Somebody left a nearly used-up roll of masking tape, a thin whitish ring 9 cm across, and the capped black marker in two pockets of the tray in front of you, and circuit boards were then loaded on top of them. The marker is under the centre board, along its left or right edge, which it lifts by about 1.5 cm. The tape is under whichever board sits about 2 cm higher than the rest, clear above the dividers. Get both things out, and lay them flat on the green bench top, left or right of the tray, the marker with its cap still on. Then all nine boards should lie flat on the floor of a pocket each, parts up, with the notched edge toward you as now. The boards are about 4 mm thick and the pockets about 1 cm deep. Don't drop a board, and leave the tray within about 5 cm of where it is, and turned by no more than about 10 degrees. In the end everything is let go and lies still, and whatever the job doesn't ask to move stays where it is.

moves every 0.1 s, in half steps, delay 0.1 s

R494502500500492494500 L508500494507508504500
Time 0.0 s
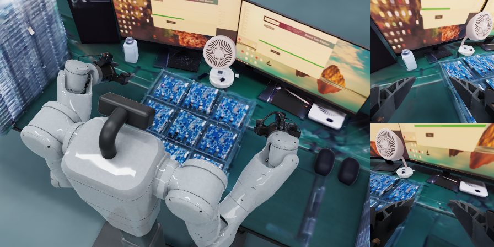C557 R579775427512558581599500486079e519769326 L441773488552557564578499438079e407770375

R487504501497484489500 L514502487513516505500
R480508499494476484500 L519506480518522509500
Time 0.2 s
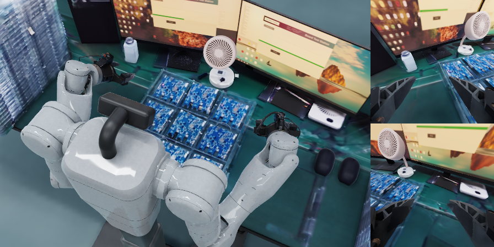C557 R577775427510558581600496491079e521768324 L442773487554555564574504433079e406770374

R478508499493470480500 L522506477522526510500
R476510498493468478494 L525506473522528510495
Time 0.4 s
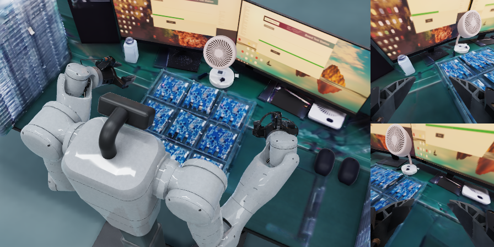C557 R576775427507559581599490499079e523768323 L444773486557552564569511429079e405770372

R476510498493468478494e525490482 L523508475522526512495
R474512498491468479494e527490484 L525508475522526512495e489498479
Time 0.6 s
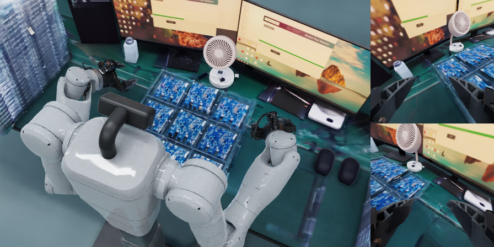C557 R573776427501560580597480514074e527767320 L447774483562548562559522423075e403769368

R476510498491468479500 L525508475522528510500
R476510498493468478495 L523510475522528510500
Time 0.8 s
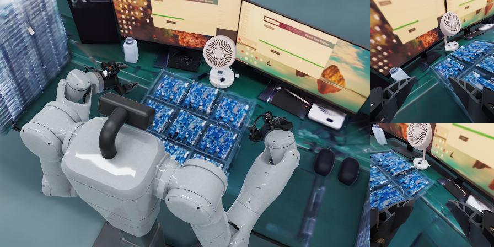C557 R570777427496563578593473526072e530765318 L450774481567545559550532420072e401769367

R476510498493468478500 L523510475522526512500
R474512498491468477500 L525508473522526512500
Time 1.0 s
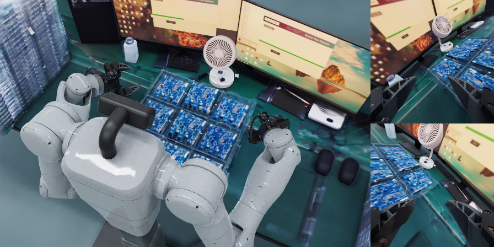C557 R567778427493565576587466537068e533764317 L452774478571543556541541418072e400769365

R476510498491468477500e547474479 L525508475522528510500
R476508498493468478495e549472479 L525510475522528510494
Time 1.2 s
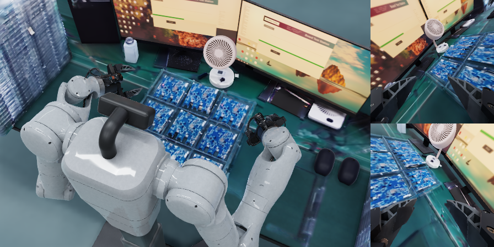C557 R565778427489567573579461548068e537762315 L455774476575540552530549419072e397768365

R478512497493468478495 L522510477522526510494
R474512498493468478495 L525508475522528512495
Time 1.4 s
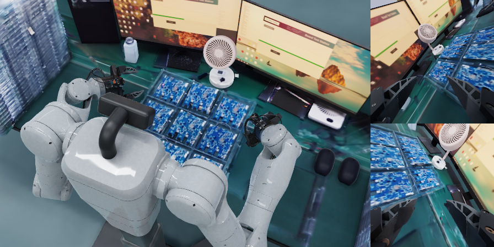C557 R562779427487570570569456557064e541759314 L457775473579539548521558421067e395767365

R476508498493468478500 L523508475522528512500
R475506500493468478500e549466496 L525508475522528512500
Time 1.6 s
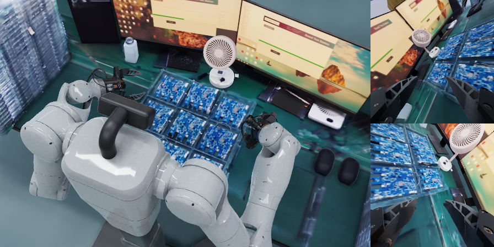C557 R560780426484573567558452566062e545757313 L460775471582538543510565425065e393767366

R477504500493468478500e550462496 L522510477522526510500
R476506498492466475495 L524508477524526510500
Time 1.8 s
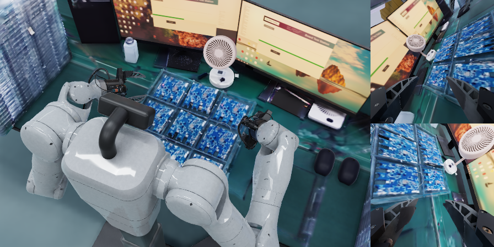C557 R557781426483575563546449573062e549754313 L462776468584537538500571430065e391766367

R475506500494466476495 L524510477524526512500
R475504500493468478494 L524508477522528512494
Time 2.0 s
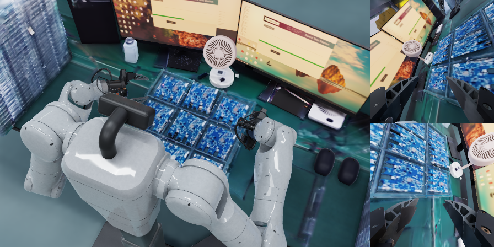C557 R555782426482579559532448579058e552751314 L465777466586538534490577437065e389766368

R475504500493468478500e541464510 L522506479522528510494
R475504502495466478500e543462511 L521508481524528510495
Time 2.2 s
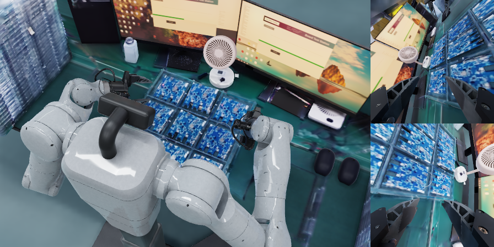C557 R552782426481581555519448583054e556748315 L467777463588538528481582446060e388765370

R478506499494466476500 L522508479524528510500
R477506500494468476495 L524508477522526510500
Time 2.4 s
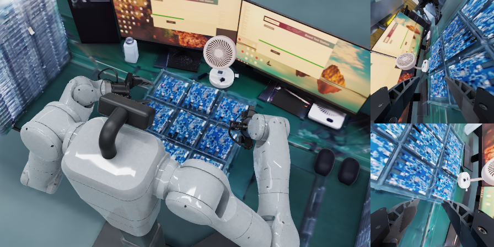C557 R550783426482584551504449586054e559746316 L469778461589540522473585456058e387765372

R475502502495468478495 L526510478522526510500
R475502502495468478495e529470524 L532514471524528510500
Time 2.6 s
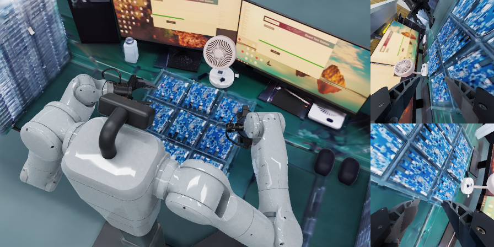C557 R547784426483587547490451587050e561744318 L472779459589541517466588466058e387764374

R477504502493468478500e531466526 L535516468524528510500e482490522
R479504501494466476500 L537518466522528510500e477486525
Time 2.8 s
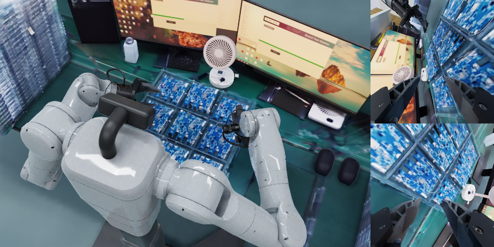C557 R545785426485589543476455586048e564741321 L475780456589543512460589478058e385764376

R477502502496466476500 L534524465524528512500
R475502502495468478494 L533524467524528510500
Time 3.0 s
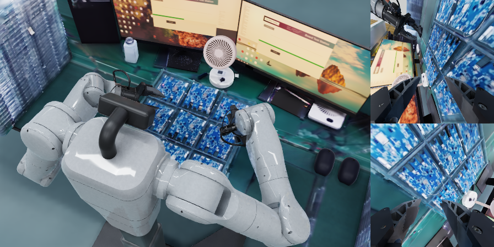C557 R543785426488591539462459583048e565740324 L479783452588547507454588490058e385763378

R475502502494470482494e517480531 L530518470520526509500e487490528
R481500501497480489500e519472521 L521510483511516505500e471480532
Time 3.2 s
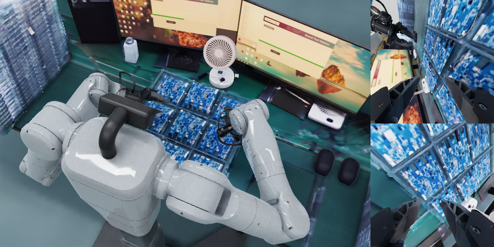C557 R540786426490593536451464579043e566739327 L482785449587549503451587502058e384762380

R491500502497484487500 L514516487511514507500
R489502501497484487500 L513520489513514507500
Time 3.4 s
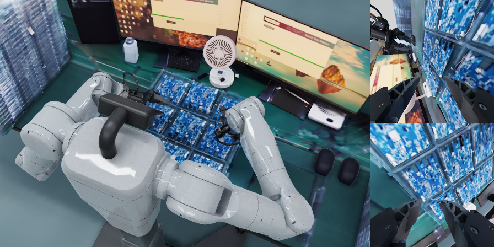C557 R540786426492594534445467577042e567737329 L483786448586551501449586508058e383762382

R485502502499484489500e510484517 L513514489512514503500e485486525
R487500501498486491500e515476514 L511512490508512502500e474478531
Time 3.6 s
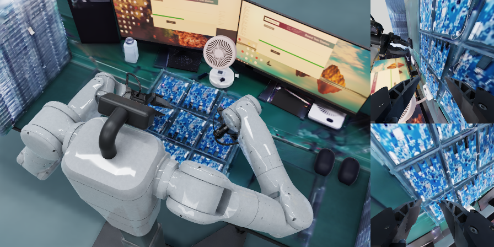C557 R538787426494594533439470574042e568736330 L485787447586551499450585514058e381760384

R496498501498492493500 L503514495505508505500
R494500500500490494495 L505510495505506503500
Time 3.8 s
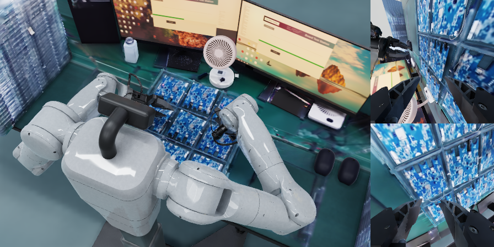C557 R538786426495595532436472572042e569735331 L485789446585553497448584517058e380759386

R489502501498486491495 L505510497505506503500e481480526
R485502500496484491500e510482519 L507510496505508503500e475474533
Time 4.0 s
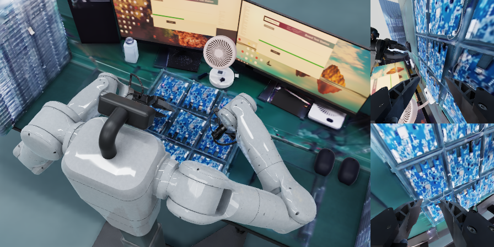C557 R537787425497595531432475569038e569734333 L486789446585553496448583520058e379758388

R485500502498484491500e512476519 L503514497507508504500
R498500501499490489500 L505510497506506501500
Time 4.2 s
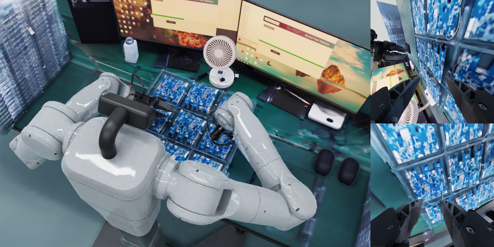C557 R535787426498595530428478565038e570733335 L486791446584555496448582524058e377756391

R498500501499494496500 L500506498e487484519
R496498501 Le485484517
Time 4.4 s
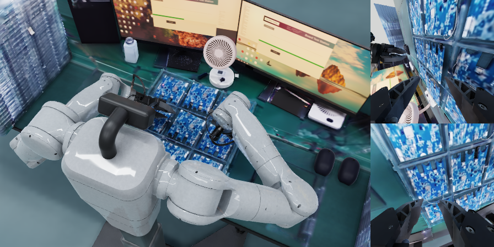C557 R535787426499595530426479564038e570732336 L487791446584555495448582525058e376755392

L498504500
hold
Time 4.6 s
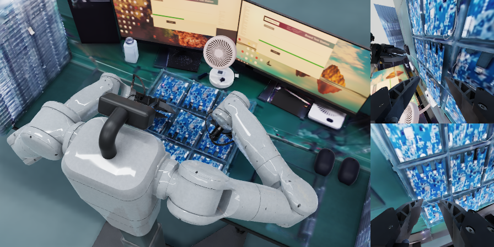C557 R535787426499595530426479564038e570732336 L486791446583555495448581525058e375754393

hold
hold
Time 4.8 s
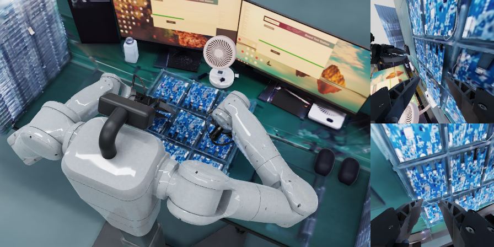C557 R535787426499595530426479564038e570732336 L486791446583555495448581525058e375754393

hold
L511510497
L520520493
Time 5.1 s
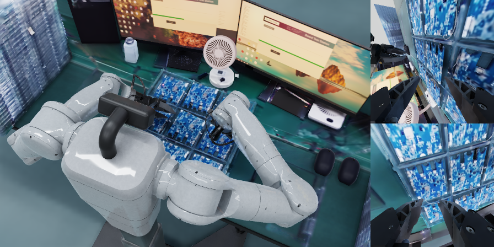C557 R535787426499595530426479564038e570732336 L487792446583555495448581525058e376754393

L528522488498502500500e502492523
Re512478503 L526522488e497484530
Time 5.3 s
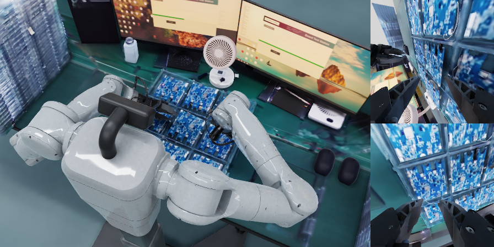C557 R535787426499595530426479564038e570731336 L490794445584555495448582525058e377754394

Re514474503 L519520488
R504498501 L517518488
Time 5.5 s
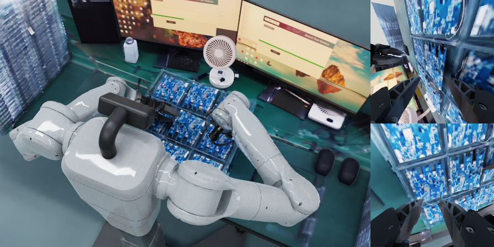C557 R535787426499595530425479563038e571730336 L492796444583555494448581525058e377754396

L517512492e499492518
L517510492e497486522
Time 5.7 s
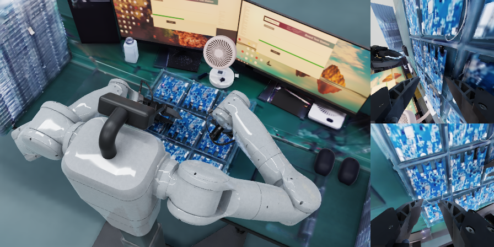C557 R535787426499595530426479563038e571729336 L494797443584555495448582525058e377753397

Re510478502 L508506494500502502482
Re512474503 L503500495498502500482
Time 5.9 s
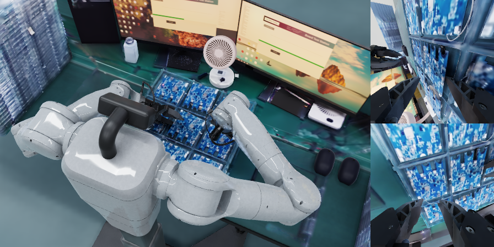C557 R534787426498595530426479564038e572728337 L495798442583555494448581525050e377752399

R506498501 L500496500499500498475
L500494498499500498483e488484514
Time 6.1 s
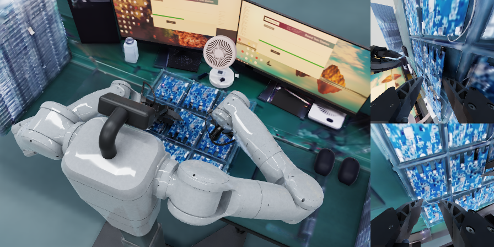C557 R535787426499595530425479563038e572727337 L495798442583555494448582525033e376752399

L500492498499500498476e485480517
L500490498499502498484
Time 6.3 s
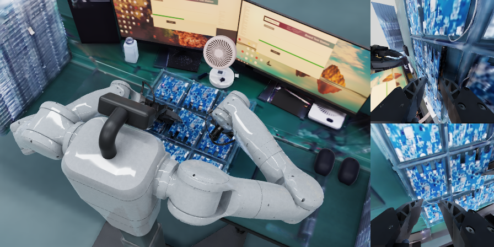C557 R535787426499595530425479563038e572727337 L494797443584554494449582524017e376750401

Re508480502 L501488496497500495484
Re508478502 L500488498497500495491
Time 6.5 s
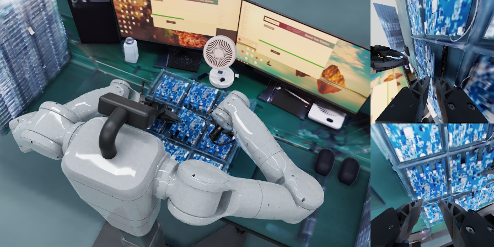C557 R534787426498595530426479564038e573725337 L495796442585552493450584524006e375750401

R490500506501498496500 L498478500499500496494
R472504512501496496500 L498464500499500498495e484478515
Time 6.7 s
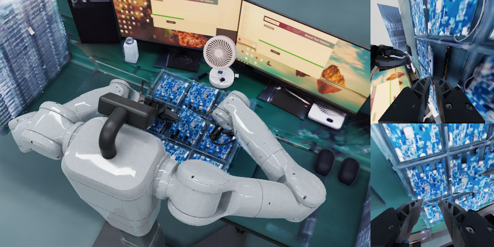C557 R535787426500595530425480564038e573725338 L495794442586551493452585523004e374749402

R446506519499490496500 L489452503499500496500e477468517
R434506527498488493500 L484442506500502494500
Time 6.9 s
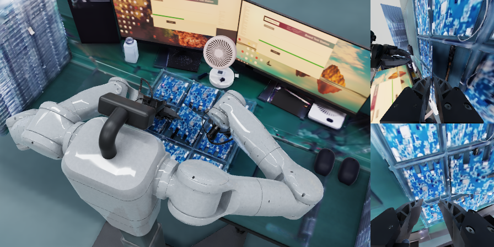C557 R530788428501596530423482562038e571727342 L494789442586550492453585522004e372746403

R445504521499490496500e488496557 L488456507
R447506522499490496500e488488557 L469476517
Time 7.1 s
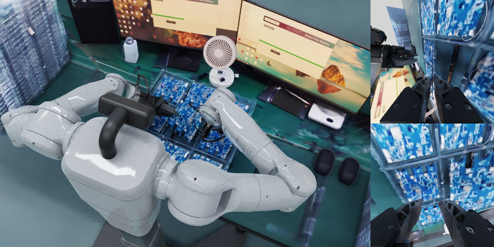C557 R524788430501596529421483559038e570728348 L492784443587548492454586522004e370743403

R448506526498490493500 L446488526
R435506527498488493500 L436494533
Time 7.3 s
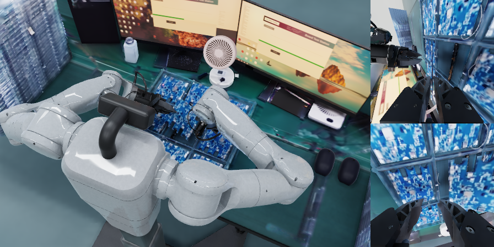C557 R519789433503596528419486556038e567728354 L487783446587548492455586523004e367741404

R440506526498488493500 L436498531e467452506
R438506526498488493500e472478569 L434500531e469450507
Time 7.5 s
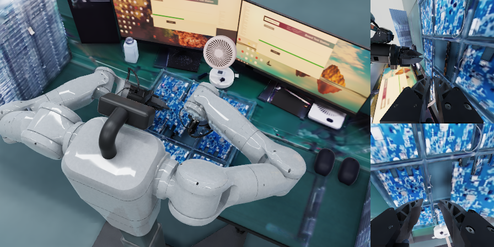C557 R513789435504596527416488553038e564729360 L481782449588547492455587522004e364736404

R440506526500488492500e472468571 L432504532
R467502518502492492500 L460504521
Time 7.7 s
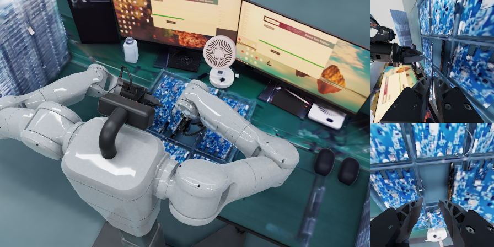C557 R506790438505596527414490550038e561727366 L474782452587548491455586522004e361732404

R469504517500492494495 L459502523
R465506518498492493495e475470549 L453500521e486466507
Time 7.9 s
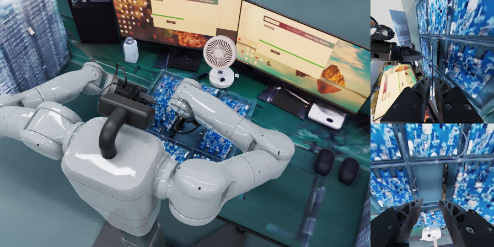C557 R504790439506596527413492548036e559726371 L471782453588548491455587522004e360729404

R458506518500492494500e474460553 L450502527e485462509
R475502518500492492500 L460504519
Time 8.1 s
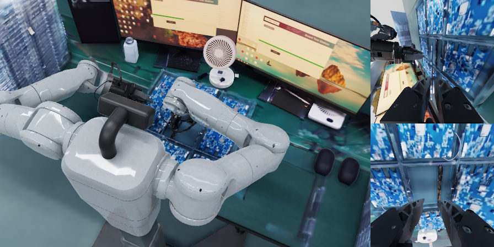C557 R498791441507596527411493546033e556724375 L465782456587548492455586522004e359726405

R484502513500494494500 L472502512
R490508508 L479502511
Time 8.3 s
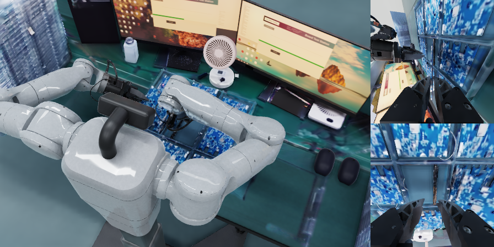C557 R496791442507596527410495544033e554723378 L463783458587548492455586522004e358725405

R495512505e495464521 L481500510
R498512501e497456522 L481500510e496480507
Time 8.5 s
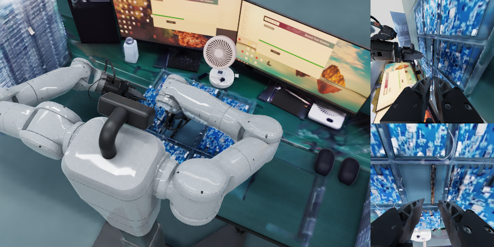C557 R494793442506596526410494544033e553721380 L461783459587548492455586522004e358724405

R507504506 L484500506e496480507
R505506505 L486502505
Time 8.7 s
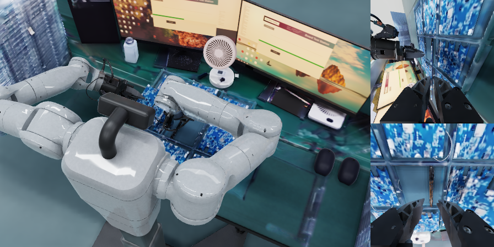C557 R494793443508596527410495543033e553718381 L459783459587548492455586522004e357722406

R501508502 L490500506
R501508502500498498500e497470514 L490500506
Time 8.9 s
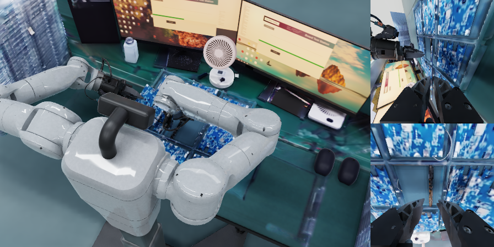C557 R494793444508596527410495543033e552718382 L458783460587548492454586522004e357722406

R501510502e494464517 L488500505
R509504506 L491498504
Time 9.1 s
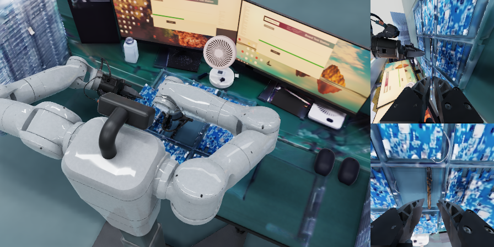C557 R492794443507596527410495542033e552716383 L457783460587548492455586522004e357721406

R510502502 L496498501e499488506
R508502500 Le500488506
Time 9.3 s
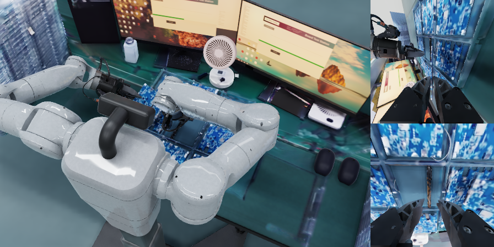C557 R492794444507596527410495542033e551715383 L456783461587548492454586522004e357720406

R508502500
R508502500
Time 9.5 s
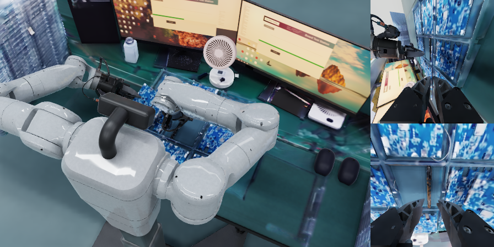C557 R492794444507596527410495542033e551715384 L456783461587549492454586522004e357720406

R508502500
R506500501
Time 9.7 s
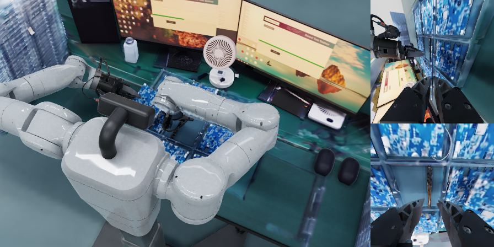C557 R493794444508596527410496542033e551714384 L456783461587548492454586522004e357720406

R504500501
hold
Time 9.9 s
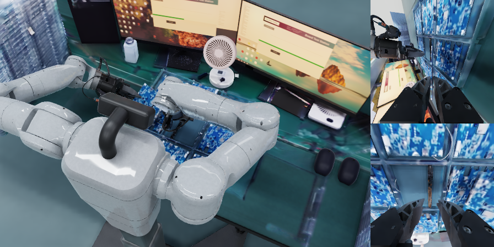C557 R493794444508596527410496542033e551714384 L456783461587548492454586522004e357720406

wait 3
R502518500
R504536499499500498500
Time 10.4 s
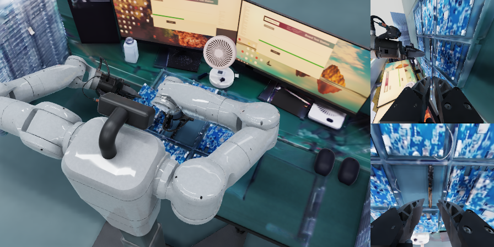C557 R494795444508596527410496542033e551714384 L456783461587548492454586522004e357720407

R503546497
R499544498
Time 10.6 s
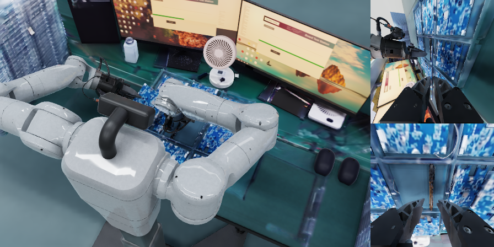C557 R494799444509596527410497543033e551716384 L456783461587548492454586522004e357720407

R499536498
R499528496
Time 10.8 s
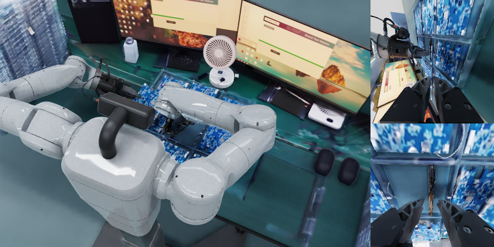C557 R494802444509596527410497543033e550717384 L456783461587548492454586522004e357720407

R497514497500500500467e497496505
R497506497500500500467e497492505
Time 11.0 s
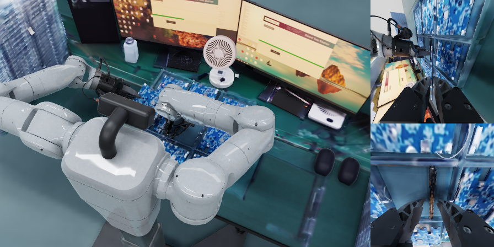C557 R494805443509596526410497543019e549718384 L456783461587548492454586522004e357720407

R500498502500498500481
R500498502500500500491
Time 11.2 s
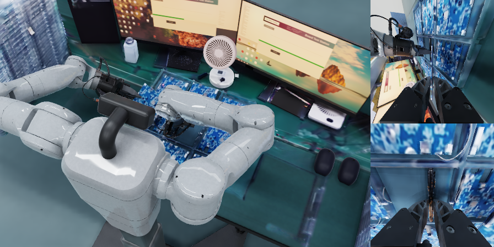C557 R494805444509596526410497543009e549717384 L456783461587548492454586522004e357720407

R500500500500500500491
R500500500500500500491
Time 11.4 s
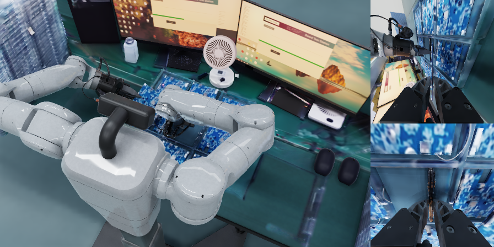C557 R494805444509596526410497543009e549717384 L456783461587548492454586522004e357720407

R500492500
R500482500
R500464502
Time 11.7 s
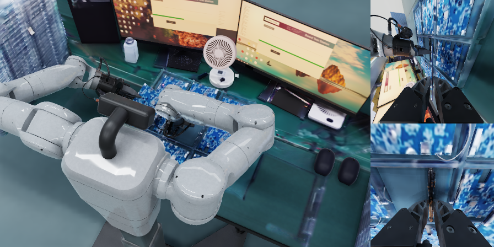C557 R494804443509596526410497543009e550716384 L456783461587548492454586522004e357720407

R500454502
R499448504
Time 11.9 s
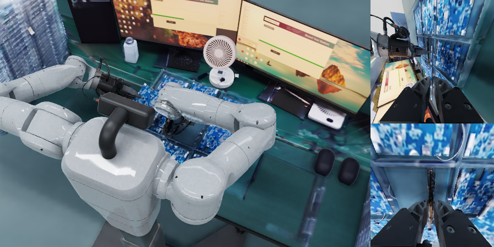C557 R494799443509596526410497543009e550714384 L456783461587548492454586522004e357720407

R500450502
R500468502e503472505
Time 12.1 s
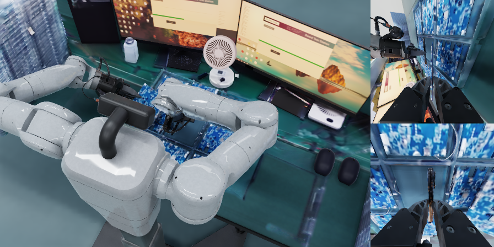C557 R494794443509596526410497543009e551712384 L456783461587548492454586522004e357720407

R500488502e501482504
hold
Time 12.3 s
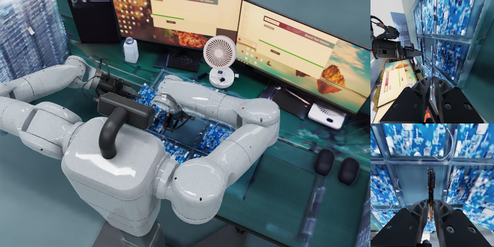C557 R494793444509596526410497543009e551710385 L456783461587548492454586522004e357720407

hold
hold
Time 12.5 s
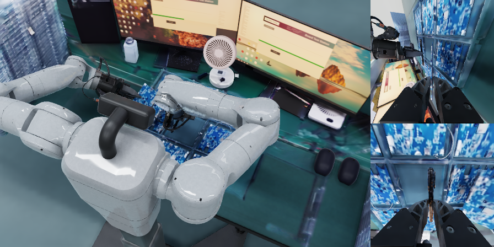C557 R494793444509596526410497543009e552710384 L456783461587548492454586522004e357720407

R521500483
R543500468
R560502459 L512502495
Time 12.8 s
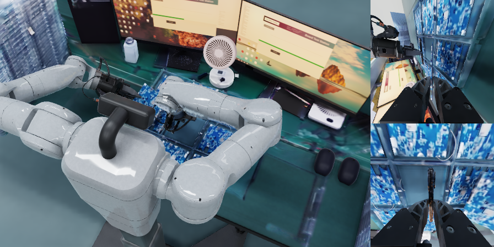C557 R498793441509596526410497543009e555709381 L456783461587548492454586522004e357720407

R561500455 L523502489
R561500455 L531502485
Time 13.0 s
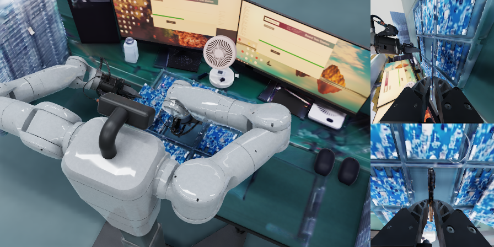C557 R504793436509596526410497543009e560708376 L458783460587548492454586522004e357720407

R561500455 L542502480498500500497
R561500455 L554502472
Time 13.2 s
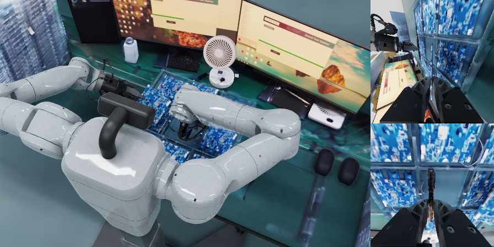C557 R510793432509596527410497542009e565707371 L462783458587548493454586521004e358722407

R561500455 L560500468e512512509
R538500472 L536500480e508502510
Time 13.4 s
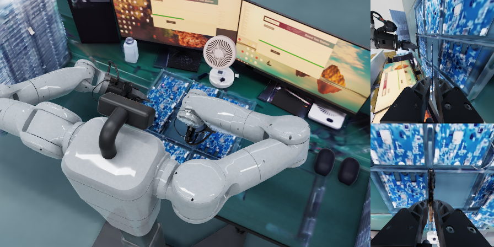C557 R516793428509596527409497542009e569706365 L468783455587548493454586521004e359723408

R538500472 L536502478
R548498465 L552504474
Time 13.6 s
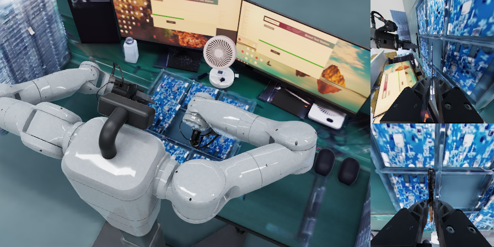C557 R519793425509596527409496542009e571705360 L471784454587549493454586521004e360724408

R561500455 L565500465
R536500472 L538498479
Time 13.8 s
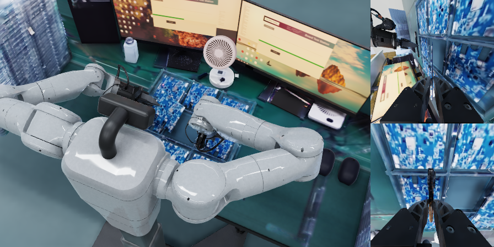C557 R525793421509596527409497542009e574704355 L477784451587548492454586521004e361726409

R536500472 L535502482
R549500463 L545506478
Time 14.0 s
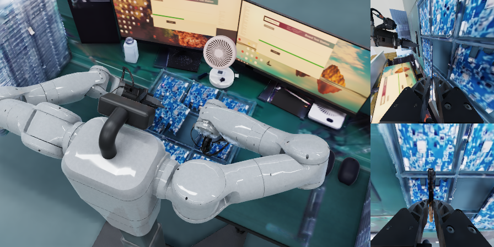C557 R528793419509596527409497542009e576704349 L480784450587549493454586521004e363728409

R563500454 L558504467499502498497
R538500472 L533502482
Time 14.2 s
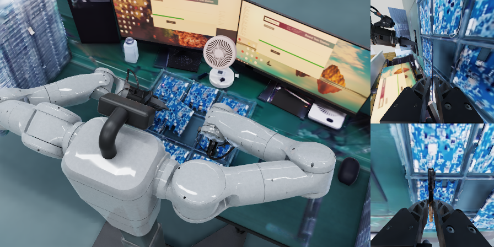C557 R534793414509596526409497542009e577703343 L486785446587548492455586521004e364731410

R536500472 L524508487
R549500463 L523516489
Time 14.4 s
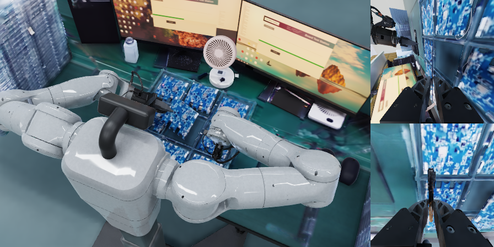C557 R537793412509596527409497542009e578702337 L488785445588547492455587521004e366733410

R563500454 L529520485
R538500472 L517514492
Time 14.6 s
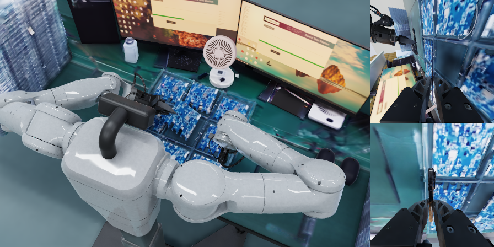C557 R543793407509596526409497542009e579702330 L491787444588547492455587521004e367734410

R536502472 L512516495
R546504464 L514524495
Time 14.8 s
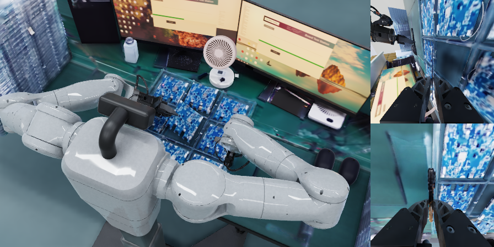C557 R546793405509596527409497542009e578701324 L492788443588547492455587521004e369736410

R556508458 L517526492
R543528468 L512524493
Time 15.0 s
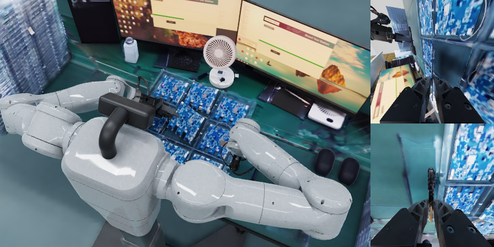C557 R552794401509596527409497542009e578701319 L494790442588547491455587522004e370737410

R533548475 L507524496
R517558480 L502518499500500502514
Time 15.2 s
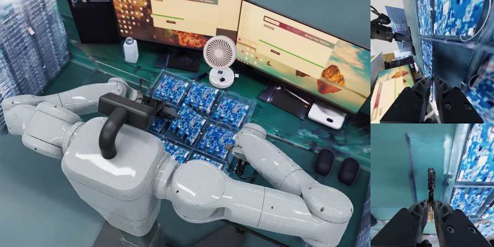C557 R555796400509596528409496542009e577701316 L495792442588547491455587522004e371738410

R505558487 L500512500500500502512
R500544494 L498512500501500504524
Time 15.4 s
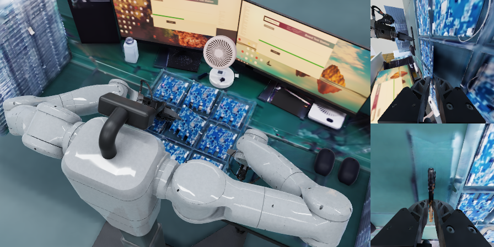C557 R556803399509596527410496543009e578702317 L495793442587548492455587521015e371739410

R500532494e500516508 L498514500502500507516
R500516498500500500514e500512500 L498516500504500507523
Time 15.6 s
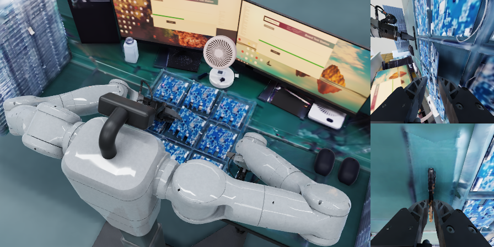C557 R556806399509596527410497543009e578704318 L495795442586550492453585522029e371739410

R497508495498500501508 L500514500504502507516
R499502498500500500516 L500516500504502507519
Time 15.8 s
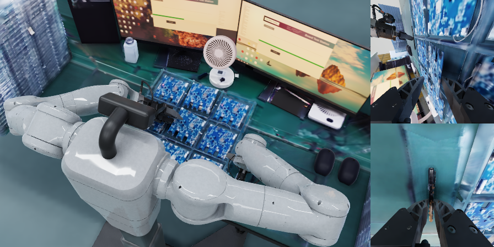C557 R556807398509596526410496542018e578704318 L494796442585552492451584523044e372739410

R502500500500500500510 L500516500504500507512
R500480498500500500506 L498514500502500507506
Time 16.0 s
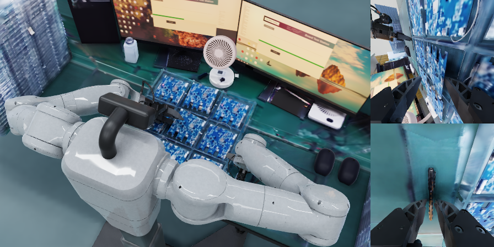C557 R556807398509596527409497542027e578704318 L494797442584554493449582524055e372740411

R500458498 L499510498
R500436510 L493500502
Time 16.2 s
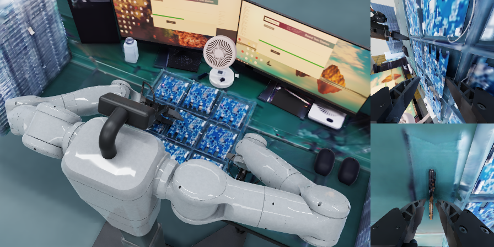C557 R556804397509596526409497542027e577703316 L494798442583555493448582525056e372740411

R499428518 L486492507
R500432523 L483488508
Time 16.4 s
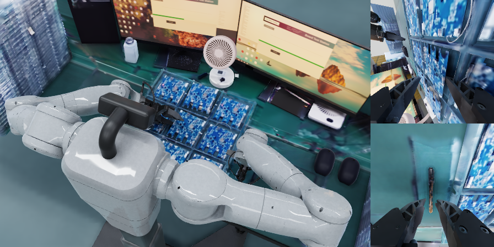C557 R555797398509596525410497543027e577702315 L493798443583556493447581525056e371739411

R497454545505500497500 L485478509
R492472564507500496500 L485470509
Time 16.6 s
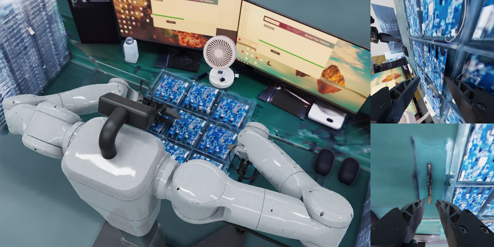C557 R555792402509596527410497543027e577702317 L491796443583555493448582525056e370737411

R488482571507498496500 L485470511
R490488572505500495500 L493470527502496500500
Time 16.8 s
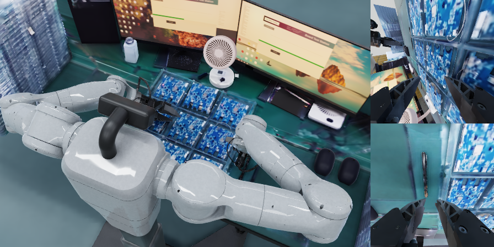C557 R554790409511595529410497542027e578702322 L490792444583555493448582525056e369736411

R492494574505500495500 L501470544502494499500
R489496576505498495500e498520564 L506466551505494497500
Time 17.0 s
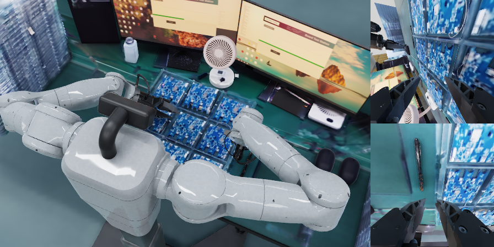C557 R553790416512594531410498543027e579703329 L490789448583555495448582524056e369735412

R490498574505500497500e495524561 L512480561505492497506
R484502570504500499500 L520490569503490497506
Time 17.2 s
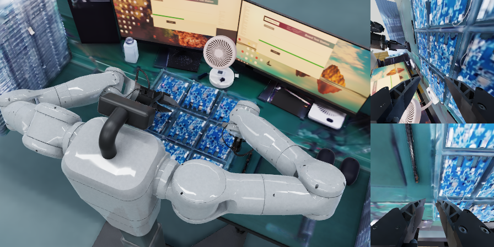C557 R552789424513594533409498542027e578704336 L491787454584554498448582524058e371735413

R486500571505500497500 L521494573503488497500
R488498571505500495500 L521494573503488497500e538526512
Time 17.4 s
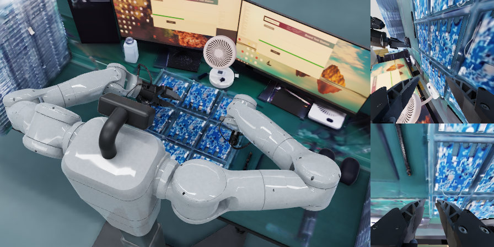C557 R551789431514593534409498542027e577706342 L494786461585553502448583522061e374737415

R488500571505500495500 L520494575503488497500e540526512
R488500571505500497500 L522494576503488495500
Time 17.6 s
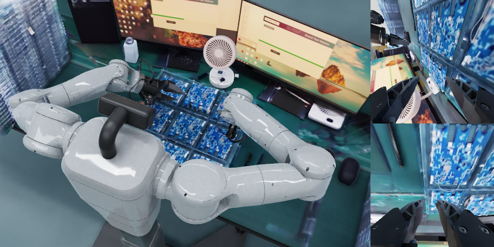C557 R550789438516592536409499542027e576707348 L496785468586551506449583521061e378740416

R489500569505500497500 L521494571503490497508
R489498561505500497500 L517496562503492497508
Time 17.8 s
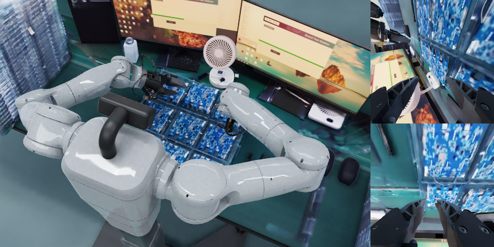C557 R549789445517591537409500542027e574707354 L498785475586550509450584520065e382741418

R490500549 L514496553502492499500
R492500539502500499500 L510500542502492499500
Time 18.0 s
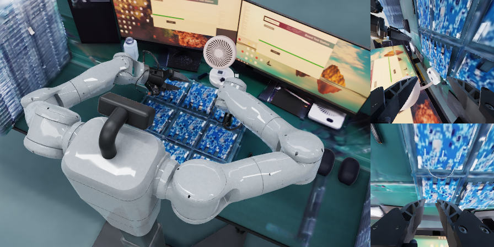C557 R548788451518590539409500542027e572708358 L500784480586549512450584519069e385742419

R495500530e489514518 L511498532
R496500524502500499500e490514514 L510508519
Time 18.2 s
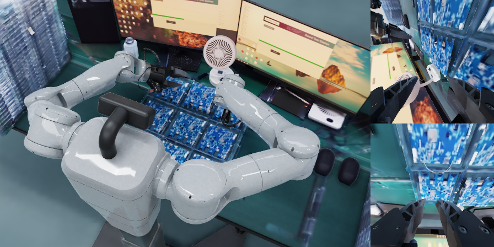C557 R547788454518590539409500542027e571709361 L501784484587548514450584519069e387742420

R497502520 L510514511
R496502517 L509518504500498500500
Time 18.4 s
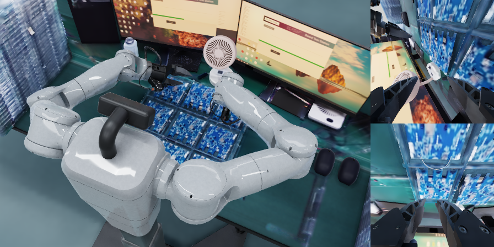C557 R547788456519590540409500542027e570710362 L502785485587548514450585519069e388743420

R497500514 L507514504
R497500512502500499500 L505514503
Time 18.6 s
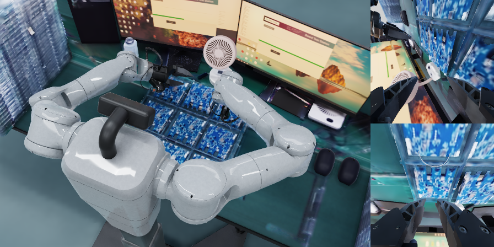C557 R547788457519590540409500542027e569710363 L503786485587547515450585519069e389743421

R497500512 L505514503
R497502512 L505512503
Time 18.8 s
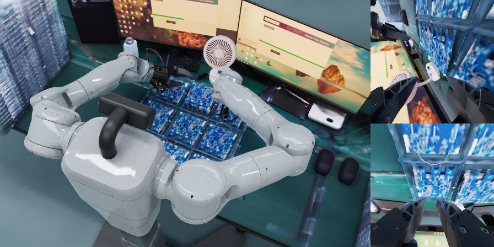C557 R547788459520589541409500543027e569710364 L503787486587547515450585519069e390744421

R497502512 L507512504
R498502508 L503510503
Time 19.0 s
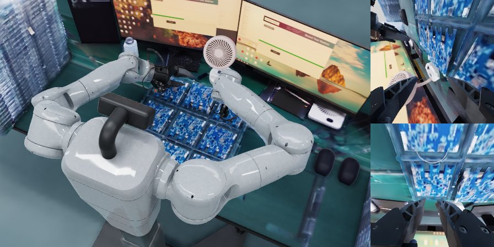C557 R547788460520589541410500543027e568710365 L504788486587547515450585519069e391744421

L502506500
L500504500
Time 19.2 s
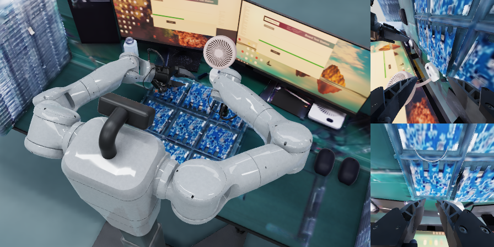C557 R546788460520589541410500543027e568710365 L504788487587547515450585519069e392744421

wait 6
L508514494
L517526492
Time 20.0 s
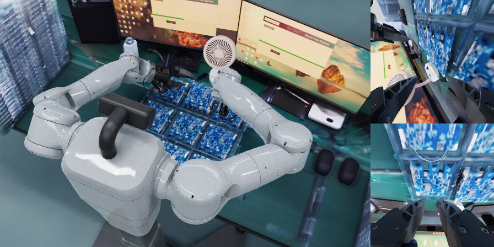C557 R546788460520589541409500543027e568710365 L505789486587548515450584519069e393745421

L521530489500500502500
L521528491
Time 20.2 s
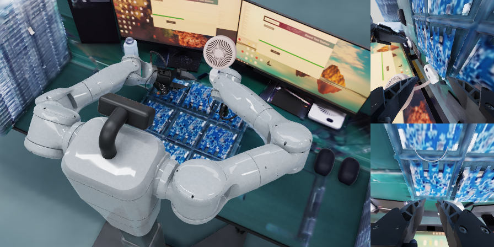C557 R546788460520589541409500543027e568710365 L507792485586548515450584519069e394746421

L521520491
L518516492
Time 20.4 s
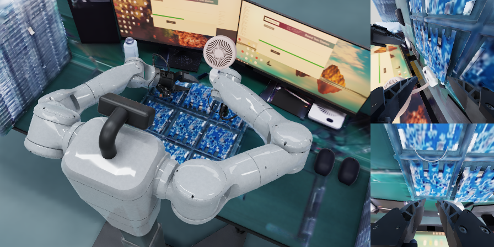C557 R546788460520589541409500543027e568710365 L509794484586549515449584519069e396746421

L518514494
L516514494
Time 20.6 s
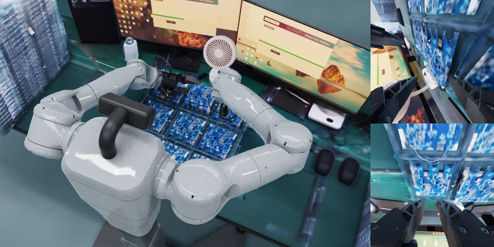C557 R546788460520589541409500543027e568710365 L511796483586549515449584519069e397747421

L509506498500498500485
L502500500500498500485
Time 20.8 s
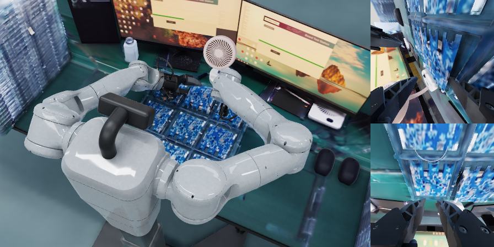C557 R546788460520589541409500543027e568710365 L512797483586549516449584519063e398748421

L500498500500500498476
L500496500500500498483
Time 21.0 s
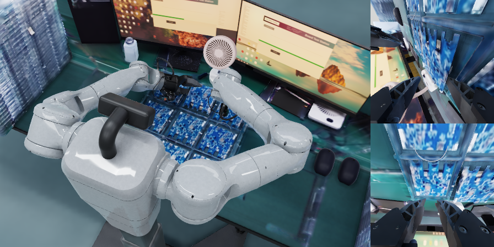C557 R546788460520589541409500543027e568710365 L513796483586548516450584519047e398748420

L500496502500500500475
L500496502499500498483
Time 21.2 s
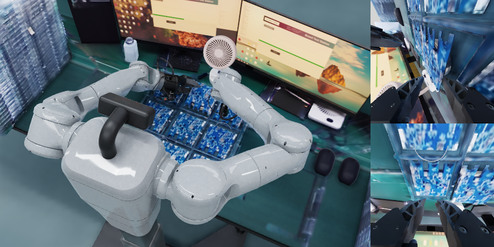C557 R546788460520589541409500543027e568710365 L512797483586548516449584519035e398748420

L500492500499500496477
L500494502499498498485
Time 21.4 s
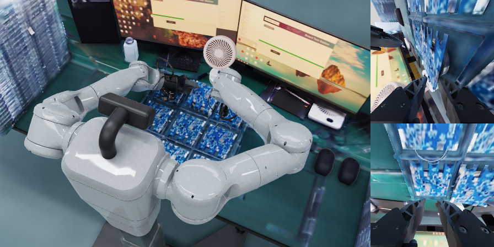C557 R546788460520589541409500543027e568710365 L512796483587548515450585519015e398748420

L500494502499500498485
L500494502500500498492
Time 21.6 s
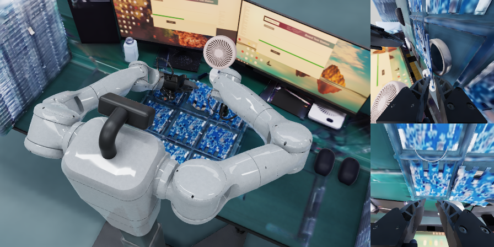C557 R546788460520589541409500543027e568710365 L513795483587547515451585518007e398748420

L500480502500500498493
L498466501500500498494
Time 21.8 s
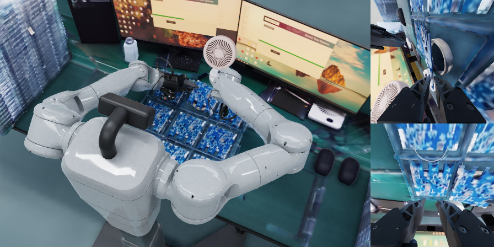C557 R546788460520589541409500543027e568710365 L513794483587546515451585518006e398747421

L491450504499500498495
L486440505499498496500
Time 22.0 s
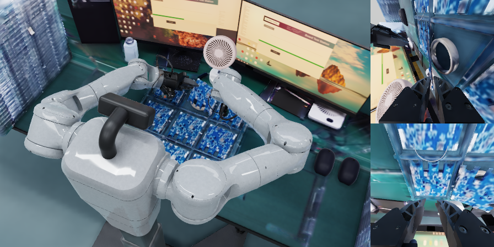C557 R546788460520589541409500543027e568710365 L512790483587546514452586518004e396746421

R488502505 L464450512
R477502511 L443470514
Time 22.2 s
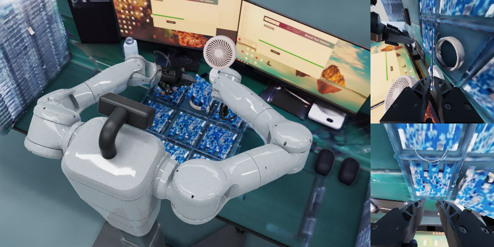C557 R546789461520589541410500543027e568710366 L509784483588545515453587518004e392745421

R477502509 L447488515
R470502513 L449490514
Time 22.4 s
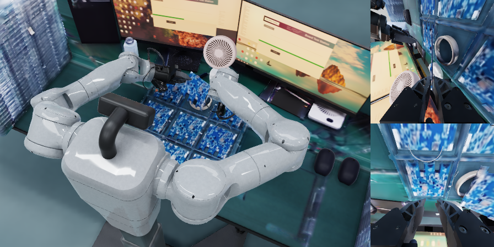C557 R543789462519589541409500542027e566711368 L503784485588545516453586518004e389744420

R458504520 L439494514
R449506522 L435498519
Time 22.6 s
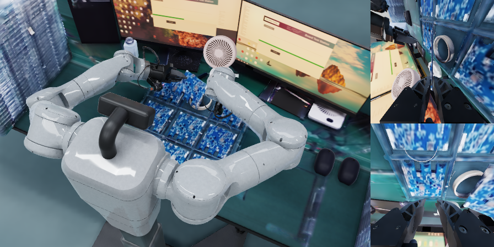C557 R539789464520589541410500543027e564712370 L497783486588545515453587518004e385742419

R451506521 L442498516
R458506520 L447498515
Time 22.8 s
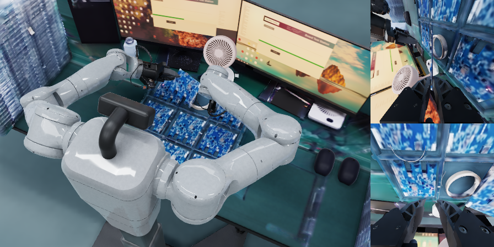C557 R534790466519589541409500543027e562712374 L491783488588544515453587518004e382740419

R463506517 L453500515
R470504513 L462500511
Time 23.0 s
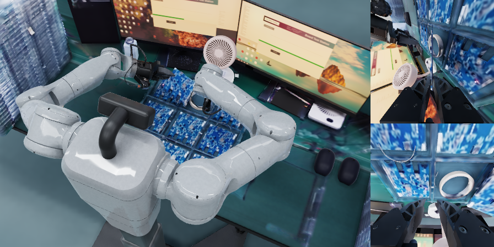C557 R530790468519589541409500542027e559713376 L486783489588545515453587518004e380739418

R479504509 L473498508
R488506507e490514506 L478498507
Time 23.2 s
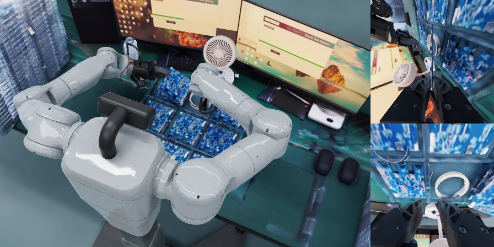C557 R527791469519589541409500542027e558714378 L483783490588545515453587517004e378738418

R493508504 L480498505
R493510502 L482498506
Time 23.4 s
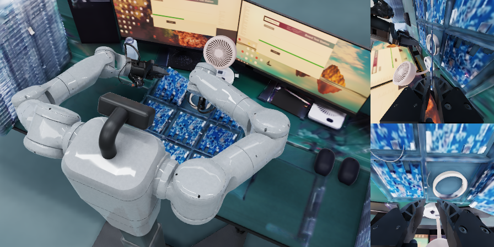C557 R527791469519589541409500542027e557715378 L482783490588545515453587518004e378738418

R495508503 L486498507e492484506
R498508501 L486498505e492482508
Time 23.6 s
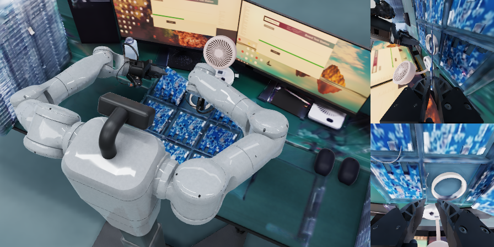C557 R526792469519589541409500542027e556716379 L480783491588544515453587517004e377737418

R496508501 L486498505
R496508501 L489498503
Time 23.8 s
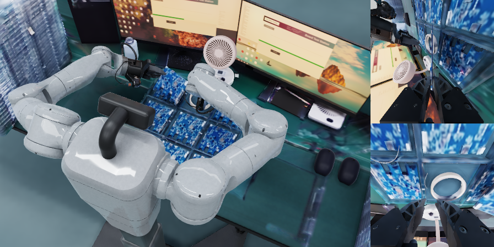C557 R526793470519589541409500542027e556716379 L479783491588545515453586518004e376735418

R495506503 L491496504
R500504502 L493498502
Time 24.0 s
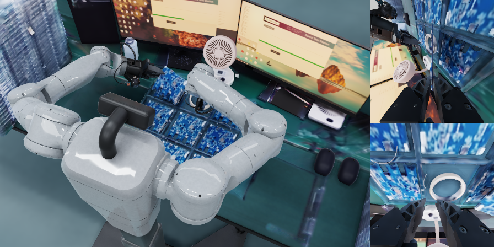C557 R525793470519589541409500542027e555716379 L478783491588545515453587518004e376735418

hold
hold
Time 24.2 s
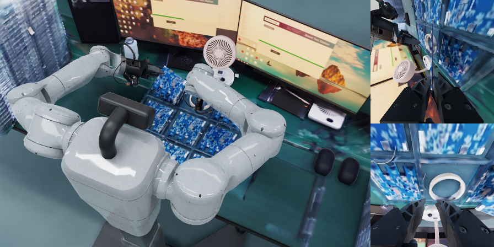C557 R525794470519589541409500542027e555717380 L478783491588545515453587517004e375735418

hold
R505520497
R505536495
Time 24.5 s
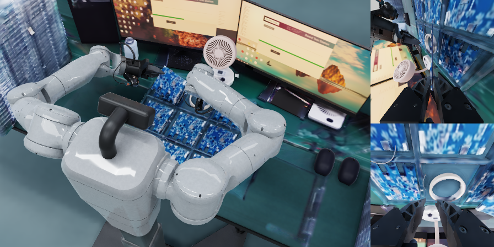C557 R525794470519589542409500542027e555717379 L478783491588544515453587518004e375735418

R504546493
R501544496
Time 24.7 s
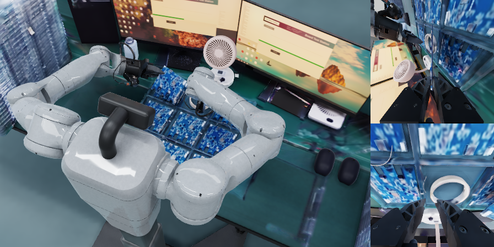C557 R526799470519589541409500542027e554719379 L478783491588544515453587518004e375735418

R500534498
R500524498
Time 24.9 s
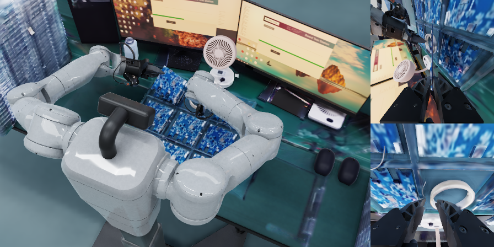C557 R526802470519589541409500542027e554720379 L478783491588544515453587518004e375735418

R500512500500500500473
R500504498500500500473
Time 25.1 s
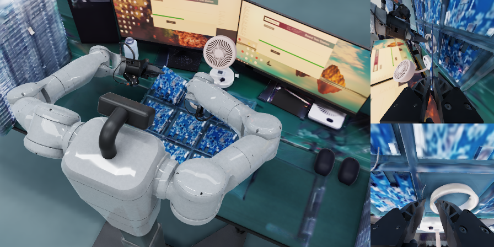C557 R526804469519589541409500542021e553721379 L478783491588544515453587518004e375735418

R500500500500500500486
R500500500500500500495
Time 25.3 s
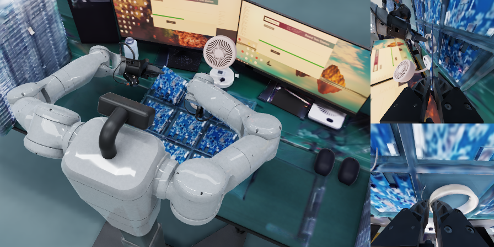C557 R526804469519589541409500542006e553721379 L478783491588544515453587518004e375735418

R500500500500500500495
R500500500500500500495
R500492500
R500484500
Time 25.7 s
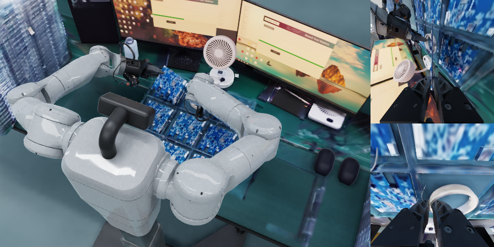C557 R526804469519589541409500542006e553721379 L478783491588544515453587518004e375735418

R502464500
R501450502
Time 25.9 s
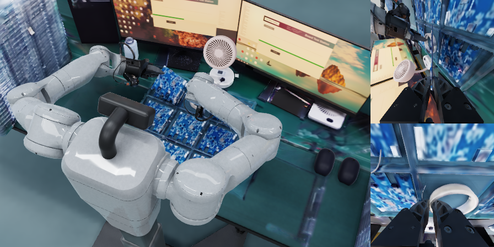C557 R526803469519589540409500542006e554720379 L478783491588544515453587518004e375735418

R501444504
R501446504
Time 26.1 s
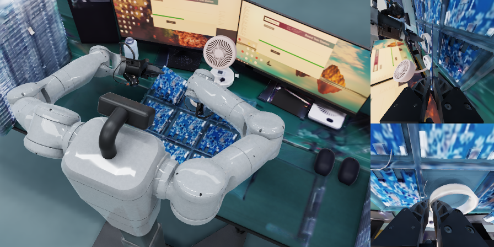C557 R526797469519589540409500543006e555718379 L478783491588544515453587518004e375735418

R503466505
R501484504
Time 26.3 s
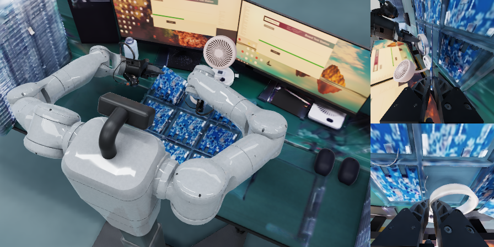C557 R526793469519589541409500542006e556716379 L478783491588544515453587518004e375735418

R500496500
Re501508496
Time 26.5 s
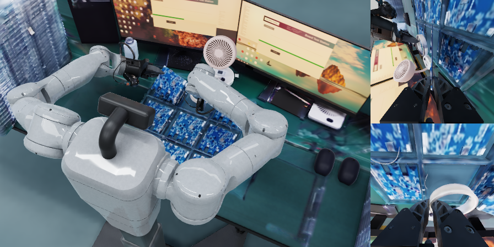C557 R526793469519589541409500542006e556716379 L478783491588544515453587518004e375735418

R501496502
hold
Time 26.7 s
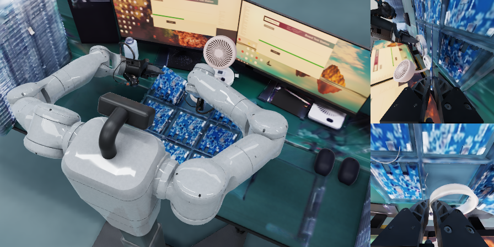C557 R526792469519589541409500542006e556717379 L478783491588544515453587518004e375735418

hold
hold
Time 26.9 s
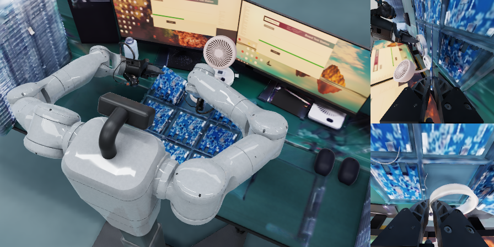C557 R526792469519589541409500542006e557717378 L478783491588544515453587518004e375735418

hold
R525500484
R546500466
R558502457 L515500498
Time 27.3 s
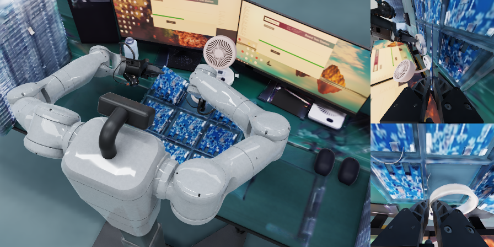C557 R530792466519589541410500543006e559716375 L478783491588544515453587518004e375735418

R557502454 L528500495500502500497
R559502453 L539498491
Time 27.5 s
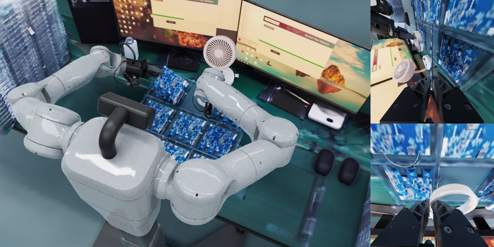C557 R536792462519589541409500542006e564716370 L480783491588545515453587518004e376735419

R559500455 L552500488500504500497
R559500455 L566502484500506500497
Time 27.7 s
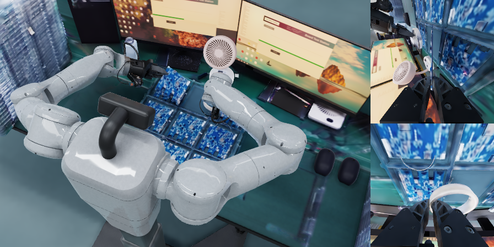C557 R542792457519589541409500542006e568715364 L484783490588545514453586518004e379737419

R561500455 L574500484500506498497
R538500472e518504461 L544500490e521500514
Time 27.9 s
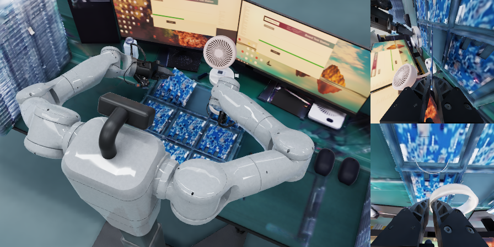C557 R546792454519589541409500542006e570714360 L490783489589545513454587519004e382738420

R536500472e514504460 L542500490502502500497e521500514
R542502463 L555504487502504500497
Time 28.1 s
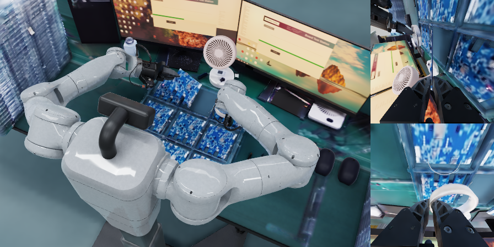C557 R551792451519589541409500542006e572714354 L495784488589545513454586520004e385739422

R561502453 L573502479500506498497
R536500472 L544502490
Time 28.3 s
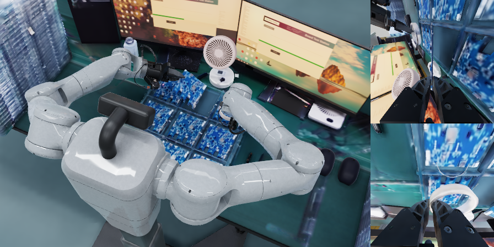C557 R557792447519589541409500542006e574713350 L502784486589544511455587521004e388740423

R536502470 L531506493
R544500464 L531516493
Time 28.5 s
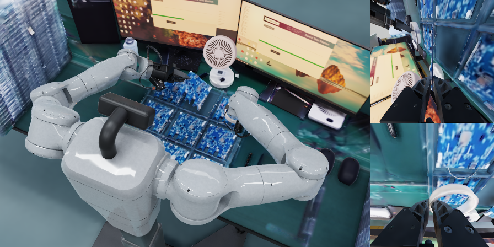C557 R560792444519589542409500542006e576712346 L505784486589544511455587521004e391741423

R564502452 L539518485500502500497
R536502470 L525510492
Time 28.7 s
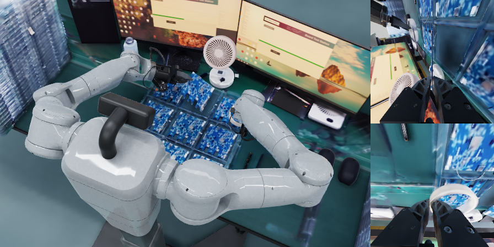C557 R566792440519589541409500542006e577711341 L508786484589544510455587521004e393742424

R536502470 L518512494
R542502463 L518520494
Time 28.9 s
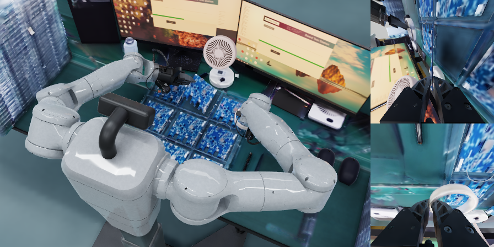C557 R569792438519589542409500542006e577710337 L510787484589544510455587522004e395743424

R562502452 L521526489
R536502470 L513518491
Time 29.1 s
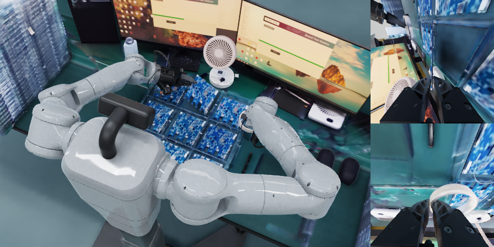C557 R575792433519589541409500542006e578709333 L512789483589544510455587522004e396743424

R536504470 L508514494
R546508464 L505514497
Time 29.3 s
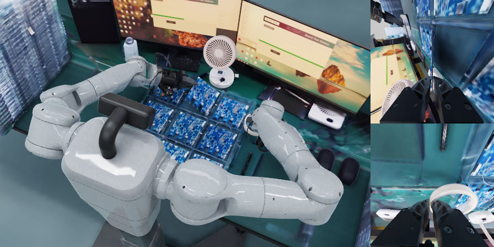C557 R578792431519589542409499542006e578708329 L512790483589544510455587522004e397744423

R559510455 L507518496
R547528462e498508468 L505512497500500502514
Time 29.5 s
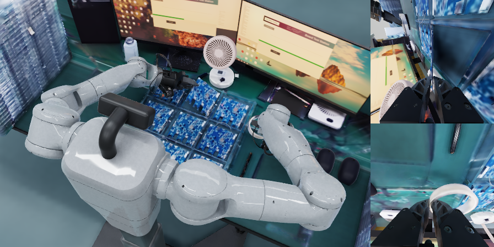C557 R584793427519589542409500542006e578707326 L513792483589544510455587522004e398744423

R534548471e498516485 L503508497501502502512
R515562481 L503508497501502504523
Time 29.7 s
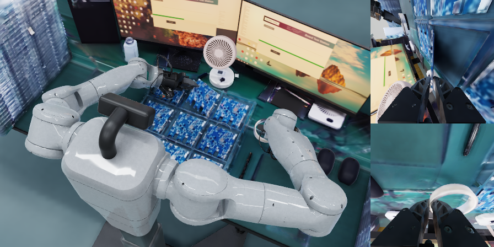C557 R588797424519589542409500542006e578708324 L513793483589544510454586522015e398744423

R504560491 L505510497503500505515
R497546497 L505512497502500507523
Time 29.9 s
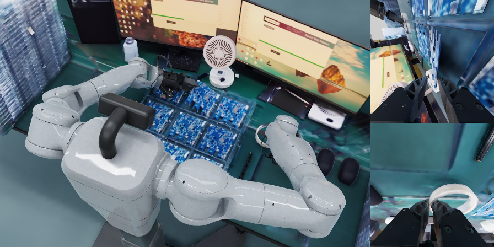C557 R589802423520589542410500543006e578710325 L513794483588546511453585523029e398744424

R497532497 L505514495502500507516
R498516500500500500514 L505512495504502507523
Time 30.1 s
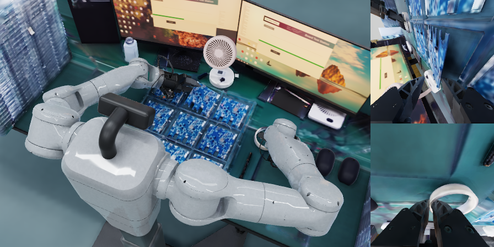C557 R589805423519589541410500543006e578711326 L513795483587548511451584523040e399744424

R498508500500500500511 L505512497504502507516
R498502500500500500519 L505508497503500505513
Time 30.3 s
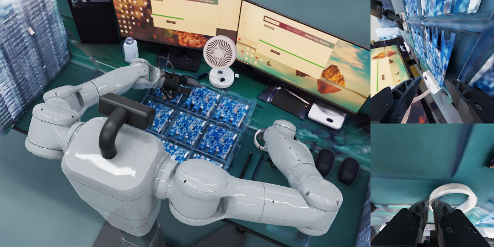C557 R589806423519589541410500543016e577711326 L513797482586550511449582525059e399744424

R498502500500500500512 L505508497501500504505
R498484500500500500507 L494496500
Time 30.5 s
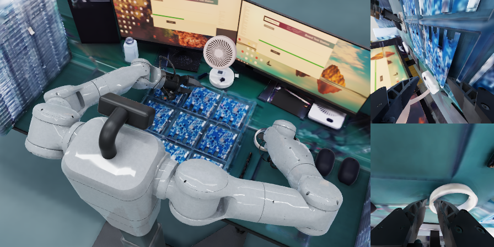C557 R589806423520589541410500543024e577711326 L513797483585551512448581525063e399744424

R498468500 L482484506
R501440502 L476464513
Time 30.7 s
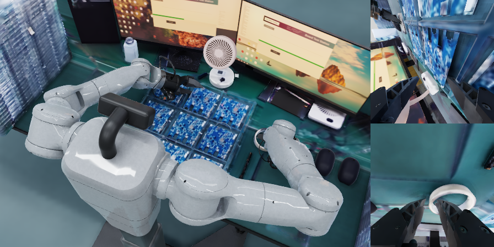C557 R588804422519589541410500543027e578710325 L511796483585552511447581525064e398743424

R501422504 L478450513
R502432507 L469442509
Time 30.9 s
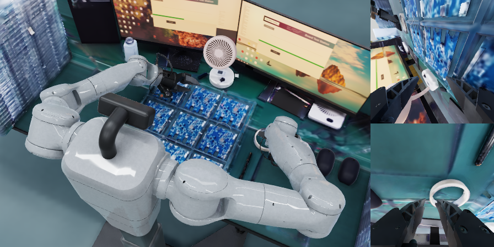C557 R588797422519590540410500543027e578708323 L509792484585552511447581525064e395742424

R502450507 L458444504
R501462502 L454448503
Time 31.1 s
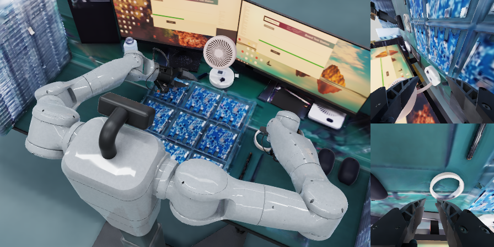C557 R588793423519589541410500543027e578707322 L506788485585552511447581525064e392740424

R501476502 L451452498
R501490502 L451458496
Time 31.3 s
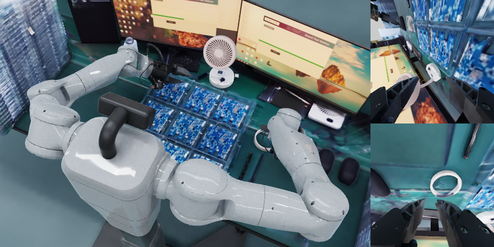C557 R588789423519589541410500543027e578706321 L499781485585552511447581525064e386737424

L458468496
L466476496
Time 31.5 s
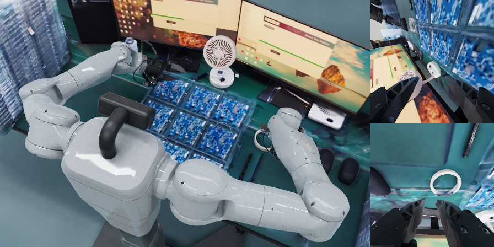C557 R588789423519589541410500543027e578706321 L495778485585552512447581525064e382735423

L478484497
L482488498
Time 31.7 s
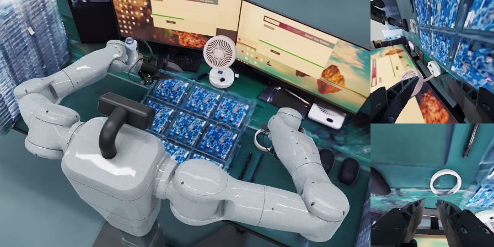C557 R588789423519589541410500543027e578706321 L492776485585552512447581525064e379734422

L484488496
L484488498
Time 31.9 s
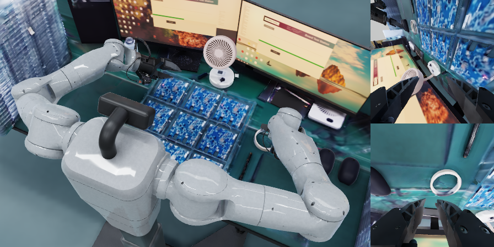C557 R588789423519589541410500543027e578706321 L490774485585552512447581525064e378733422

L488492497
L490494498
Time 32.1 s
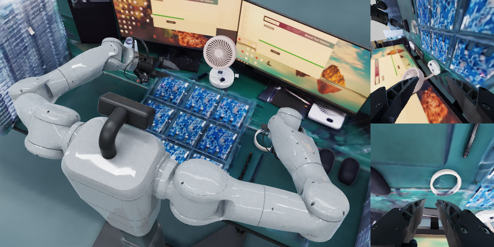C557 R588789423519589541410500543027e578706321 L489774485585552512447581525064e377732421

L493494496
L493492496
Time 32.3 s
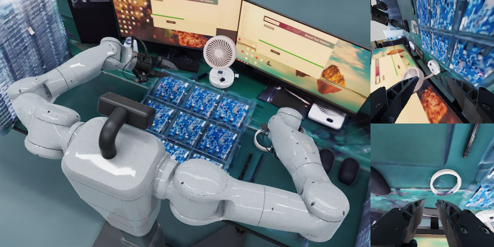C557 R588789423519589541410500543027e578706321 L488773485585552512447581525064e376731421

L490494498
L492494498e489484501
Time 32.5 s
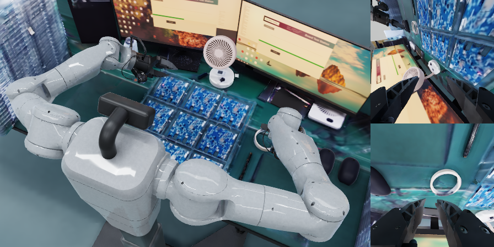C557 R588789423519589541410500543027e578706321 L487772484585552512447581525064e375730421

L497496497e491486502
hold
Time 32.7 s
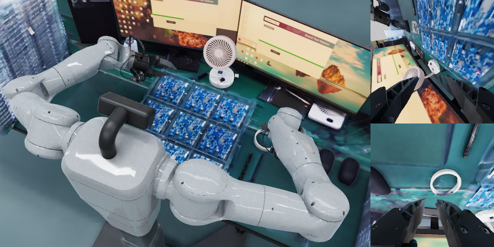C557 R588789423519589541410500543027e578706321 L486772484585552512447581525064e374729421

hold
hold
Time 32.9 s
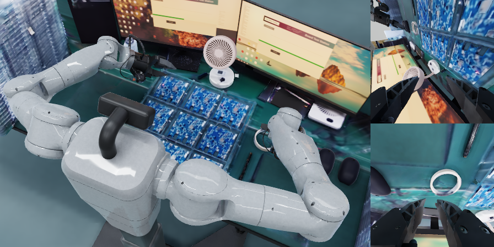C557 R588789423519589541410500543027e578706321 L486772484585552512447581525064e374729421

hold
hold
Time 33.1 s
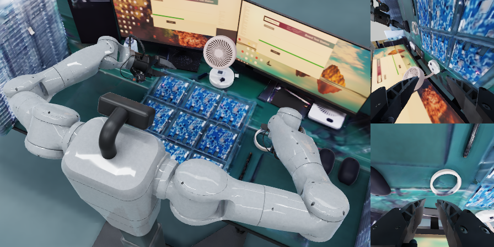C557 R588789423519589541410500543027e578706321 L486772484585552511447581525064e374729421

hold
hold
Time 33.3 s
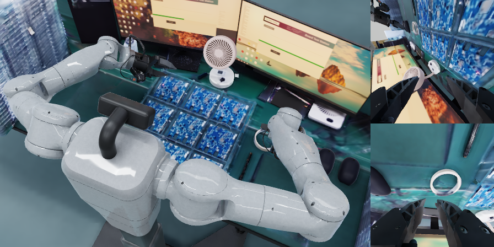C557 R588789423519589541410500543027e578706321 L486772484585552511447581525064e374729421

hold
hold
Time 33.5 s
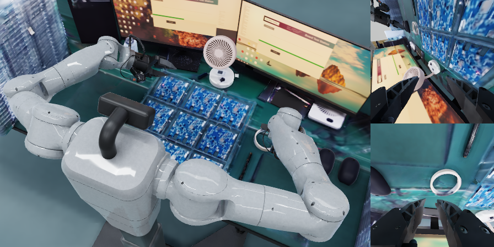C557 R588789423519589541410500543027e578706321 L486772484585552511447581525064e374729421

hold
hold
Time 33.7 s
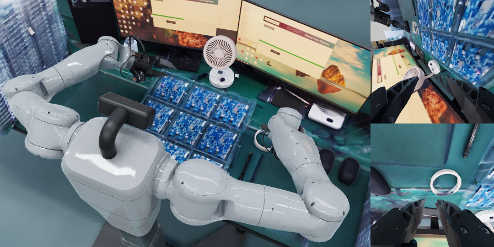C557 R588789423519589541410500543027e578706321 L486772484585552511447581525064e374729421

hold
hold
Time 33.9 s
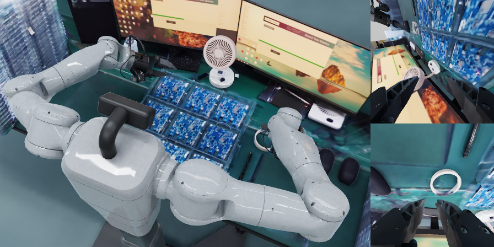C557 R588789423519589541410500543027e578706321 L486772484585552511447581525064e374729421

done
